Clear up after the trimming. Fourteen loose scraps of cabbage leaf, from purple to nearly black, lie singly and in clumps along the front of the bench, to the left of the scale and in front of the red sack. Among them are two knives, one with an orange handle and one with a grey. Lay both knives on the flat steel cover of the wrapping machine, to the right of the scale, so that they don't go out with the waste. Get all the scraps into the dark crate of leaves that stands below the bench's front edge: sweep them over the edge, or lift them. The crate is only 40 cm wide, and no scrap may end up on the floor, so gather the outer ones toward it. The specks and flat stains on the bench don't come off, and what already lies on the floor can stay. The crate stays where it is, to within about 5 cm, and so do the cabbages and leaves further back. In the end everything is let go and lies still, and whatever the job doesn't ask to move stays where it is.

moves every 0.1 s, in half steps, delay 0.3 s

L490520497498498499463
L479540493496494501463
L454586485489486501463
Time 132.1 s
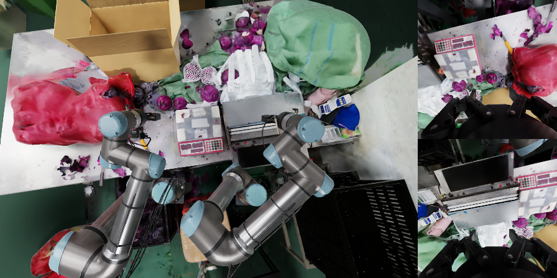C578 R576698320499588547400498503087 L425699325501589545400499504088

L434626477484480499490
L417658471477472499479
L405680468472466497494
L400692464468460496500
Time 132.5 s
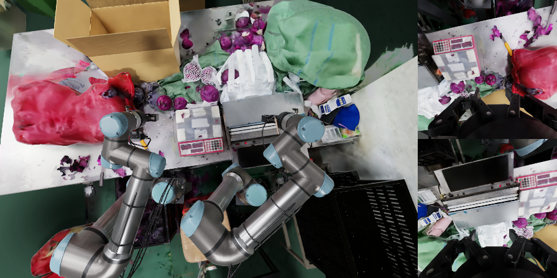C578 R576698320499588547400498503087 L422704324500590543400499501064

L396698463464456495500
L395702460463452492500
L395702460461450490500
L395704460462450488500
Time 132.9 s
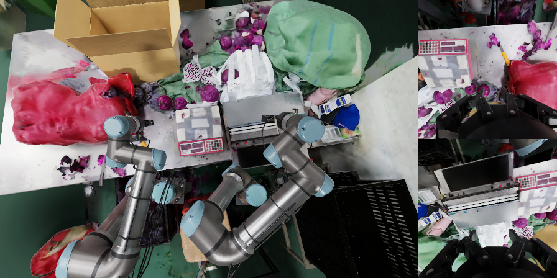C578 R576698320499588547400498503087 L411724321496594533401500488050

L396702458464452487500
L396702458469456486500
L398700459473460487500
L413672464478468489500
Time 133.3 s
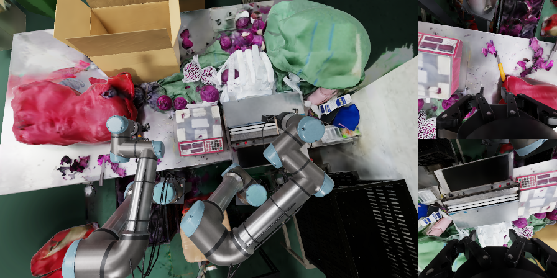C578 R576698320499588547400498503087 L399748317494598516405500469050

L428642471482476490500
L452596478489484494500
L471560486493492496500
L483532493
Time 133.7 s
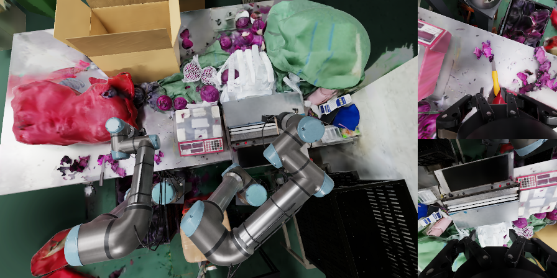C578 R576698320499588547400498503087 L387772312498600504412500453050

L491516495
L496508499
L498504499
hold
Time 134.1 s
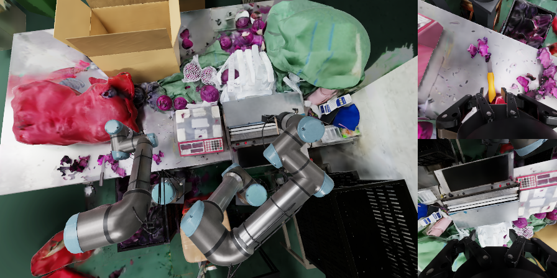C578 R576698320499588547400498503087 L382780310500600500414500449050

hold
hold
hold
L500516500500496500500
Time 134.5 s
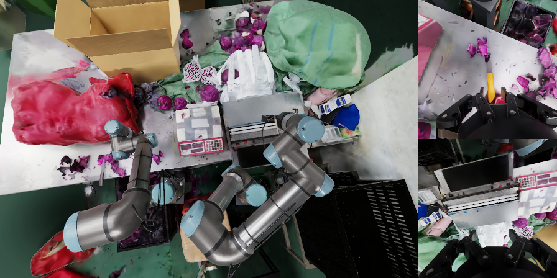C578 R576698320499588547400498503087 L382781310500600500414500449050

L499532502500492500500
L497566503500488500500
L496594505500484500500
L496598505500488500500
L497592503500490500500
L497574501
L499558502
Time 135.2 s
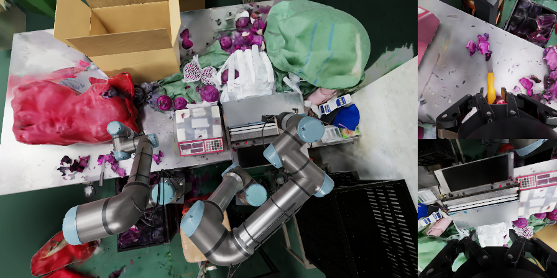C578 R576698320499588547400498503087 L382788311500600500416500445050

L500540500
L500524500
L500512500
L500506500
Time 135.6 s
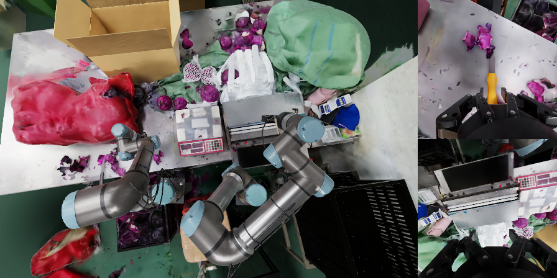C578 R576698320499588547400498503087 L381798311500600500418500443050

hold
hold
hold
hold
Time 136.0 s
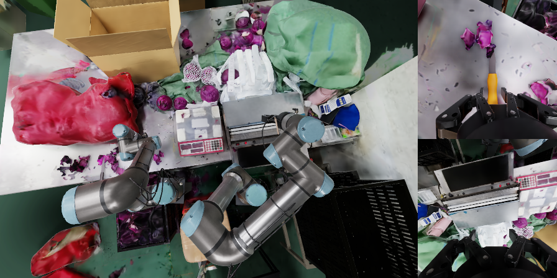C578 R576698320499588547400498503087 L381800311500600500418500442050

R509500505 L500500500500500500460
R518500510 L500500500500500500460
R539500521 L509494505500530500460
R561498532 L520490509500560500490
R585498544 L528468511500584500467
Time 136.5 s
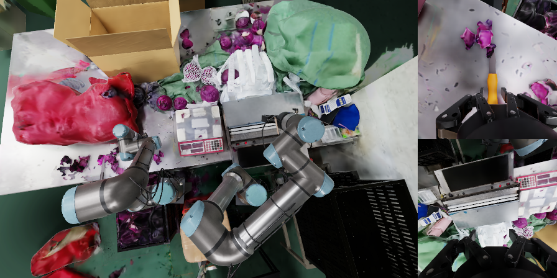C578 R576698320499588547400498503087 L381800311500600500418500442050

R604498554 L533448515500596500474
R618498563 L536396513500596500474
R629498569 L536352513502594501474
R633498570 L555318518502588501490
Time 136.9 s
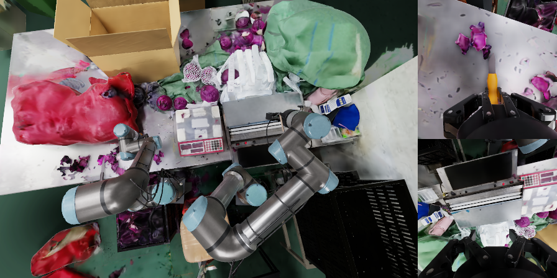C578 R583698324499588547400497503087 L383799312500600499409500459027

R635500570 L575300522502586501490
R626500566 L614314532500582500490
R615500560 L646334543500582500490
R594500549 L676372552500580500490
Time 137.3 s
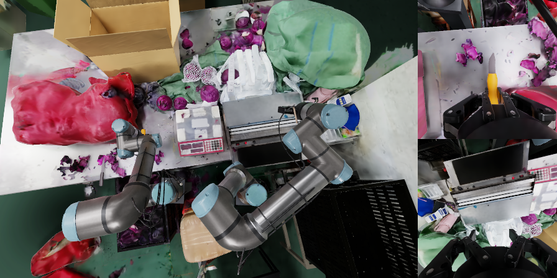C578 R597698331499589547400497503087 L388784314500600499400500497027

R574498538 L699404560500578500490
R549498524 L715432564500576500490
R531498516 L724450568500574500490
R517498507 L729460567500572500490
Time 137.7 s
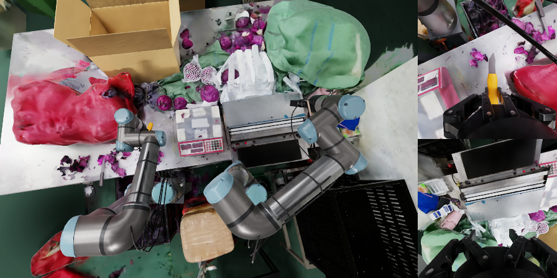C578 R611698339499589547400497503087 L404764319500600499405500531027

R509498505 L732466568500570500490
R506498502 L732468568500568500490
L734470571500566500490
L734470571500562500490
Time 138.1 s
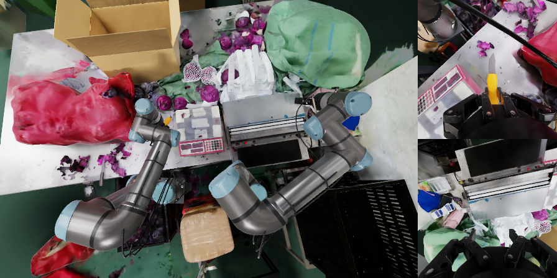C578 R616698341499589547400497503087 L430757327500600499419500559027

L734470571500560500490
L734470571500556500490
L734470569500554500490
L734472569500550500490
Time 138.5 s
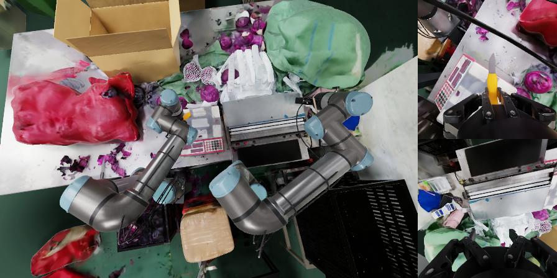C578 R616698341499588547400497503087 L458753336500600499438500578027

L735474567500548500490
L736478563500542500490
L737480559500540500490
L739484553501536498490
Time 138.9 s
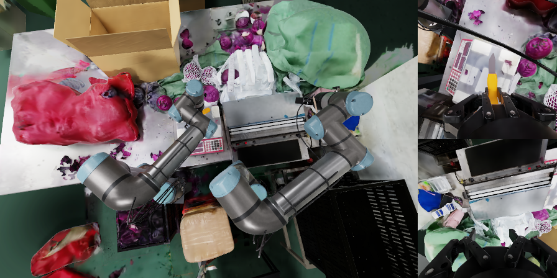C578 R616698341499588547400498503087 L486750345499600499457500590027

L741488548501532498490
L741492541500528500490
L742496538500524500490
L731500534500518500490
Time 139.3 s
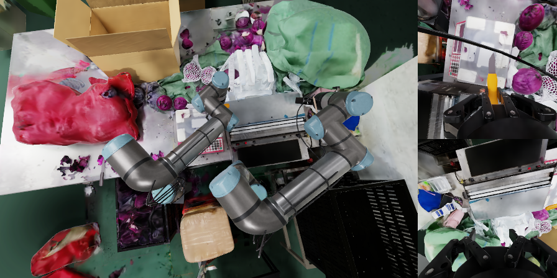C578 R616698341499588547400498503087 L514747352500600499473500596027

L719506530500514500490
L675530523500508500490
L636552516
L587562509
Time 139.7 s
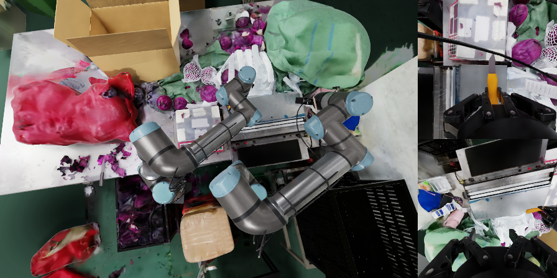C578 R616698341499588547400498503087 L543747357500600500483500599027

L551564506
L528548503
L515532500
L506520500
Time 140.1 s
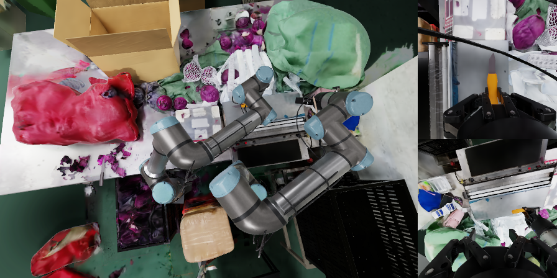C578 R616698341499588547400498503087 L560752360500600499485500599027

L503510499
L503504499
hold
hold
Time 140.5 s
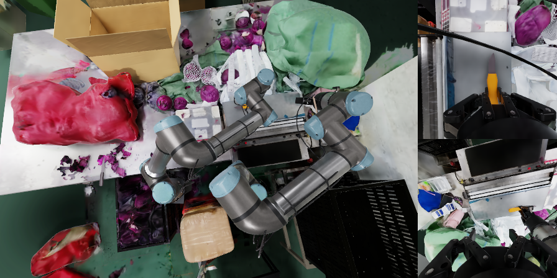C578 R616698341499588547400498503087 L563756360500600500485500599027

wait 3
L500498500500500500524
L499498502500500500524
L499498502500500500524
L499498502500500500524
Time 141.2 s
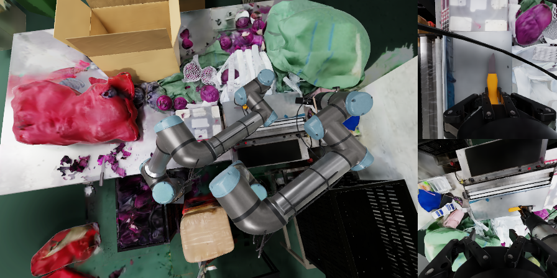C578 R616698341499588547400498503087 L563757360500600500486500599027

L498498499500500500515
hold
hold
L494476498
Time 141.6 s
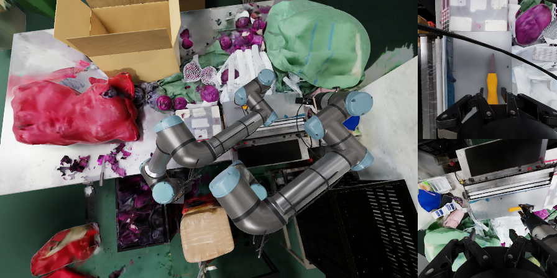C578 R616698341499588547400498503087 L563757360500600500486500599051

L490454497
L457444484
L425442472
L375460452501494498500
L334480434500492500500
L304494423500486500500
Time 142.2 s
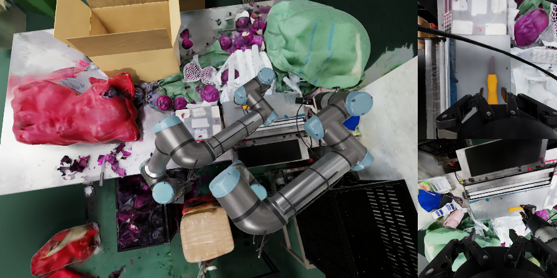C578 R616698341499588547400498503087 L561753359499600499486501599051

L285504417500482500500
L276510412502476501500
L272512410503472499500
L271514410503466499500
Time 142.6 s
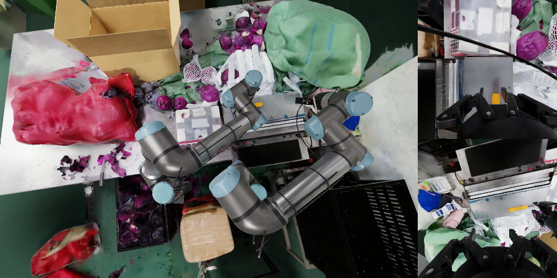C578 R616698341499588547400498503087 L543749353499600499483501598051

L271514410501464498500
L271516410500460500500
L271516408500458500500
L271516408500454500500
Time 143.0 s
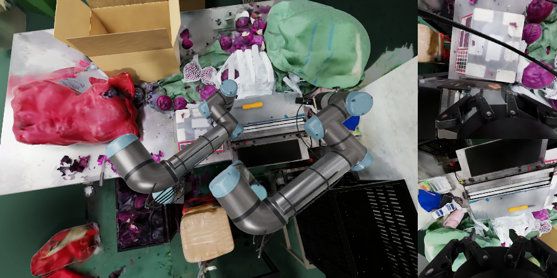C578 R616698341499588547400498503087 L516750342500600500472500596051

L271516408500452500500
L271516408500450500500
L271516408500448500500
L272516406500446500500
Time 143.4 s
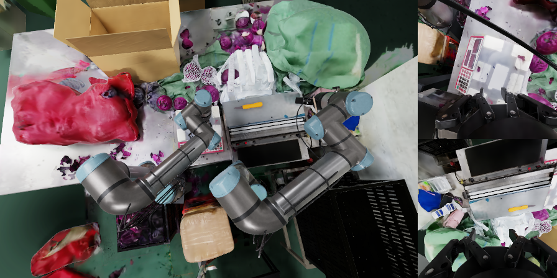C578 R616698341499588547400498503087 L488752331500600500456500590051

L272516406500444500500
L272518406500444500500
L272518406500444500500
L274520405500444500500
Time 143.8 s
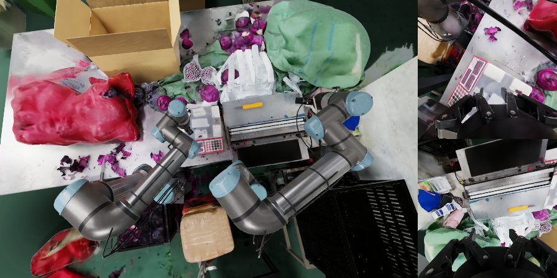C578 R616698341499588547400498503087 L460754321500600500437500578051

L274522405500444500500
L277528401500444500500
L278532400500444500500
L279540396500444500500
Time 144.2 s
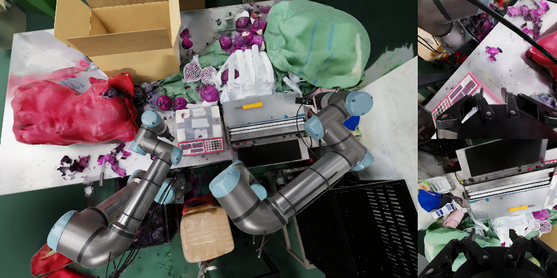C578 R616698341499588547400498503087 L432756310500600500421500561051

L281546396500446500500
L284552393500448500500
L285556391500450500500
L285560391500452500500
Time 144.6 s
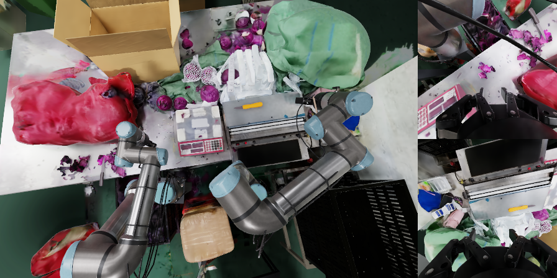C578 R616698341499588547400498503087 L405759298500600499409500541051

L286560389500456500500
L286562389500458500500
L285560391502462501500
L283560391502466501500
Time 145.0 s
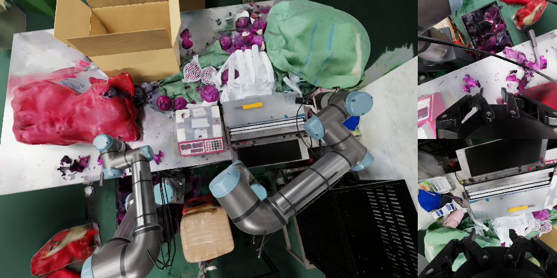C578 R616698341499588547400498503087 L379766286500600499402500521051

L283562391502468501500
L283562391500474500500
L285562391500476500500
L314554407500482500500
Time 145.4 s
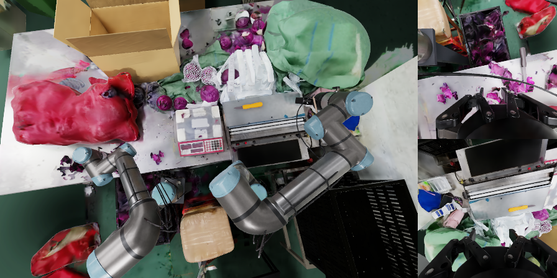C578 R616698341499588547400498503087 L353773273500600500400500504051

L343546420500486500500
L392532444500492500500
L433520466
L464512482
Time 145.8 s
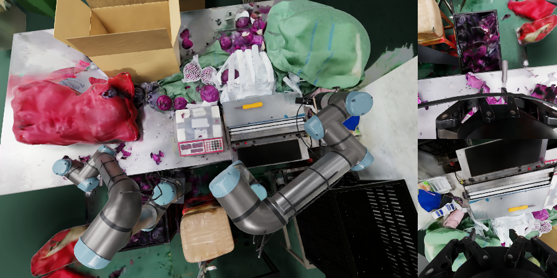C578 R616698341499588547400498503087 L328780261501600500400501494051

L482506492
L491502495
L494500498
hold
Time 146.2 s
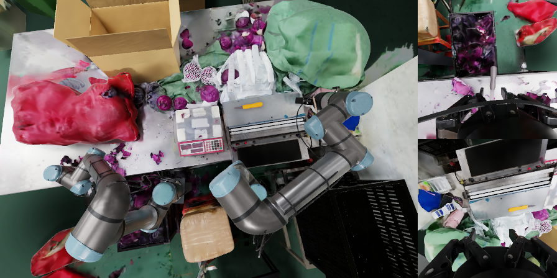C578 R616698341499588547400498503087 L318783256501600500400501491051

hold
hold
hold
hold
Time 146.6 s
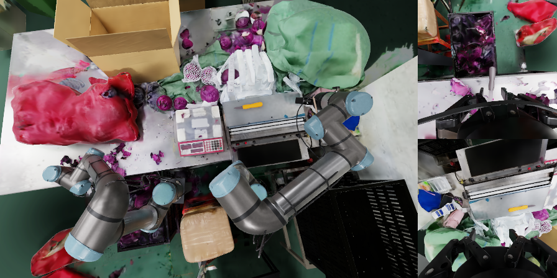C578 R616698341499588547400498503087 L317783255501600500400501491051

L501526496500506500500
L501552492500510500500
L502582488500512500500
L500604485500512500500
L502596488500508500500
L501582490
L502556494
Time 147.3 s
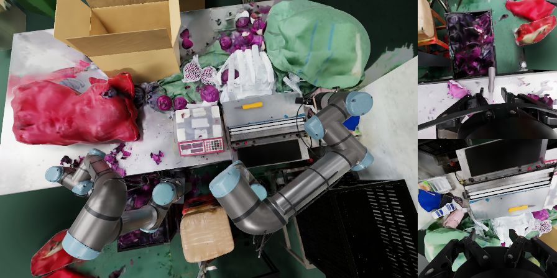C578 R616698341499588547400498503087 L317788255500600500400500494051

L503536497
L503520497
L503512497
L503506497
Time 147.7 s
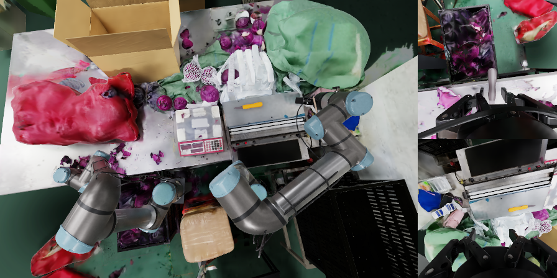C578 R616698341499588547400498503087 L317798254500600500400500497051

L503504499
hold
hold
hold
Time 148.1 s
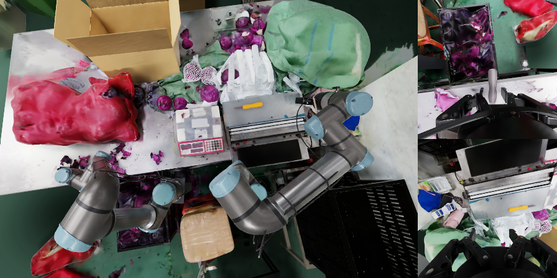C578 R616698341499588547400498503087 L317800254500600500400500497051

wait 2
L500498500500500500460
L500498500500500500460
L500498500500500500460
hold
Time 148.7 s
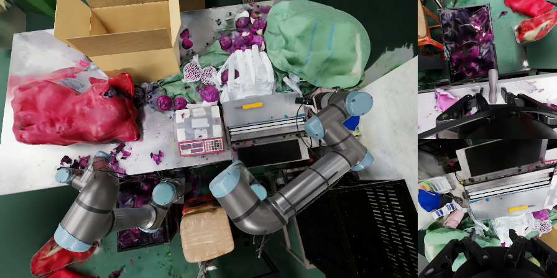C578 R616698341499588547400498503087 L317800254500600500400500497051

L498498499500500500466
L498498499500500500477
L497498501500500500477
L497498501500500500477
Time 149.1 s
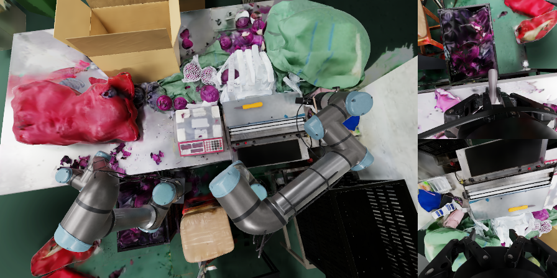C578 R616698341499588547400498503087 L317800254501600500400501497024

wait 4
L500476500
L501452498
L510398503500502500490
L519350506
L558330523500508500490
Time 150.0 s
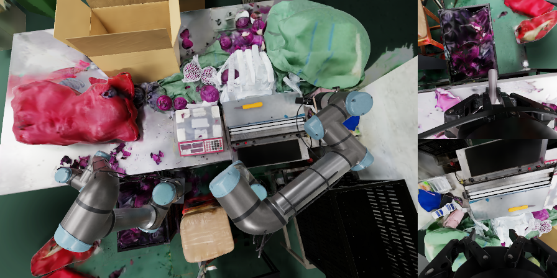C578 R616698341499588547400498503087 L317799254501600500400501497024

L595322539500512500490
L642352556500516500490
L675384569500520500490
L702418577500526500490
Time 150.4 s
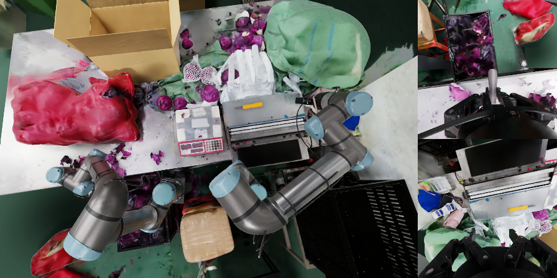C578 R616698341499588547400498503087 L319784255501600500400501499024

L715440582500530500490
L721452583500534500490
L725458585500536500490
L725460585500540500490
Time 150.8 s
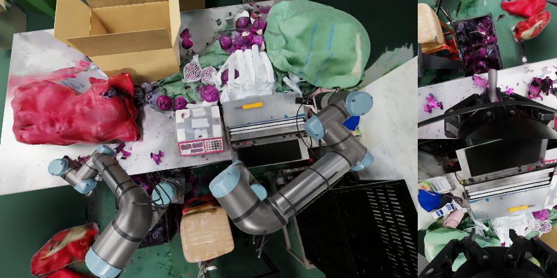C578 R616698341499588547400498503087 L338768263500600500400500507024

L725462585500544500490
L725464585500546500490
L725466585500548500490
L725468585500550500490
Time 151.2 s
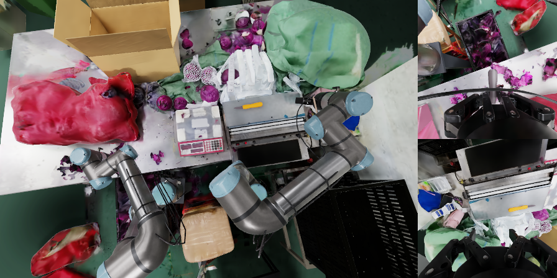C578 R616698341499588547400498503087 L365761274500600500402500522024

L724470586500552500490
L726472589498554499490
L726474589498556499490
L726474593500556500490
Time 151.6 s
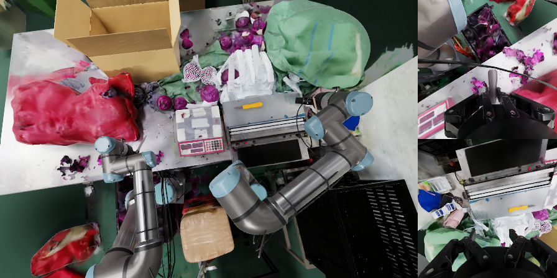C578 R616698341499588547400498503087 L392757285500600500409500541024

L726476593500556500490
L728478596500556500490
L727480598500556500490
L728482600500556500490
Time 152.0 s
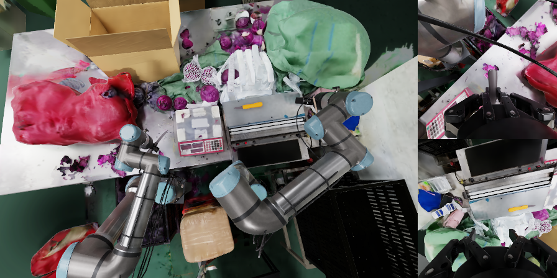C578 R616698341499588547400498503087 L419753297500600500420500561024

L728484600500554500490
L728484602500552500490
L728484602500552500490
L728486600500550500490
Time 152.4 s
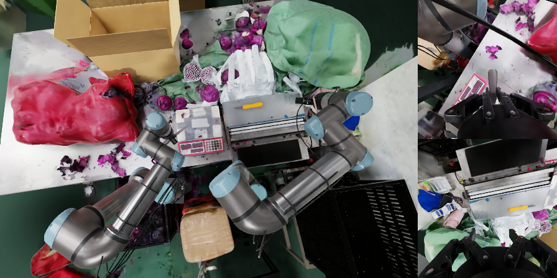C578 R616698341499588547400498503087 L446751309500600500437500577024

L729488598500548500490
L731490591500544500490
L734492583500542500490
L739494574500538500490
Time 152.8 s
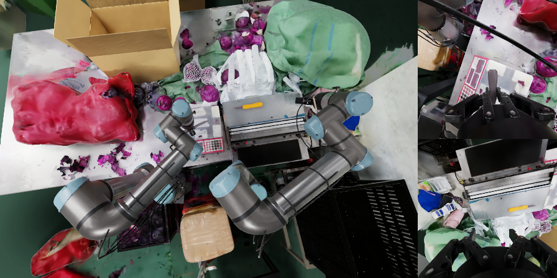C578 R616698341499588547400498503087 L473748322500600500455500589024

L742496565500534500490
L743500555500530500490
L743502546500526500490
L734506537499520502490
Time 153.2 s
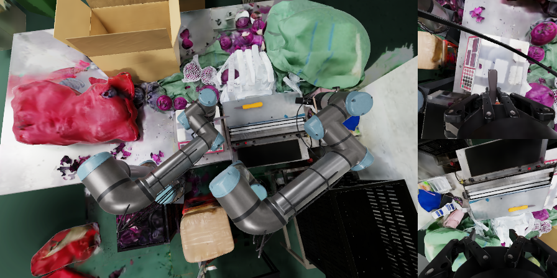C578 R616698341499588547400498503087 L500747332500600500471500596024

L723510531499516502490
L681534524499510502490
L639556517500506500490
L591568510
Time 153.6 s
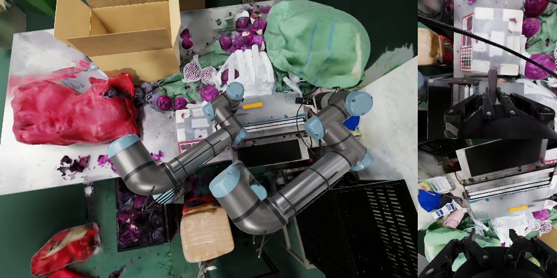C578 R616698341499588547400498503087 L529746339500600500482500598024

L555570505
L529554501
L515536500
L507524498
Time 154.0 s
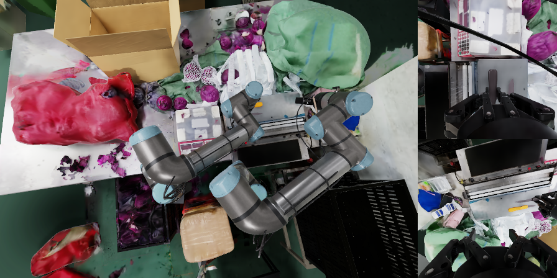C578 R616698341499588547400498503087 L547751341500600500486500599024

L503514499
L503510499
L501508498
L501506498
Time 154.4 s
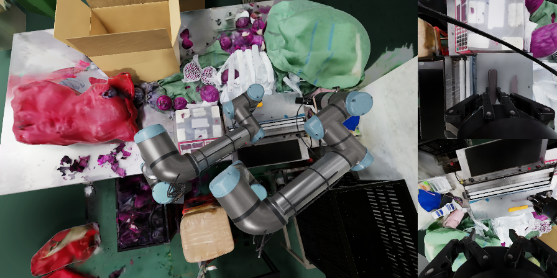C578 R616698341499588547400498503087 L550756342500600500486500599024

L501504498
hold
hold
hold
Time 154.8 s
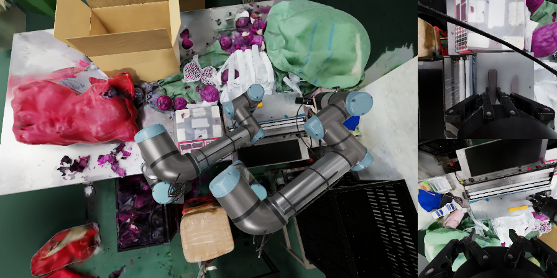C578 R616698341499588547400498503087 L550756342500600500486500599024

hold
L500498500500500500527
L500496500500500500527
L500498500500500500527
L500498500500500500527
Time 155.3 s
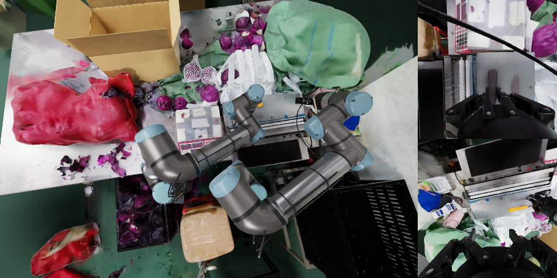C578 R616698341499588547400498503087 L550757341500600500486500599024

L500496500500500500517
hold
hold
hold
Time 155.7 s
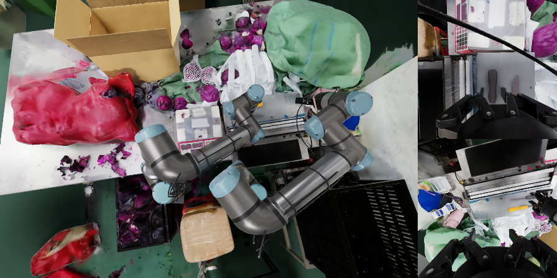C578 R616698341499588547400498503087 L550757341500600500486500599050

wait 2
L496478499500500500490
L492456498500500500490
L458448487500500500490
L426448476
L376468460
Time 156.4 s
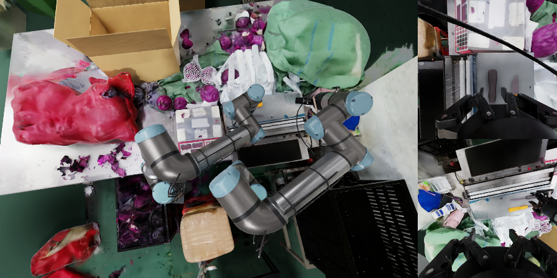C578 R616698341499588547400498503087 L550756341500600500486500599050

L334488447
L304504437500498500500
L285514431
L276520426500496500500
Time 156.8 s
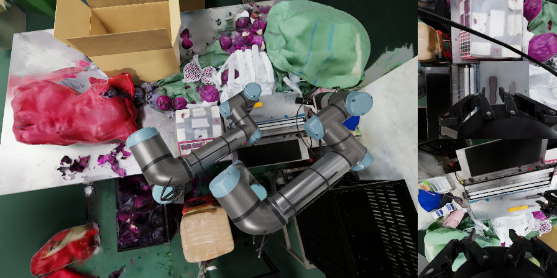C578 R616698341499588547400498503087 L542750339500600500486500599041

L272522425500494500500
L270524424499494502500
L270524424499494502500
L268524424500494500500
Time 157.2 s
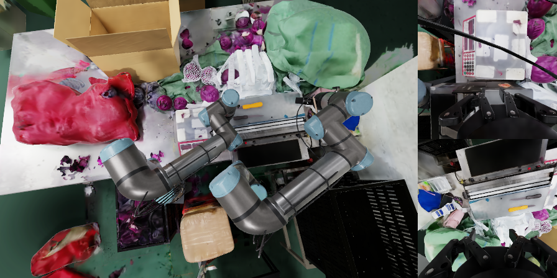C578 R616698341499588547400498503087 L518750331500600500485500599041

L268524424500494500500
L269526422500494500500
L269526422500492500500
L274538417499492502500
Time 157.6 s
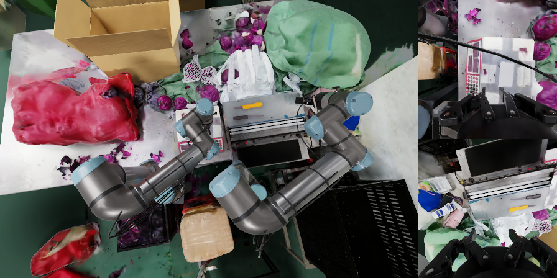C578 R616698341499588547400498503087 L490752322500600500482500598041

L278550412499494502500
L293578404499494502500
L308602397
L337632391498496499500
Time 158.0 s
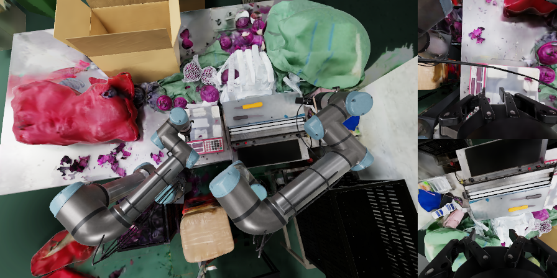C578 R616698341499588547400498503087 L462755313500600500479500598041

L361656390
L396648404500496500500
L424632417
L451594442
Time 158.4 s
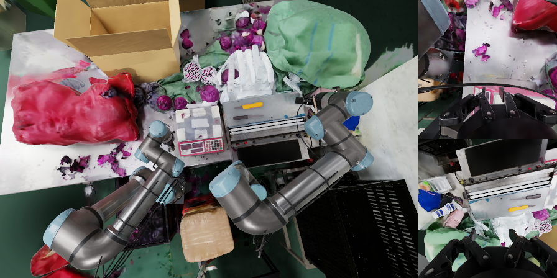C578 R616698341499588547400498503087 L439766301500600500477500597041

L470560463
L483534480
L490518491
L496508494
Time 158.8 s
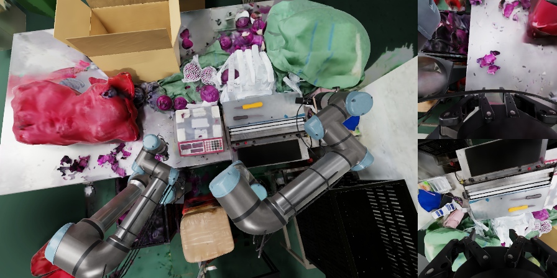C578 R616698341499588547400498503087 L429781291500600500476500597041

L497506497
hold
hold
hold
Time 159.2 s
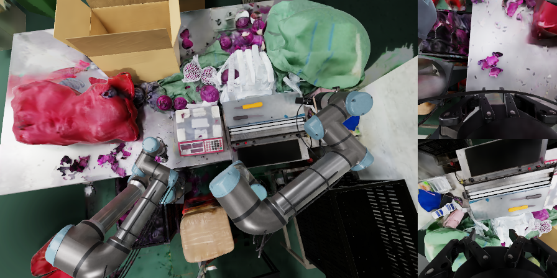C578 R616698341499588547400498503087 L427784289500600500476500597041

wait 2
L502522501498502499500
L502548501498504499500
L503576499
L503596499
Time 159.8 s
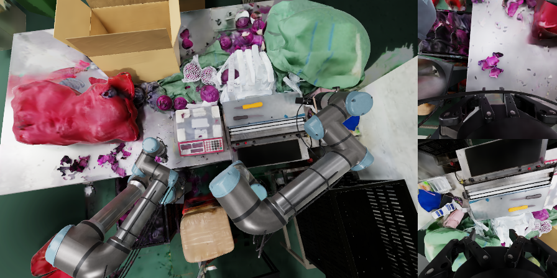C578 R616698341499588547400498503087 L427785289500600500476500597041

L499588497
L495574496
L482550492
L466530489
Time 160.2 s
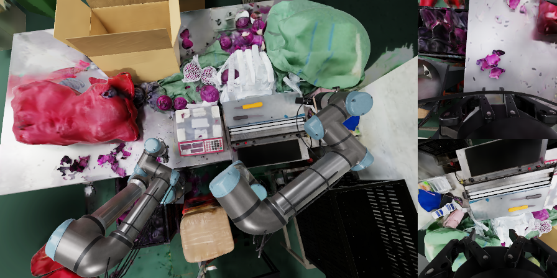C578 R616698341499588547400498503087 L427793289500600500477500597041

L454516487
L445508487
L432502484
L420500481
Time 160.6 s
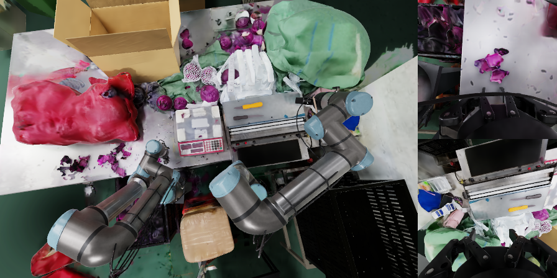C578 R616698341499588547400498503087 L425800289500600500477500597041

L406500478
L396500477
L389498479502492501500
L385498480502482501500
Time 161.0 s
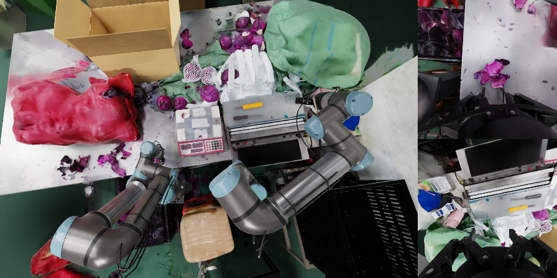C578 R616698341499588547400498503087 L417800287500600499477501597041

L383498479502462501500
L381498479500444500500
L380498474500432500500
L381500470500424500500
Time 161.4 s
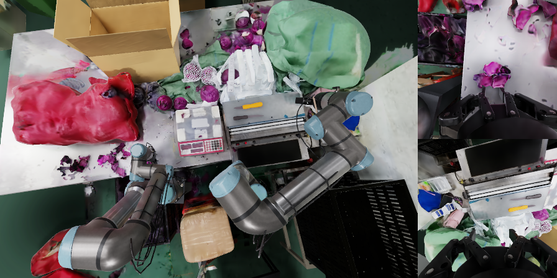C578 R616698341499588547400498503087 L404800284500600500474500597041

L384500461500420500500
L389500454500420500500
L394500443500422500500
L399498434502426501500
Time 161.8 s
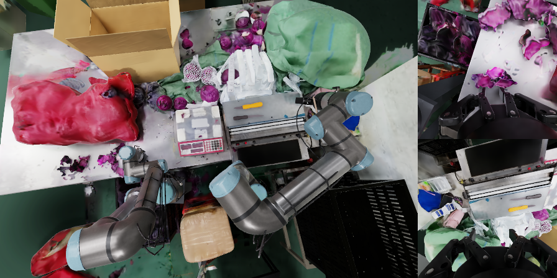C578 R616698341499588547400498503087 L390800281500600499450500587041

L407498424502446501500
L414498416502464501500
L420498409500480500500
L425498405500490500500
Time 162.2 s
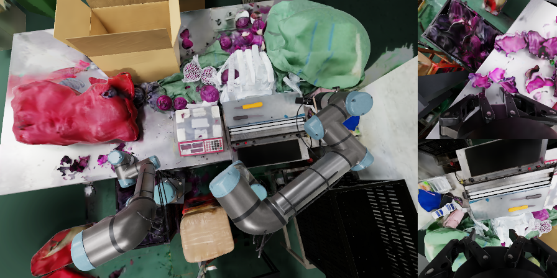C578 R616698341499588547400498503087 L377801274500600499425500566041

L429498402
L429498400
L439492415
L449486431502498501500
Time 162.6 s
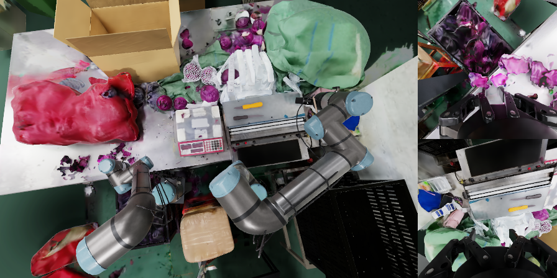C578 R616698341499588547400498503087 L367800264500600500418500557041

L467448466508490496500
L480412498513482492500
L489400553523470488500
L494398597530458484500
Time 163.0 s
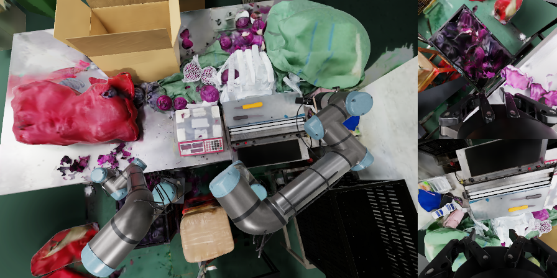C578 R616698341499588547400498503087 L360800253500600500417500556041

L496424650537450482500
L498448689542444482500
L498468718543444484500
L499482733542446486500
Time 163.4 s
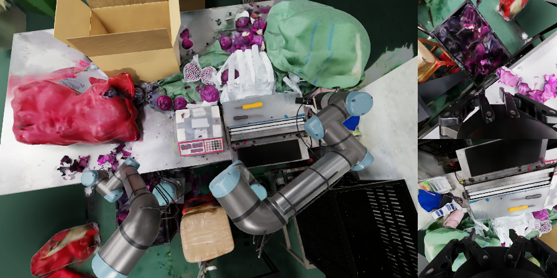C578 R616698341499588547400498503087 L358790257504600508412500547041

L499490707535454490500
L500494676530464493500
L503496623521476494500
L503496576512486495500
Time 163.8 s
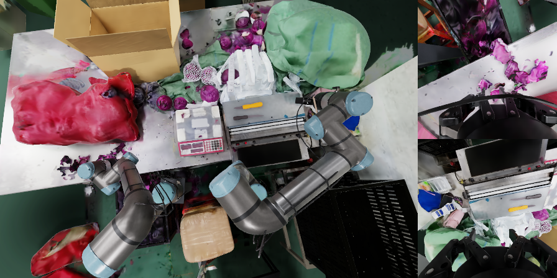C578 R616698341499588547400498503087 L357785281506596526403499525041

L501498542507492498500
L502498521
L500498513
L500498506
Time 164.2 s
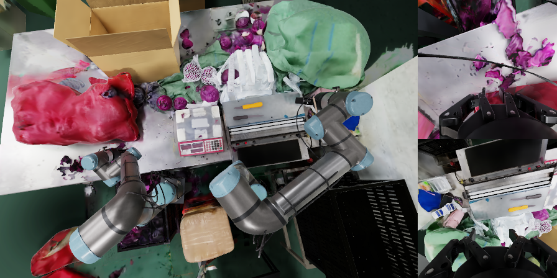C578 R616698341499588547400498503087 L357785298505593536401500513041

L501498504
hold
hold
hold
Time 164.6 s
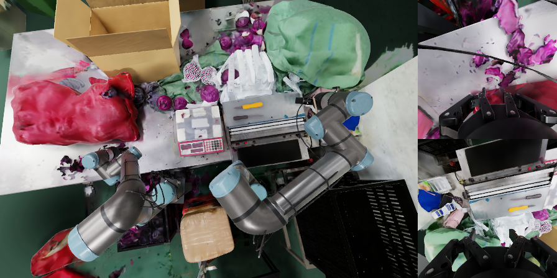C578 R616698341499588547400498503087 L357785300505593537401500512041

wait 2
L498524506500472500490
L498550512500442500490
L500576519500434500490
L502594521500436500490
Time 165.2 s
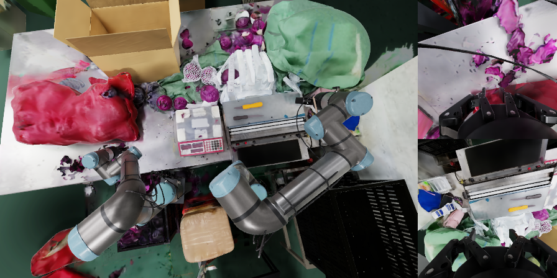C578 R616698341499588547400498503087 L357784300504593537401500512041

L501584515500456500500
L502570507500472500500
L509548473494488498500
L516532444490498497500
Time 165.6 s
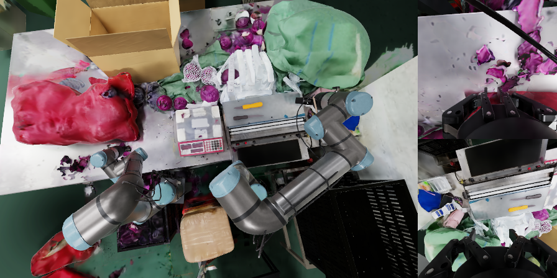C578 R616698341499588547400498503087 L357792302495593537401500488031

L521518414484506497500
L523512394480512496500
L523506383480514496500
L523504377482514496500
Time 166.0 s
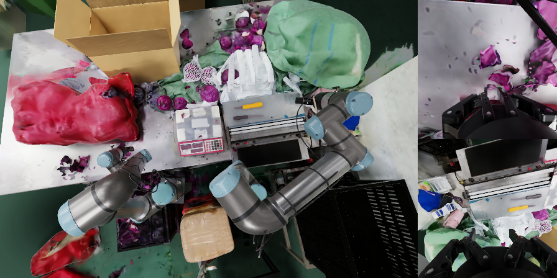C578 R616698341499588547400498503087 L358798301493593535402500481031

L519502374486512498500
L517502373488512498500
L516502373490512499500
L514502372490510499500
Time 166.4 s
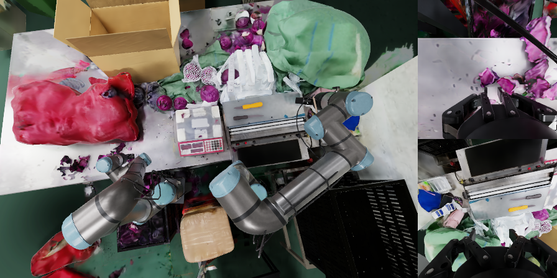C578 R616698341499588547400498503087 L360799287496596528401500486031

L514504372492510499500
L514502372492510498500
L512502378494508498500
L512502382496506499500
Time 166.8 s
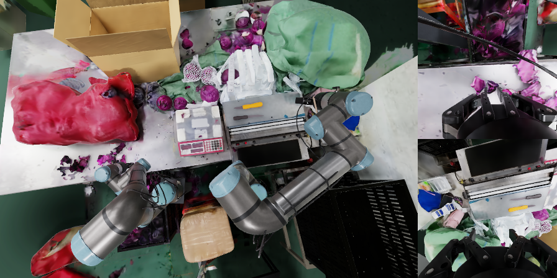C578 R616698341499588547400498503087 L362799272497597524400500490031

L508478416500500500500
L504454449504494499500
L487420502510480501500
L473394544518468502500
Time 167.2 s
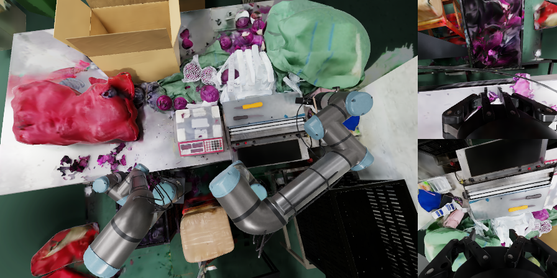C578 R616698341499588547400498503087 L363799258499598521400500494031

L449408601526454504500
L431430644532444506500
L414456678535436509500
L402476702536432512500
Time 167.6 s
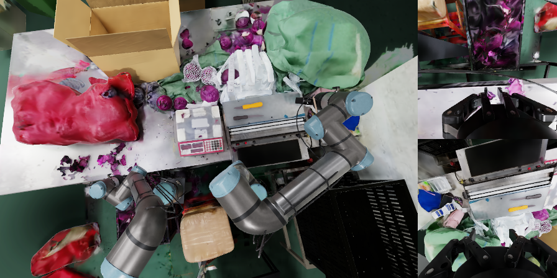C578 R616698341499588547400498503087 L362791256497597525401500487031

L396488714536434513500
L395492723533438515500
L410496696527450513500
L424498667522460511500
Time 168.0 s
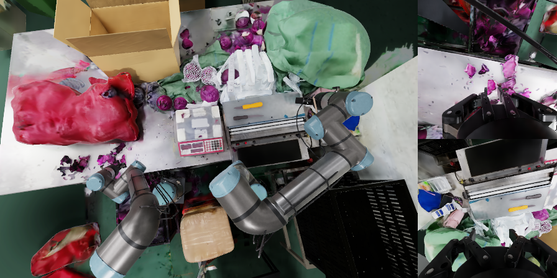C578 R616698341499588547400498503087 L352785275485593535407499463031

L449500614514472509500
L469502572509484505500
L483502539505490504500
L492502518
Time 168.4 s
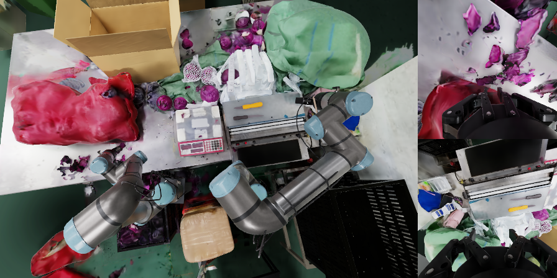C578 R616698341499588547400498503087 L340784299471587541418500443031

L497502510
L499500504
hold
hold
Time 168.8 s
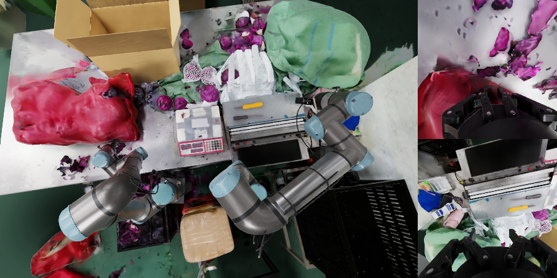C578 R616698341499588547400498503087 L337784306468585541421500438031

hold
hold
L494522506502502501500
L486544512503502503500
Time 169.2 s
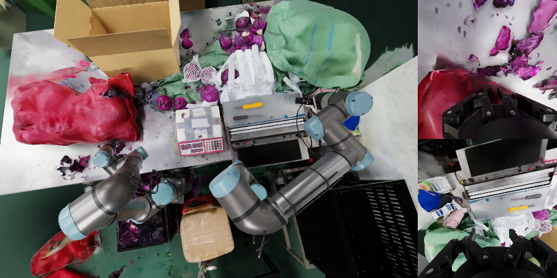C578 R616698341499588547400498503087 L337784306467585541422500438031

L479570520505502504500
L472590527505500504500
L476584524
L481574519
L505552497497506497500
L528534479492512493500
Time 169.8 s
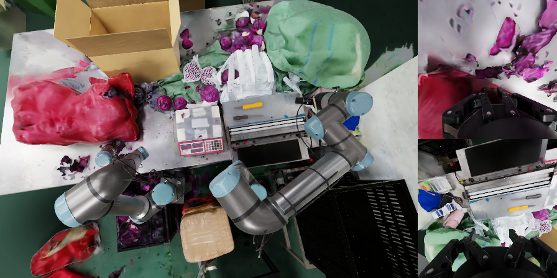C578 R616698341499588547400498503087 L335791308466584543421500438031

L550520455483522488500
L567512435474530483500
L574506421474532483500
L575502411474532483500
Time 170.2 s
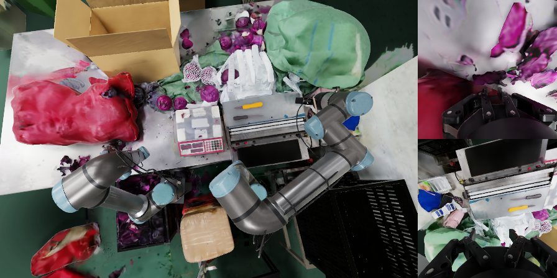C578 R616698341499588547400498503087 L335798309468584543420500440031

L570502400479528487500
L563502394482524490500
L554502389485522493500
L547502385489518494500
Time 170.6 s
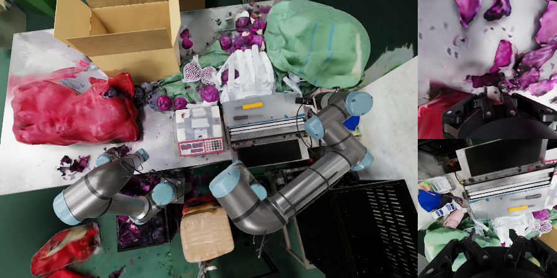C578 R616698341499588547400498503087 L343799301478590537413500450031

L542500383491518495500
L540500383491516495500
L537500384493516496500
L537502384492514498500
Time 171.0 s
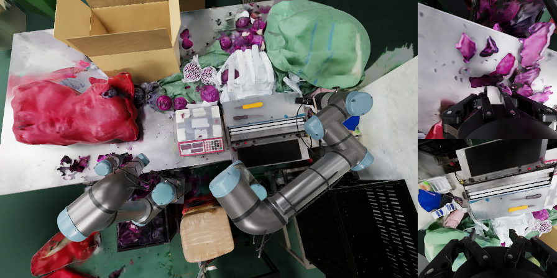C578 R616698341499588547400498503087 L349799288485593533409500459031

L537502384492516498500
L537502384492516498500
L538502382490518497500
L538500382490520497500
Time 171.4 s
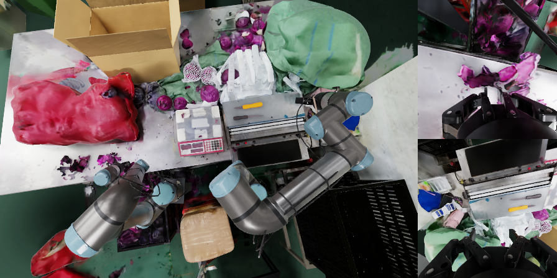C578 R616698341499588547400498503087 L354799274488594531406500465031

L534494402489526496500
L530486419487530496500
L530448457480546496500
L529412488476562496500
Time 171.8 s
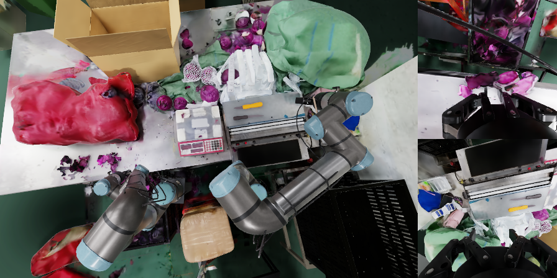C578 R616698341499588547400498503087 L358800260491596528404500472031

L547402536471580499500
L566404576468594502500
L591430615467600504500
L609454646468602509500
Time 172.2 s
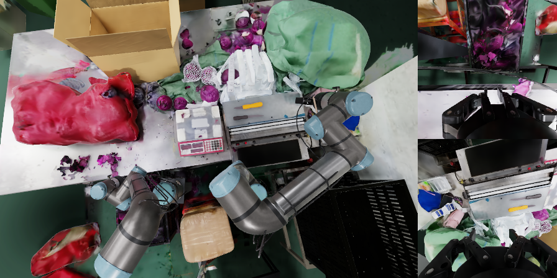C578 R616698341499588547400498503087 L361795253498598521401500489031

L602474640472586508500
L593486624478572510500
L565494586486548506500
L542496553492530504500
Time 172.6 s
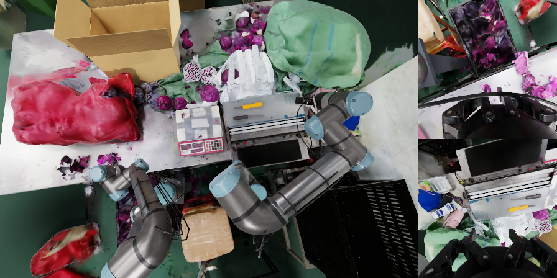C578 R616698341499588547400498503087 L371786266502600508404500529031

L522498528495516503500
L510500514497508501500
L504500506
hold
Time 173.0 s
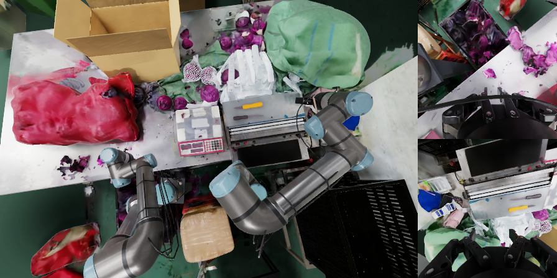C578 R616698341499588547400498503087 L380784278500600500414500551031

hold
hold
hold
hold
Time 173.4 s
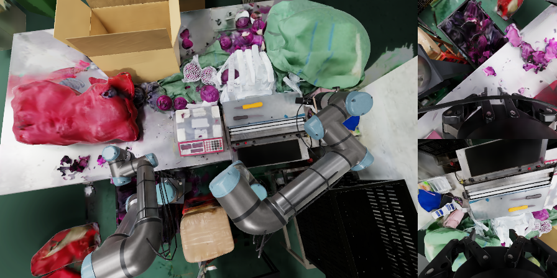C578 R616698341499588547400498503087 L380784279500600500415500553031

L503524497500498500490
L506550496500496500490
L508576494500496500490
L510596495
L507588492
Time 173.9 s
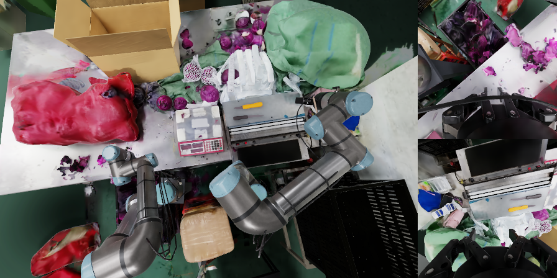C578 R616698341499588547400498503087 L381785279500600500415500553031

L503574490
L486550466
L472530445
L455516423
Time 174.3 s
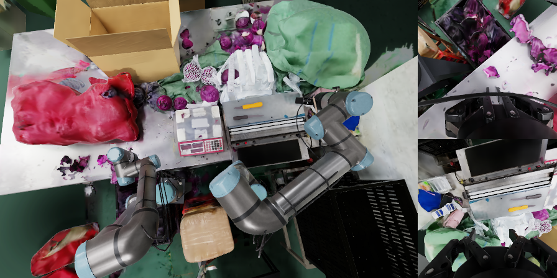C578 R616698341499588547400498503087 L381795278500600499414500552021

L448508408
L442506399
L439504394
L439502394
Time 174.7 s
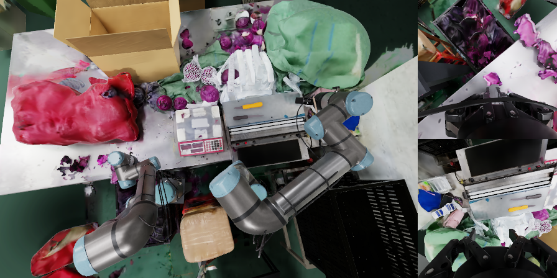C578 R616698341499588547400498503087 L378799273500600499414500552021

L439502394
L449486416503498499500
L458472440
L462432481510490495500
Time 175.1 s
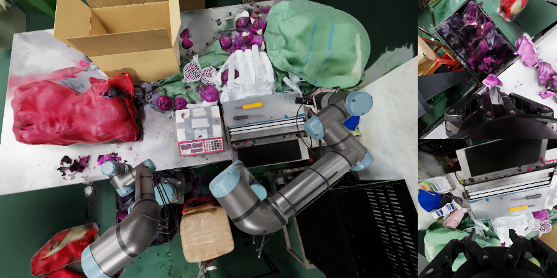C578 R616698341499588547400498503087 L371800261500600499414500552021

L463396518515484492500
L446400569525476489500
L429414612532470485500
L409442652536466484500
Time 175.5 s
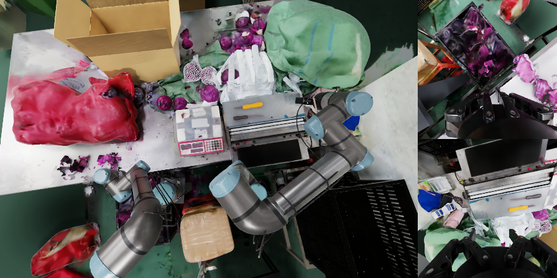C578 R616698341499588547400498503087 L366797253501600501413500550021

L394466680541464484500
L382482697540464486500
L377490706540464486500
L391496682533470489500
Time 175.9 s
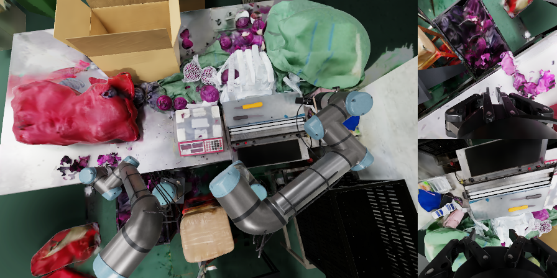C578 R616698341499588547400498503087 L358786265506599513408500540021

L407498653528476492500
L437500606518484495500
L462500566511490497500
L480500536507496498500
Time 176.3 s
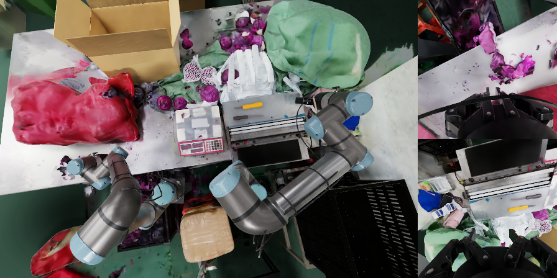C578 R616698341499588547400498503087 L344784288508595530403500526021

L490500518
L495500509
L498500506
hold
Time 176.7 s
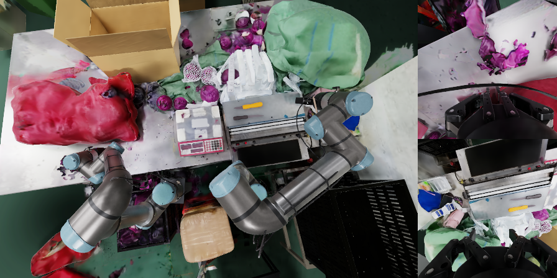C578 R616698341499588547400498503087 L338784298508593536402500521021

hold
hold
hold
hold
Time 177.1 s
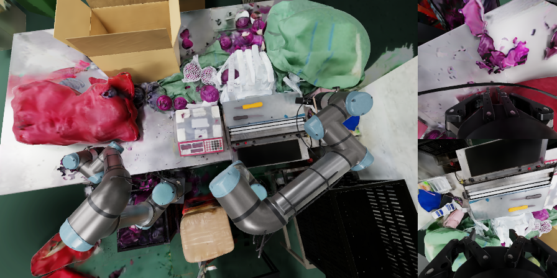C578 R616698341499588547400498503087 L338784299508593537402500521021

L501524504500500500510
L503546511500500500510
L503574518500500500510
L505592523498500499510
L505586518
L504576514
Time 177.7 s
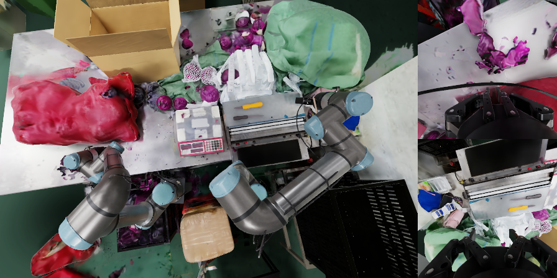C578 R616698341499588547400498503087 L337786300508593537402500521025

L499552485497496501500
L493534458496492501500
L487520429491484501500
L482512406487476502500
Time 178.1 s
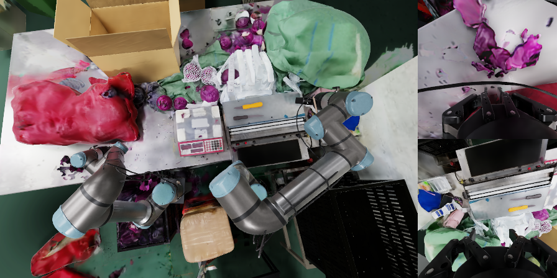C578 R616698341499588547400498503087 L338796302508593536402500521031

L482506393485470501500
L482502385483468501500
L488500381485468501500
L493500378487470500500
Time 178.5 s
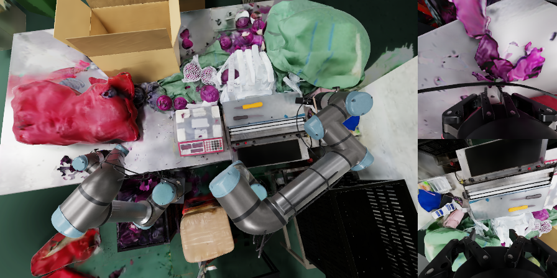C578 R616698341499588547400498503087 L336799295505594534401500515031

L499500378489474501500
L504500377492476499500
L509502379494478500500
L516502379494480500500
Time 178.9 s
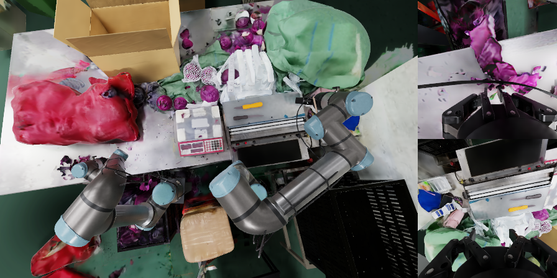C578 R616698341499588547400498503087 L334800281501596528400500502031

L519502380496480501500
L521502381496480499500
L521500387496480499500
L519498395498480499500
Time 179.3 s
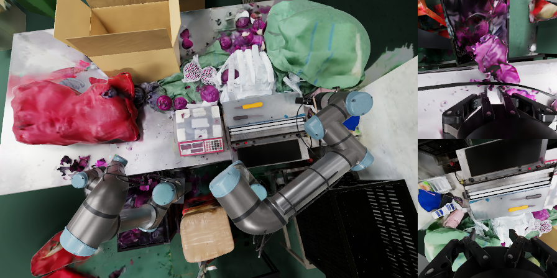C578 R616698341499588547400498503087 L335800267498597526400500493031

L511472426500476500500
L503446457502474501500
L482416505506468502500
L464394541508464502500
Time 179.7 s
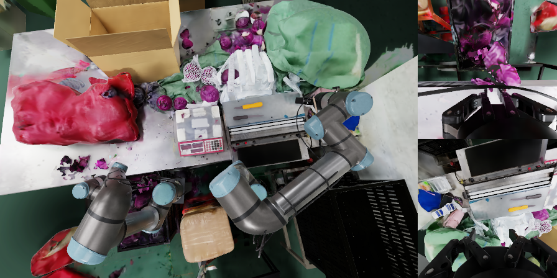C578 R616698341499588547400498503087 L337800253496597524401500484031

L432410587511462504500
L408432624515460505500
L388458653517458507500
L375478674518458508500
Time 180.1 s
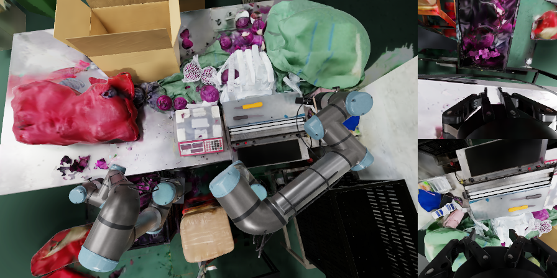C578 R616698341499588547400498503087 L335791252492596525404500472031

L367490684517462507500
L363496691517466507500
L382498666513472506500
L400500640511478506500
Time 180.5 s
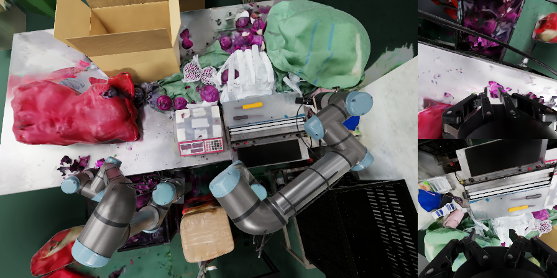C578 R616698341499588547400498503087 L323785268485594529410500456031

L433500596507486504500
L460500561503492503500
L479500533
L490500518
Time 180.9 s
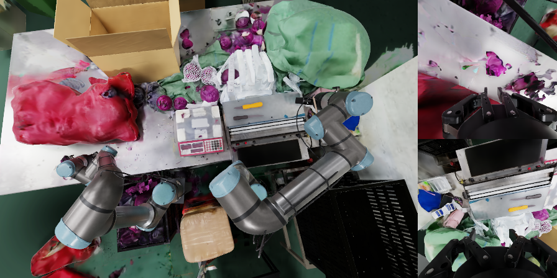C578 R616698341499588547400498503087 L308784288479592533417500445031

L495500509
L499500504
L499500502
hold
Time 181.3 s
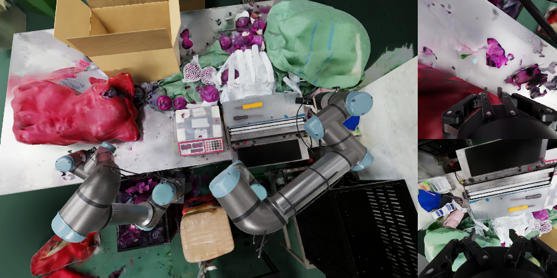C578 R616698341499588547400498503087 L304784294477592533418500443031

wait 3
L495520484497488497500
L490540472494476494500
L483568455492468491500
L478590443490464491500
L479588453492472493500
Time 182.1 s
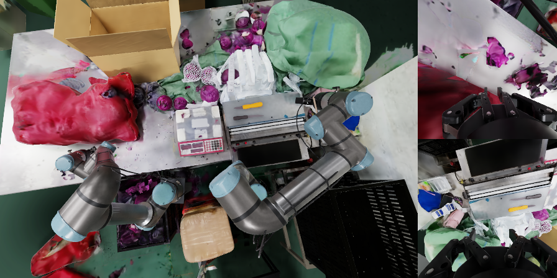C578 R616698341499588547400498503087 L304785294477592532419500442031

L483578467493482496500
L504556468497490497500
L522538465499494497500
L544524449
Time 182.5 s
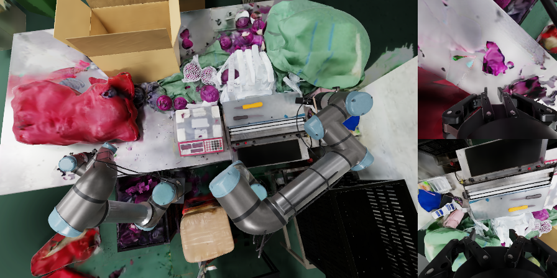C578 R616698341499588547400498503087 L302794289476594526427500432031

L562514438499498497500
L574506427497498497500
L579500423
L585498418495498496500
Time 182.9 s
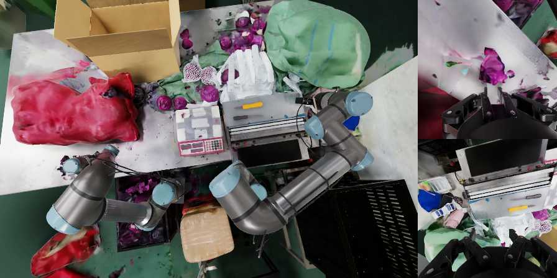C578 R616698341499588547400498503087 L304799284476594524429500429031

L586498416495498496500
L586498416495498496500
L586500416496500494500
L586500416496500494500
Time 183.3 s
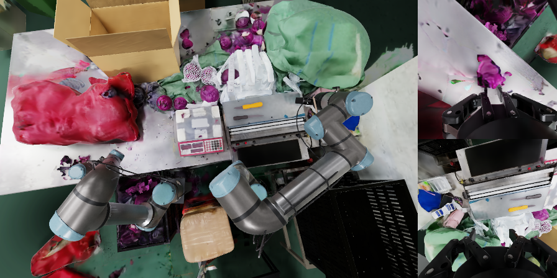C578 R616698341499588547400498503087 L313800276477595523430500429031

L588500415496500494500
L588500415496498494500
L588500415495498496500
L588500417
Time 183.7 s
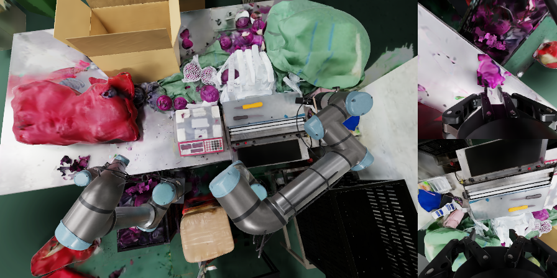C578 R616698341499588547400498503087 L323800265479596520430500428031

L587500419
L567486435
L546472454
L510434482502502501500
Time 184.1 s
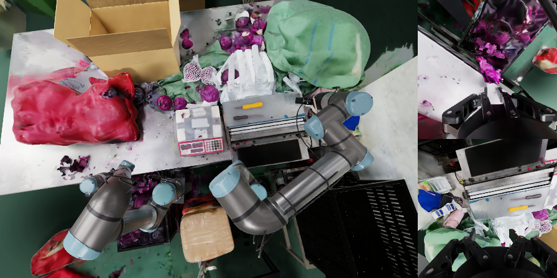C578 R616698341499588547400498503087 L333800255481596519431500428031

L482400505503504503500
L436402536506506506500
L396414561510506509500
L359442585512508510500
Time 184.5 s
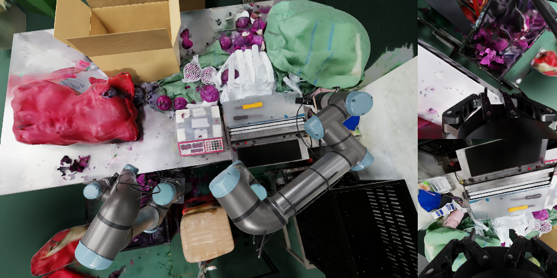C578 R616698341499588547400498503087 L339796250481596518431500428031

L331466601513508512500
L313482612513508512500
L303492617515508513500
L298498620515508513500
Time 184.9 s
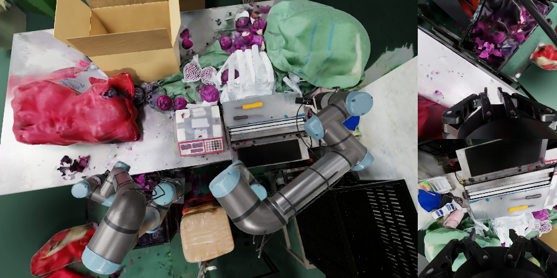C578 R616698341499588547400498503087 L328786256478595522429500430031

L297500622515510513500
L297502622513508512500
L297502622513508511500
L326502604510506509500
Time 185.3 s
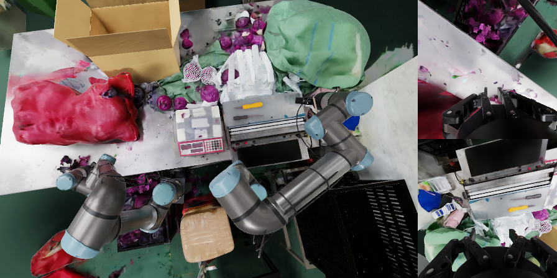C578 R616698341499588547400498503087 L305784270474592528426500432031

L354502588508506507500
L401502559505504504500
L440502536
L467502519
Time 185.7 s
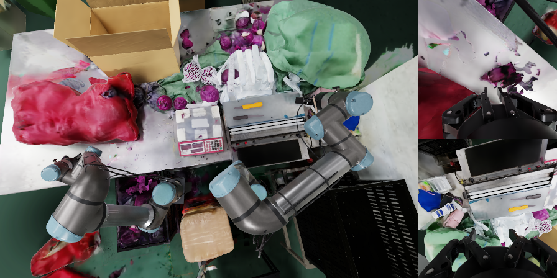C578 R616698341499588547400498503087 L282784284471589534424500435031

L485502508
L493500502
hold
hold
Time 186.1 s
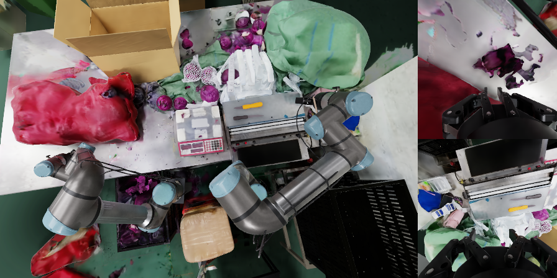C578 R616698341499588547400498503087 L272784290470588536423500436031

hold
hold
hold
L485502487497486497500
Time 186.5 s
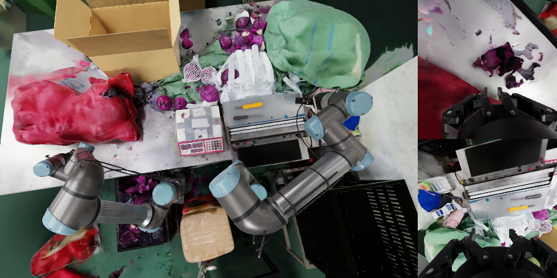C578 R616698341499588547400498503087 L272784290470588536423500436031

L468502475495472496500
L428502443491440489500
L393502415487412483500
L364502393485384476500
L346500377486364470500
L340500371489358469500
L336500368491358468500
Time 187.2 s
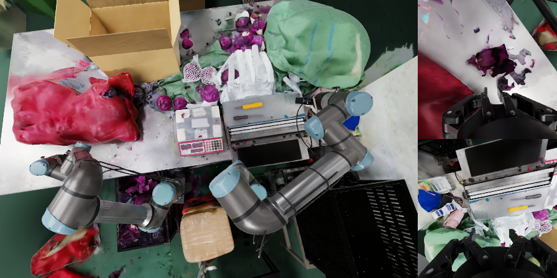C578 R616698341499588547400498503087 L264785284468591526439501421031

L362500387496380472500
L386500405499400477500
L424500436500434485500
L454500460501458492500
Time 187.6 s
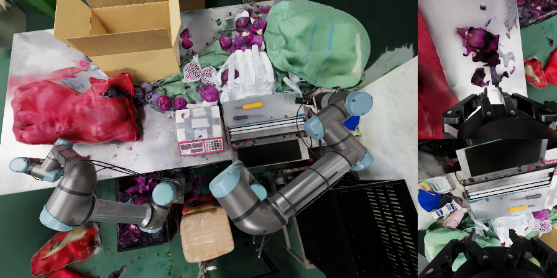C578 R616698341499588547400498503087 L245785270472596503491501400031

L476500478499478496500
L488500490499490497500
L496500494
hold
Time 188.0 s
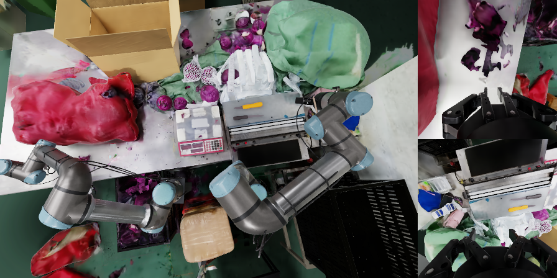C578 R616698341499588547400498503087 L234785261479598495524500403031

hold
hold
hold
hold
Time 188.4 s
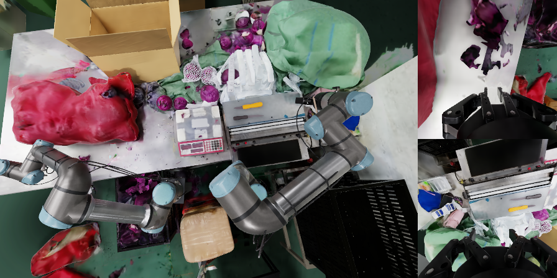C578 R616698341499588547400498503087 L233785260480598494527500404031

L497524501
L494548500
L490576499
L488594498
L492586498
L496574499
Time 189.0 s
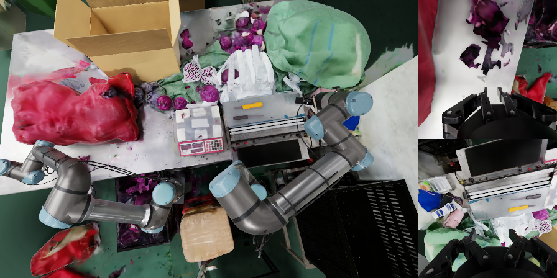C578 R616698341499588547400498503087 L233787260480598494527500404031

L525550506
L552532515
L579518523
L595504530
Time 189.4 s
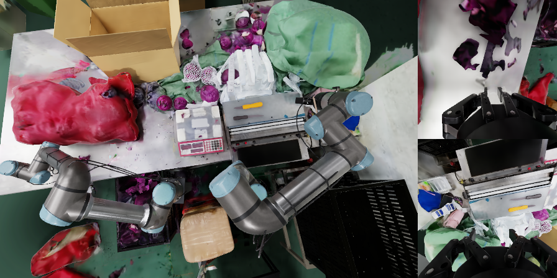C578 R616698341499588547400498503087 L232797259480598494527500404031

L607496532
L613496534
L616496537502508501500
L616496539502514501500
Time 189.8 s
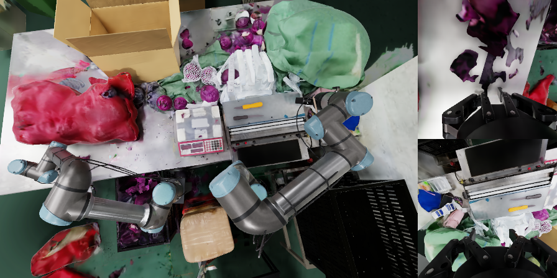C578 R616698341499588547400498503087 L240801262481598494527499404031

L617496540502522501500
L617496540502526501500
L618496538500530500500
L619496534500530500500
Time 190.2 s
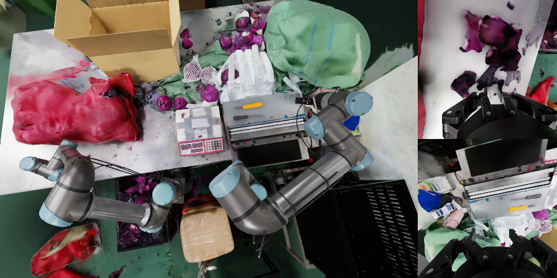C578 R616698341499588547400498503087 L253801266480598495525500403031

L619496530500532500500
L619494528500532500500
L620496524500532500500
L621496522502530501500
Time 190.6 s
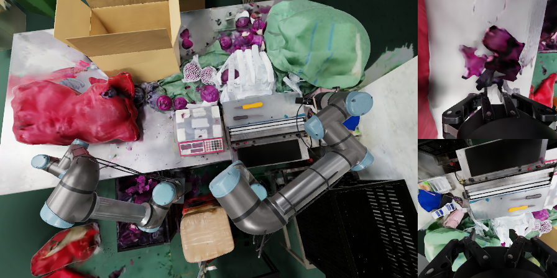C578 R616698341499588547400498503087 L267801270480598497513500401031

L622496520502540501500
L622496520502552501500
L621496516502562501500
L622496512499568502500
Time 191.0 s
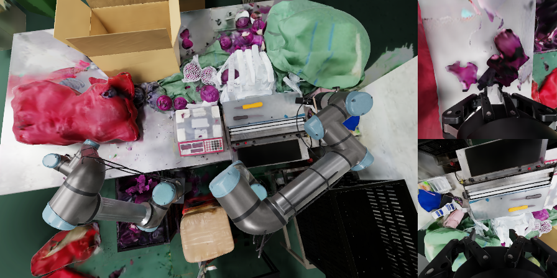C578 R616698341499588547400498503087 L282800273480598500500500400031

L623496504499570502500
L623496497499570502500
L621496484500570500500
L619496475502568501500
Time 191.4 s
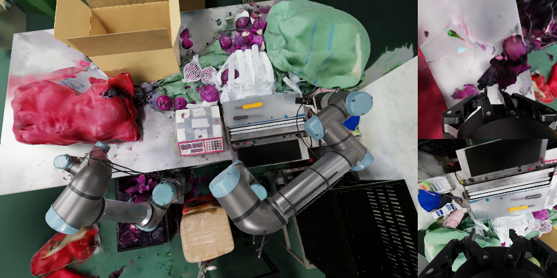C578 R616698341499588547400498503087 L296800275481598505477500403031

L615498463502552501500
L609498453502534501500
L606498444502520501500
L602498436500510500500
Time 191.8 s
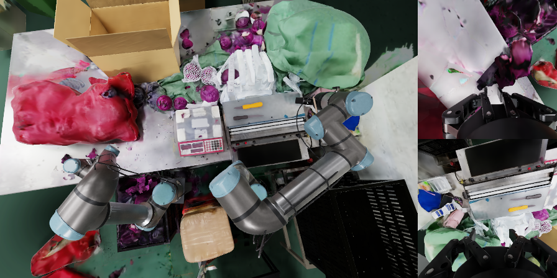C578 R616698341499588547400498503087 L311800273483598510450500413031

L601498434
L600498429
L598498429
L598498429
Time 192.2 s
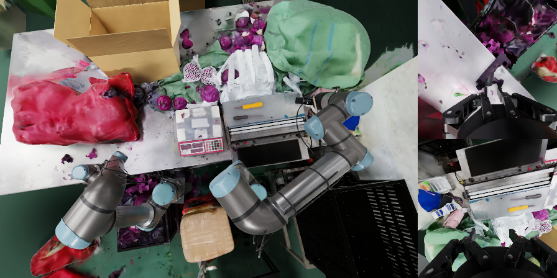C578 R616698341499588547400498503087 L324800267484598512441500419031

L596498430
L593498431
L567480448
L543462463502498501500
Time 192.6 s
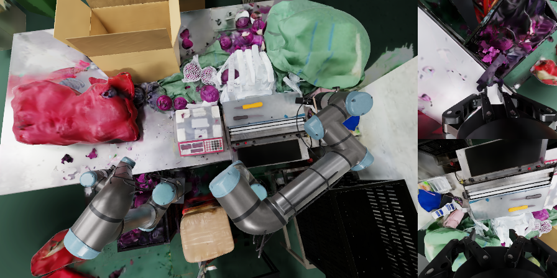C578 R616698341499588547400498503087 L336800258484598512441500420031

L500424485501494503500
L465394504501490503500
L410402524503484503500
L368420538503480503500
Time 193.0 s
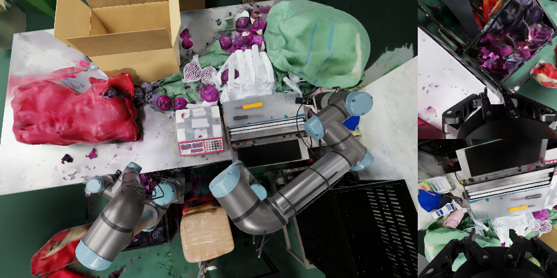C578 R616698341499588547400498503087 L344798251484598512441500419031

L329448550503474505500
L301472558503470505500
L283486563503466505500
L273494566504464508500
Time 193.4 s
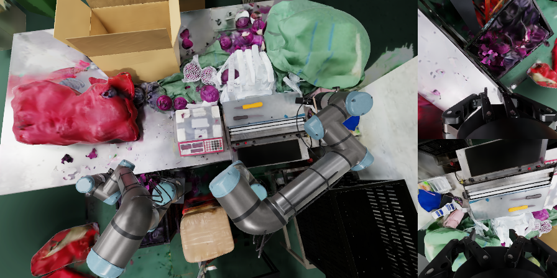C578 R616698341499588547400498503087 L336787253482598512445500416031

L268500569504464508500
L266502568504462508500
L266502568502462507500
L266502568502464507500
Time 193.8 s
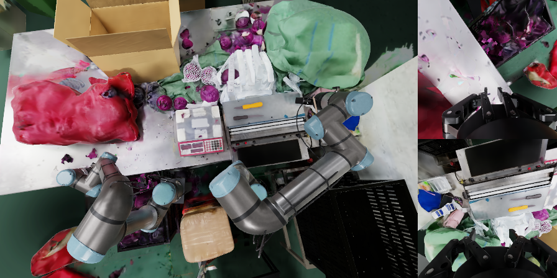C578 R616698341499588547400498503087 L311784261478597510457500410031

L266502568502466507500
L266502568502468507500
L268502569503470505500
L268502569501474504500
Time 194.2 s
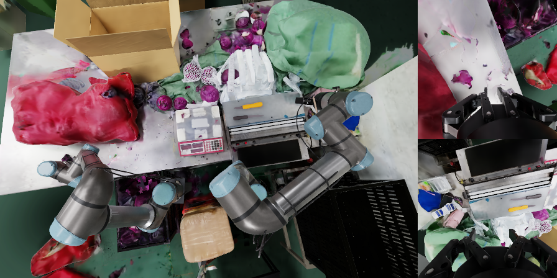C578 R616698341499588547400498503087 L282784269474596507472500404031

L301502558501480504500
L334502548501484503500
L389500532499490502500
L431500520500494500500
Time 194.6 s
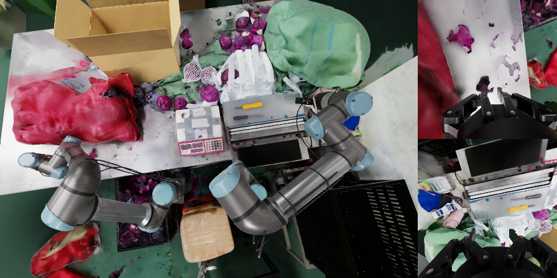C578 R616698341499588547400498503087 L254785278471596505484500401031

L463500511
L482500505
L493500502
hold
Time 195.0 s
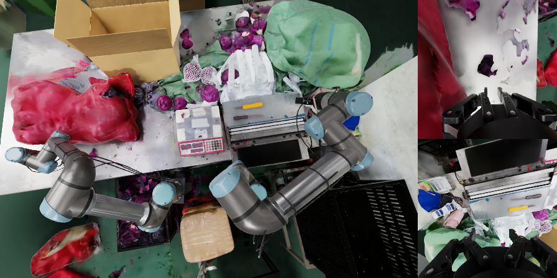C578 R616698341499588547400498503087 L238785282470595503489500401031

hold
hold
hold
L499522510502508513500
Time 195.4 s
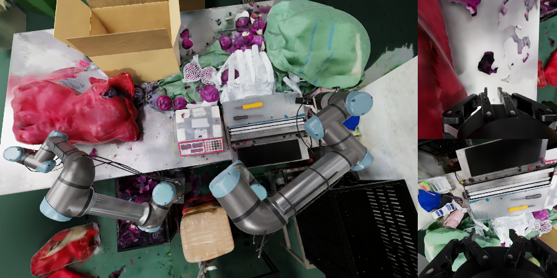C578 R616698341499588547400498503087 L237785283470595503490500401031

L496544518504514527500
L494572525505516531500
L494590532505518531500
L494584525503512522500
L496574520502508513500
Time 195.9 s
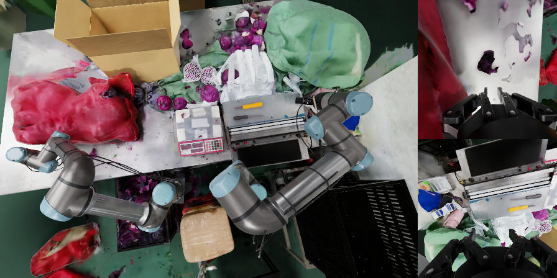C578 R616698341499588547400498503087 L236787283466594505488500401031

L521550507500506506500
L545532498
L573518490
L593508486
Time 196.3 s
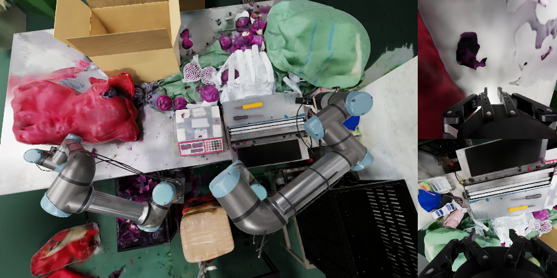C578 R616698341499588547400498503087 L235797286457590508482500402031

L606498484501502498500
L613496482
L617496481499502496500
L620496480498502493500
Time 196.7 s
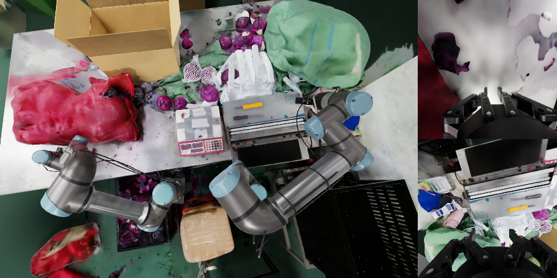C578 R616698341499588547400498503087 L242800285457590508481500402031

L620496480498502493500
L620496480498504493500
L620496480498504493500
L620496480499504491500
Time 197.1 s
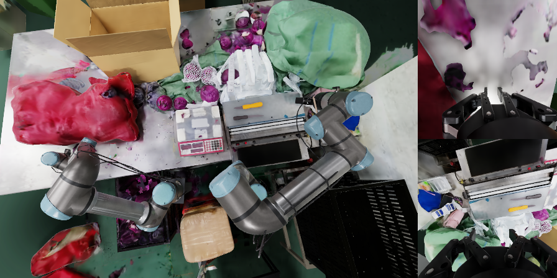C578 R616698341499588547400498503087 L256800283458591508480500402031

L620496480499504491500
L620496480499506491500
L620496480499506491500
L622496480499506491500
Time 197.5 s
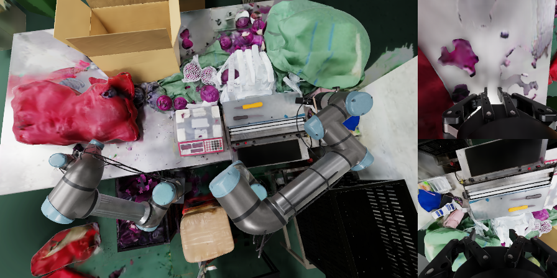C578 R616698341499588547400498503087 L271800280462592508479500402031

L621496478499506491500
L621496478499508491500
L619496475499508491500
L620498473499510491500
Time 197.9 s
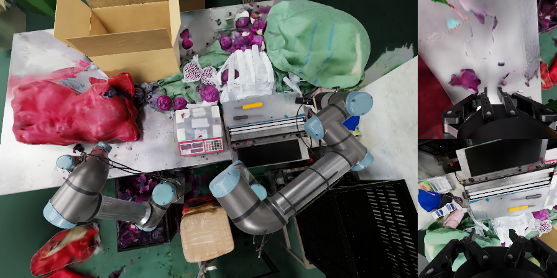C578 R616698341499588547400498503087 L285800278466594508477500403031

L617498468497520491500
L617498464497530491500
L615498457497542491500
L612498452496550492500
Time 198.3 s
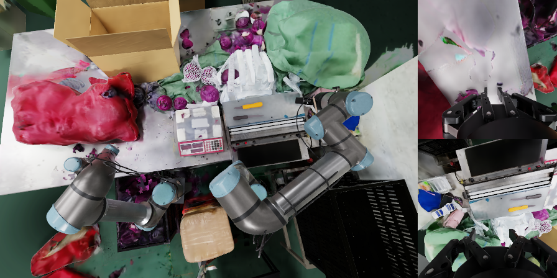C578 R616698341499588547400498503087 L299800275470595508474500404031

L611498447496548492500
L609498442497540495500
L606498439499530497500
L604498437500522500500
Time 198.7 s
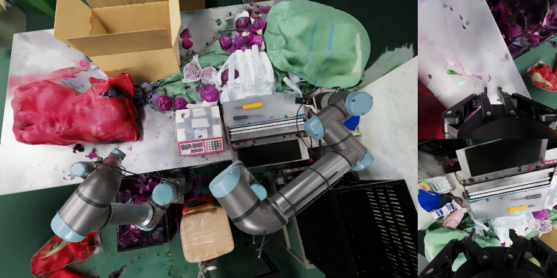C578 R616698341499588547400498503087 L313800270475596511459500409031

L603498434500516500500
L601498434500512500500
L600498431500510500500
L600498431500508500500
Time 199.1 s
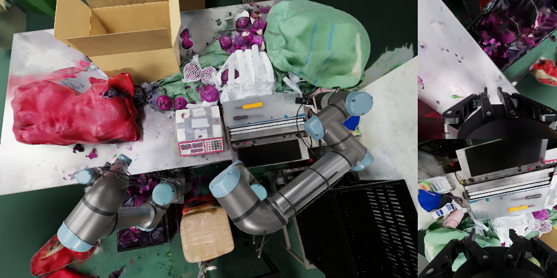C578 R616698341499588547400498503087 L326800263479597513447500415031

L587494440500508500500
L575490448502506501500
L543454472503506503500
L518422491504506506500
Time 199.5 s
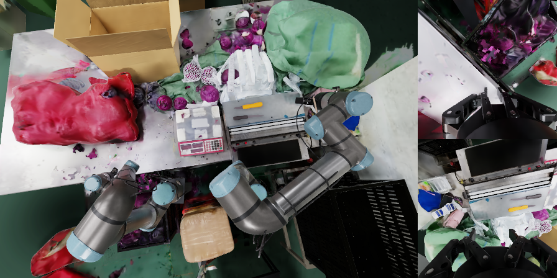C578 R616698341499588547400498503087 L338800254479597514443500418031

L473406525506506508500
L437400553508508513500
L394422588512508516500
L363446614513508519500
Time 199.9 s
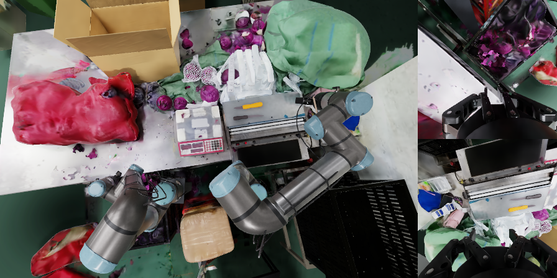C578 R616698341499588547400498503087 L344795250479596516441500419031

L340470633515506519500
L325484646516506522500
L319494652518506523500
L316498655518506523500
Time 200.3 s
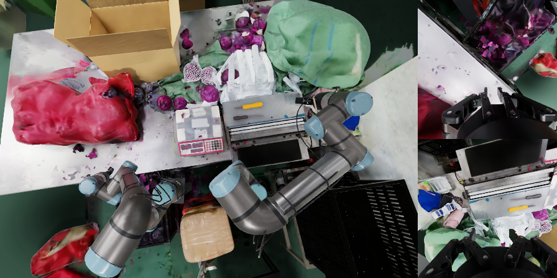C578 R616698341499588547400498503087 L333786259474594520439500421031

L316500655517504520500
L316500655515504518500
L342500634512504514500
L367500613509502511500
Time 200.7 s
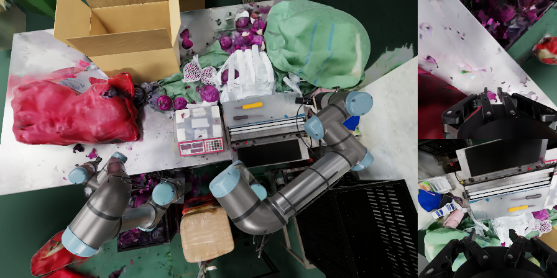C578 R616698341499588547400498503087 L311784277466590527437500422031

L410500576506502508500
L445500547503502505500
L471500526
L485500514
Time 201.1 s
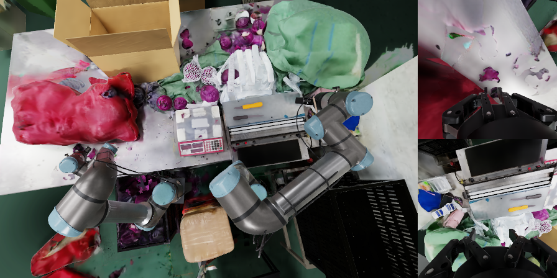C578 R616698341499588547400498503087 L292784293461586533436500423031

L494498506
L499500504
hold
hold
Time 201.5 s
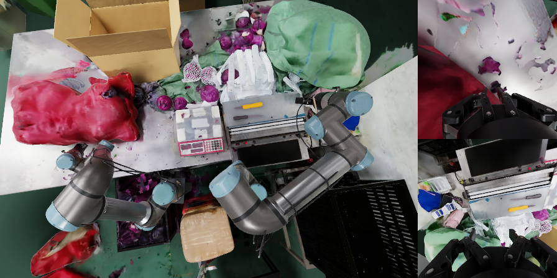C578 R616698341499588547400498503087 L287784297460585534436500423031

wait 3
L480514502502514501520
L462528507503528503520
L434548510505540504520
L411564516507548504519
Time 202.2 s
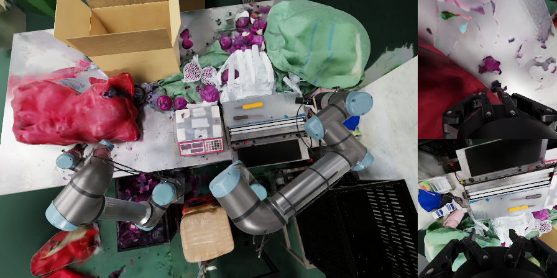C578 R616698341499588547400498503087 L286784298460585534435499424031

L422568515505538504500
L436568515505528504500
L458560514504516501500
L473552512502508501500
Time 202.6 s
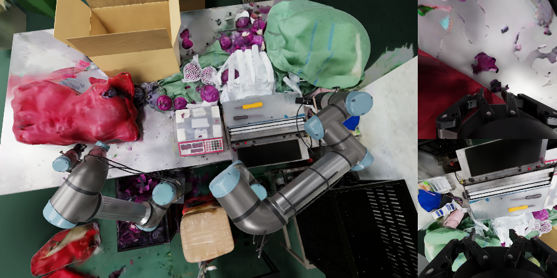C578 R616698341499588547400498503087 L280789299464584540425500434051

L484538510
L490524505
L495514503
L496506501
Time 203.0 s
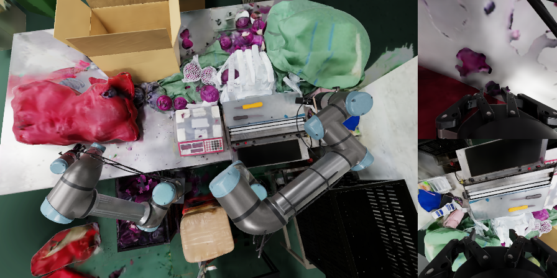C578 R616698341499588547400498503087 L274797301467583545419500441051

hold
hold
hold
hold
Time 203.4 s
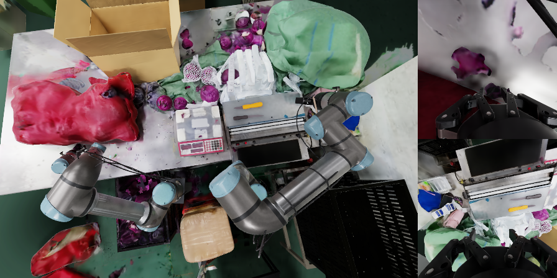C578 R616698341499588547400498503087 L273799302468583545419500441051

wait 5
L502500501500500500460
L502500501500500500460
L502500501500500500460
hold
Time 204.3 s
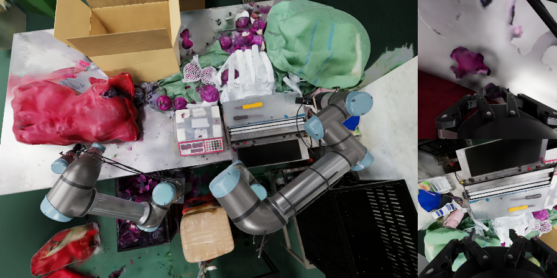C578 R616698341499588547400498503087 L273799302467583545419500441051

L503500499500500500466
L503502499500500500482
L503502499500500500490
L502502501500500500490
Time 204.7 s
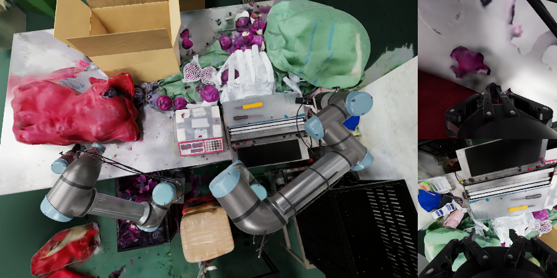C578 R616698341499588547400498503087 L273799302467583545419500441015

L500500500
hold
hold
hold
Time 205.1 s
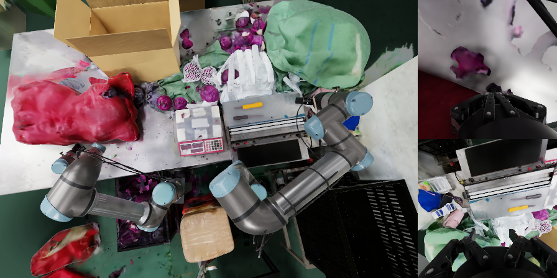C578 R616698341499588547400498503087 L273799302467583545419500441000

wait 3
L516500497500492500500
L532500491500484500500
L550500487500470500500
L564500483500458500500
L575500476500458500500
L583498472500462500500
L587494458500472500500
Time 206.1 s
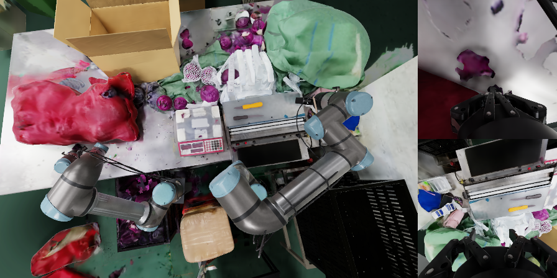C578 R616698341499588547400498503087 L276799301465583543423500436000

L592494450500482500500
L595494438499488502500
L595494432501492503500
L597496428
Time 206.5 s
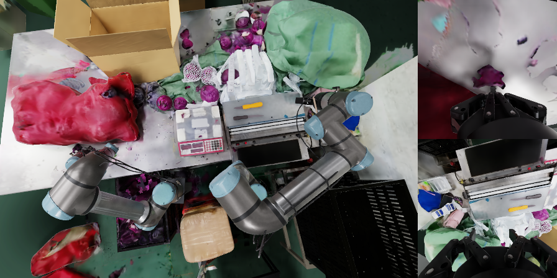C578 R616698341499588547400498503087 L286800297459584537434500425000

L598496424
L598496424
L598496422
L596496422
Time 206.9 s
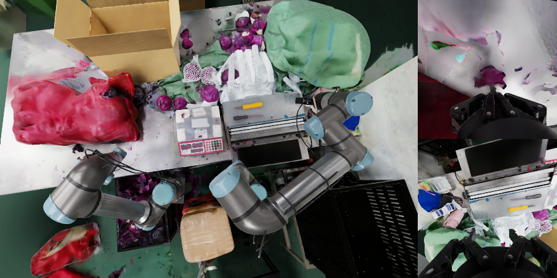C578 R616698341499588547400498503087 L298800289457583535437500422000

L598496422500498500500
L598496422
L598496422
L598496422
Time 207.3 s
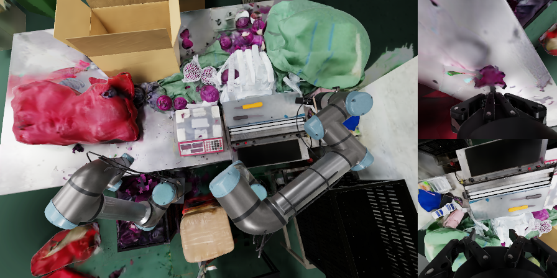C578 R616698341499588547400498503087 L309800280457583535437500422000

L596496422
L598496422
L598496422
L590496428
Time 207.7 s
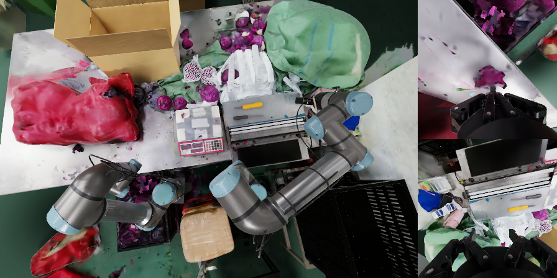C578 R616698341499588547400498503087 L321800271457583534438500422000

L584496434
L560496452
L539496469
L523496482
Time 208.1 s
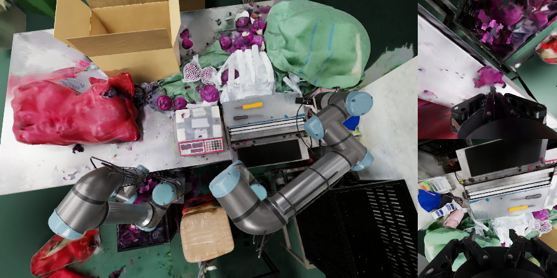C578 R616698341499588547400498503087 L333800261457584534438500422000

L511496491
L503496497
hold
hold
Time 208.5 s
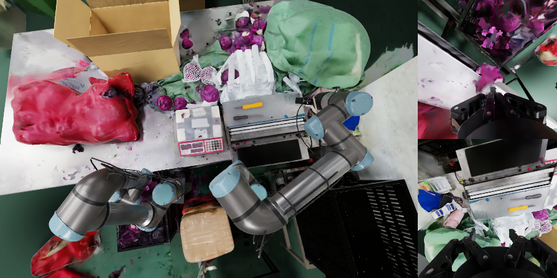C578 R616698341499588547400498503087 L339800257457584534438500422000

hold
hold
hold
hold
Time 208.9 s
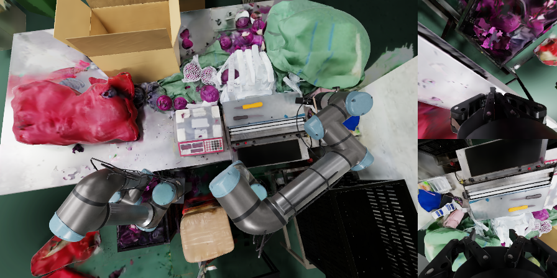C578 R616698341499588547400498503087 L339799256457583534438500422000

hold
L500478500500498500514
L500454500500498500510
L490424505500498500510
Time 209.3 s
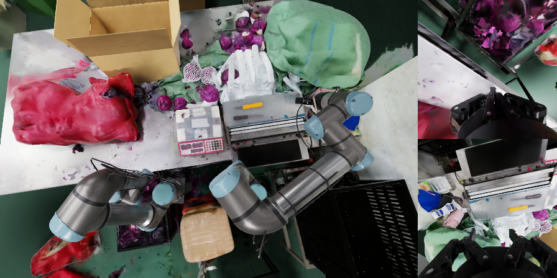C578 R616698341499588547400498503087 L339799256456583534438500422000

L482400511500500500510
L447412529502504501500
L414432546501508503500
L372458566503516503500
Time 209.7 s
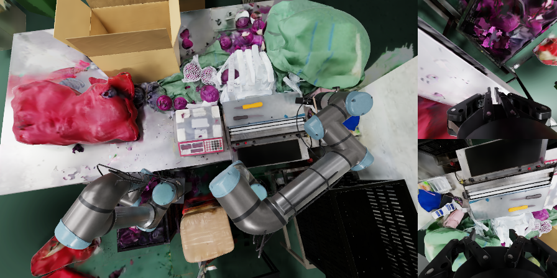C578 R616698341499588547400498503087 L339794257456583534438500421012

L339476583504524506500
L316490595506532506500
L301496602508540507500
L296500605510544509500
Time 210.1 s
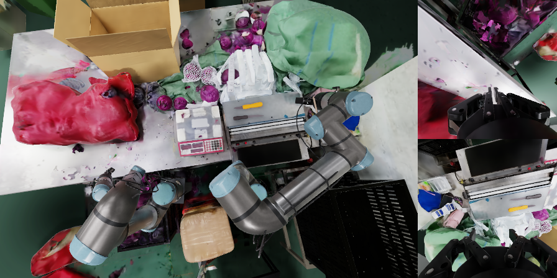C578 R616698341499588547400498503087 L329785262456582536436500423010

L294502606512548510500
L292504606512548508500
L292504606512548508500
L294504606511544506500
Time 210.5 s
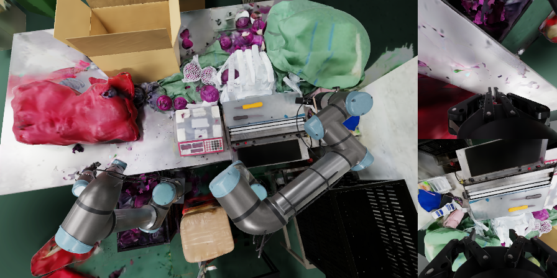C578 R616698341499588547400498503087 L306784274460580545425500434010

L294504606511542506500
L324504591509532505500
L354504575507526504500
L402504551504516501500
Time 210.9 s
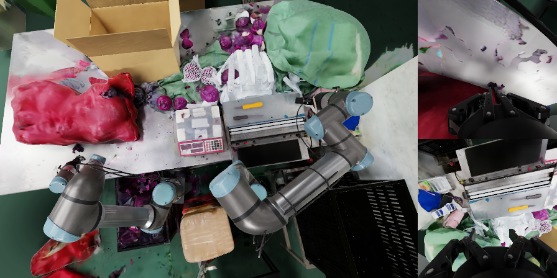C578 R616698341499588547400498503087 L281784287468576556413500450010

L440504531502510501500
L470504516
L485504508
L495506503
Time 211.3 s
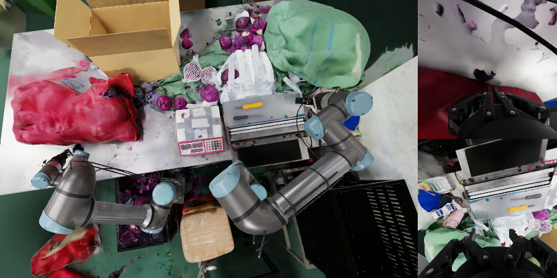C578 R616698341499588547400498503087 L263784297473573562408500461010

L497506501
L500504500
hold
hold
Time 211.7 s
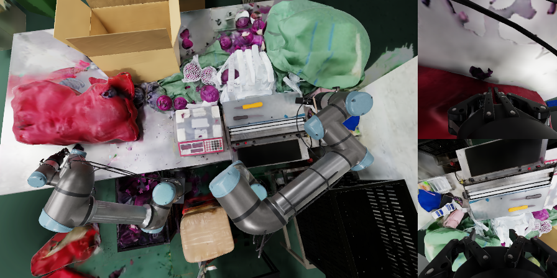C578 R616698341499588547400498503087 L260784298474573563407500462010

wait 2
L491520514502504501500
L483538528502508501500
L468564547504510501500
L459584562504510501500
L465582558504508501500
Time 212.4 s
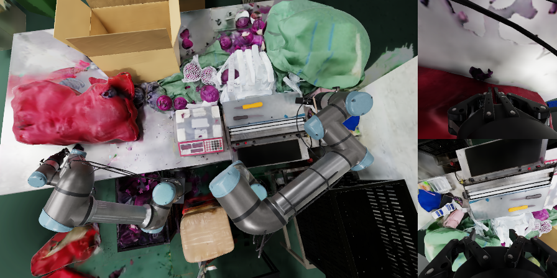C578 R616698341499588547400498503087 L259785299475573563407500463010

L472574550502506501500
L495552534502502501500
L514536523499498502500
L535520509499490502500
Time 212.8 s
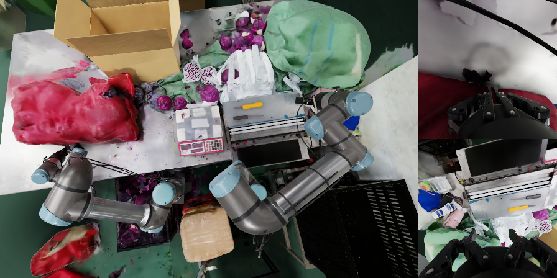C578 R616698341499588547400498503087 L255794305477573565406501466010

L549512497500486500500
L557506485498478499500
L560498475496474499500
L563498468493468496500
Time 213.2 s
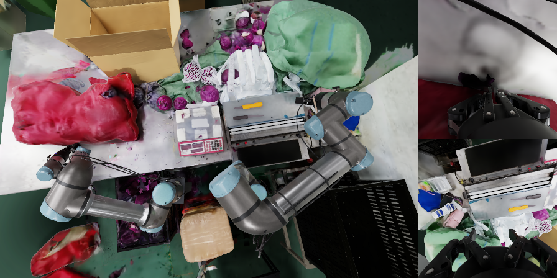C578 R616698341499588547400498503087 L256799308476572565406500466010

L564498464491464495500
L563498461491462495500
L563500461489460494500
L563498461491462495500
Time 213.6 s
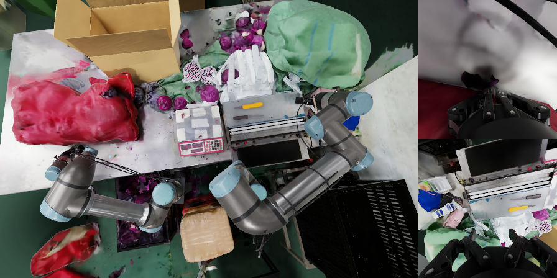C578 R616698341499588547400498503087 L263800305470573561410500456011

L563498459492464493500
L561498461494472494500
L558498464493478496500
L544498474497484497500
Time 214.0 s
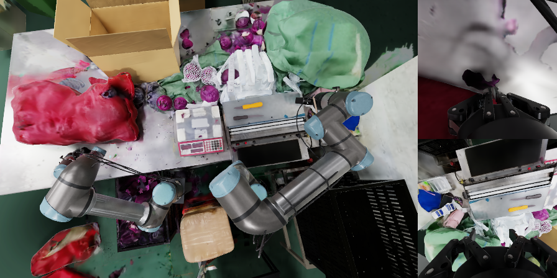C578 R616698341499588547400498503087 L271800300463577553418500442011

L528498484496490499500
L516498490
L508498496
L504498499
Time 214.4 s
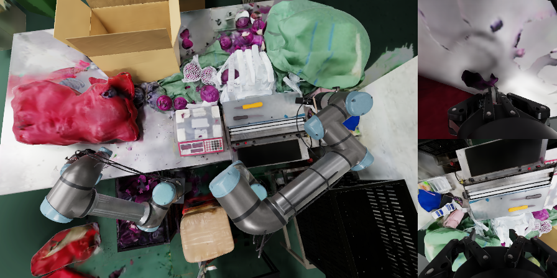C578 R616698341499588547400498503087 L277800296460579547425500434011

hold
hold
hold
hold
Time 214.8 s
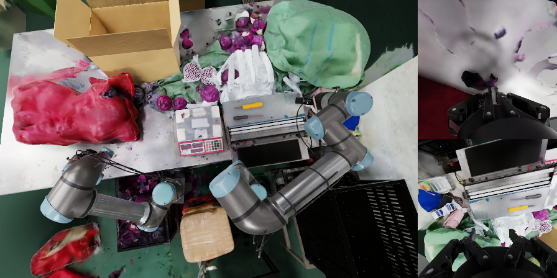C578 R616698341499588547400498503087 L279800295459579545426500433011

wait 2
L498498514502500501520
L495498528502500501520
L502498540502500501520
L510500547500500500519
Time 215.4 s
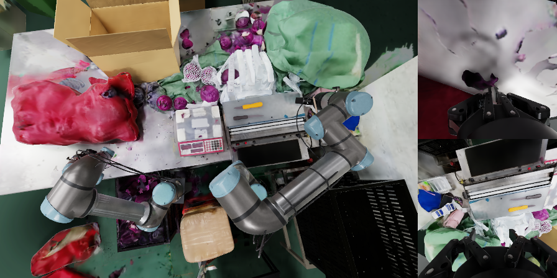C578 R616698341499588547400498503087 L279800295459579545426500433011

L511504537
L509504526
L506504514
L502502507
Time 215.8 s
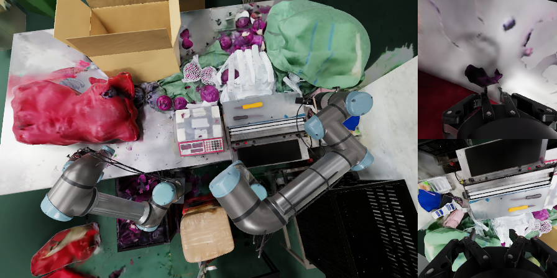C578 R616698341499588547400498503087 L279799299459579546426500433031

L501502503
hold
hold
hold
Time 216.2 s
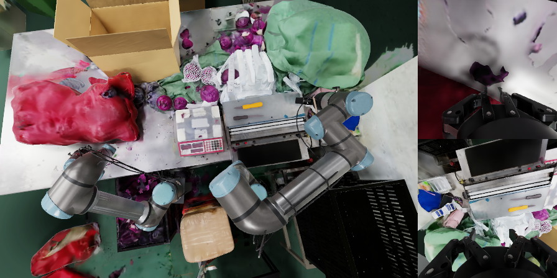C578 R616698341499588547400498503087 L280799302459579545426500433031

L519502493500498500500
L538504485500494500500
L563502468499490497500
L580498454497486497500
L590498443494482494500
L597498434492480491500
L600498431491480489500
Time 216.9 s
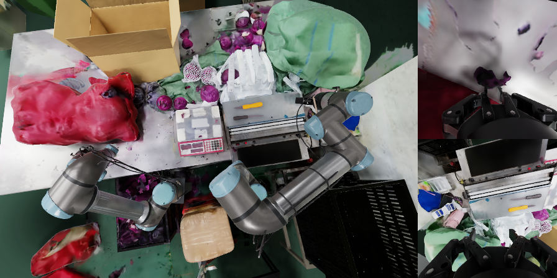C578 R616698341499588547400498503087 L284800300458579544427500431031

L601498427489480488500
L601498427489484488500
L602498425490486486500
L600498423489490488500
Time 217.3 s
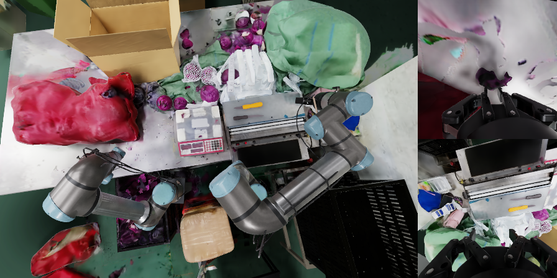C578 R616698341499588547400498503087 L295800293458582538433500426031

L598500422491494489500
L597500420491498489500
L595500419493500489500
L594500417492502491500
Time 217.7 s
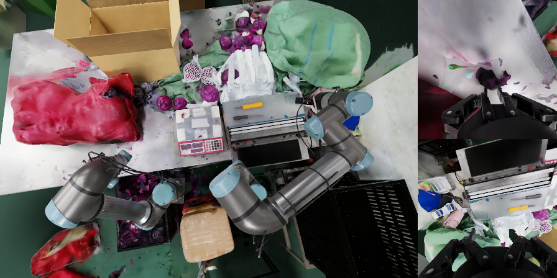C578 R616698341499588547400498503087 L308800284460586532438500422031

L594500417492502491500
L594500417492502491500
L594500417492504491500
L594500417494504492500
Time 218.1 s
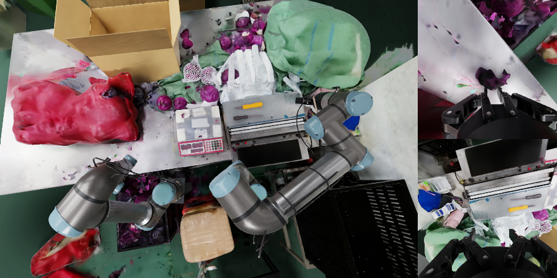C578 R616698341499588547400498503087 L319800274464589529438500421031

L592500416494506492500
L592500416492506491500
L593500414492508491500
L586496422491508489500
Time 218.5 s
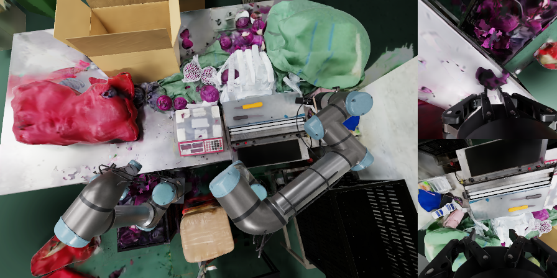C578 R616698341499588547400498503087 L330800264467591526437500422031

L579492429491510489500
L557458453488524486500
L538422472484538484500
L513376511480556483500
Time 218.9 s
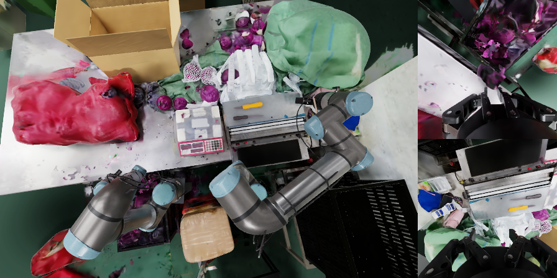C578 R616698341499588547400498503087 L341800254472593524435500424031

L495336541476570482500
L488340557478570484500
L486356563481564488500
L491396548486546491500
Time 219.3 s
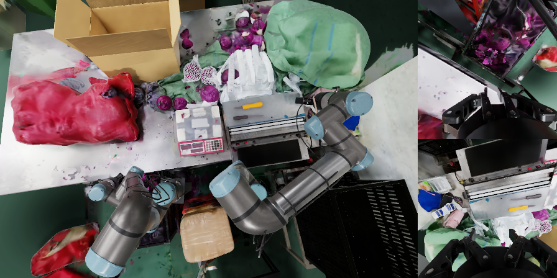C578 R616698341499588547400498503087 L346792251481596521425500434031

L494434532491530495500
L496462518495516496500
L498480508498508499500
L499490504
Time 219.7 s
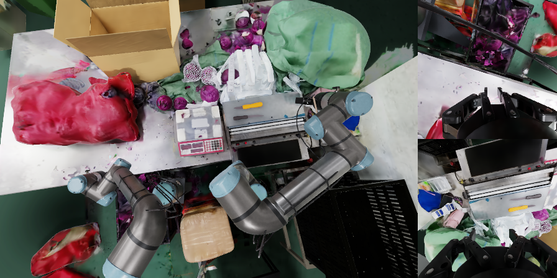C578 R616698341499588547400498503087 L344776258492598517410500456031

L499494502
hold
hold
hold
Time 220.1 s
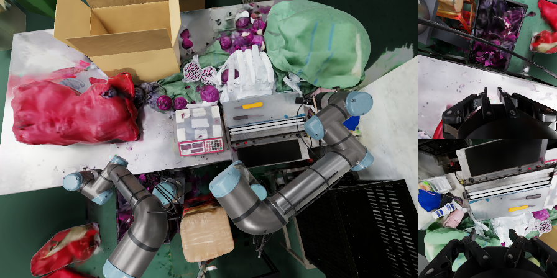C578 R616698341499588547400498503087 L344772259493599516408500460031

hold
hold
L500476500500500500540
L500452500500500500540
L500394500500500500540
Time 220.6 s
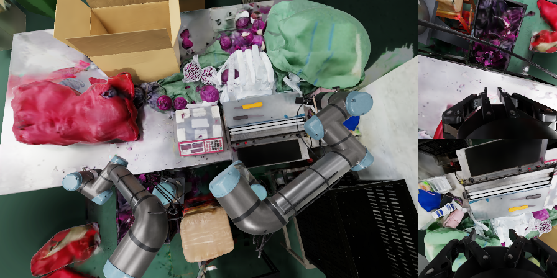C578 R616698341499588547400498503087 L344772259493599516408500461031

L500344500500500500540
L500338500500500500540
L503346499500500500525
L503390499500500500517
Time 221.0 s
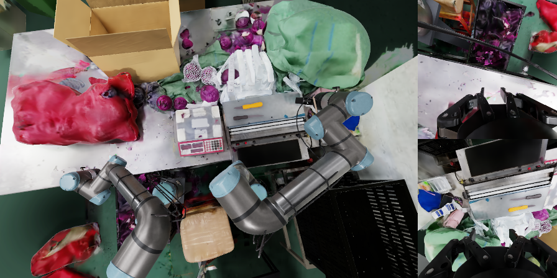C578 R616698341499588547400498503087 L344766259493599516408500461055

L503430499501500498517
L503462499
L501480498
L501490498
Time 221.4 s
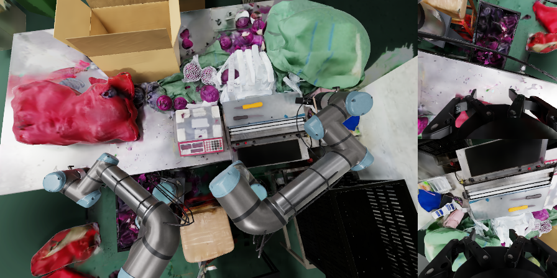C578 R616698341499588547400498503087 L344748259493598516408500461086

L501496498
hold
hold
hold
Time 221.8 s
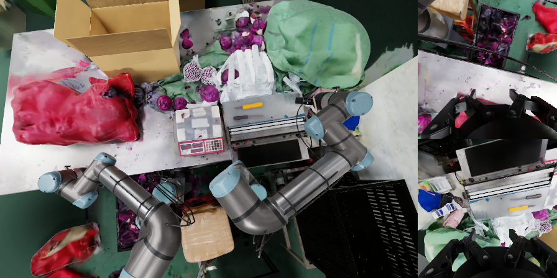C578 R616698341499588547400498503087 L344745259494598516408500461088

hold
hold
hold
hold
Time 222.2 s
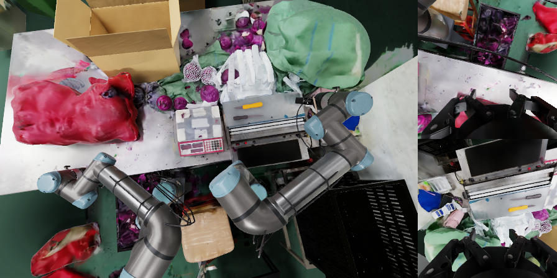C578 R616698341499588547400498503087 L344745259494599516408501461088

hold
hold
hold
hold
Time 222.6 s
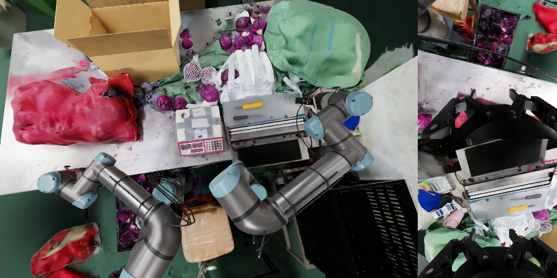C578 R616698341499588547400498503087 L344745259494598516408501461088

hold
hold
hold
hold
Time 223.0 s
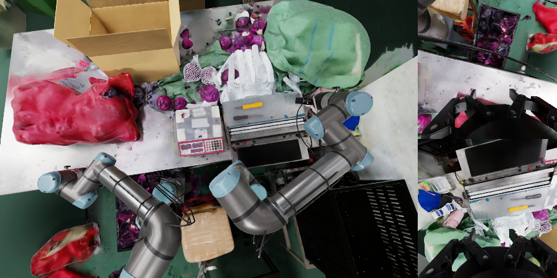C578 R616698341499588547400498503087 L344745259494598516408501461088

done
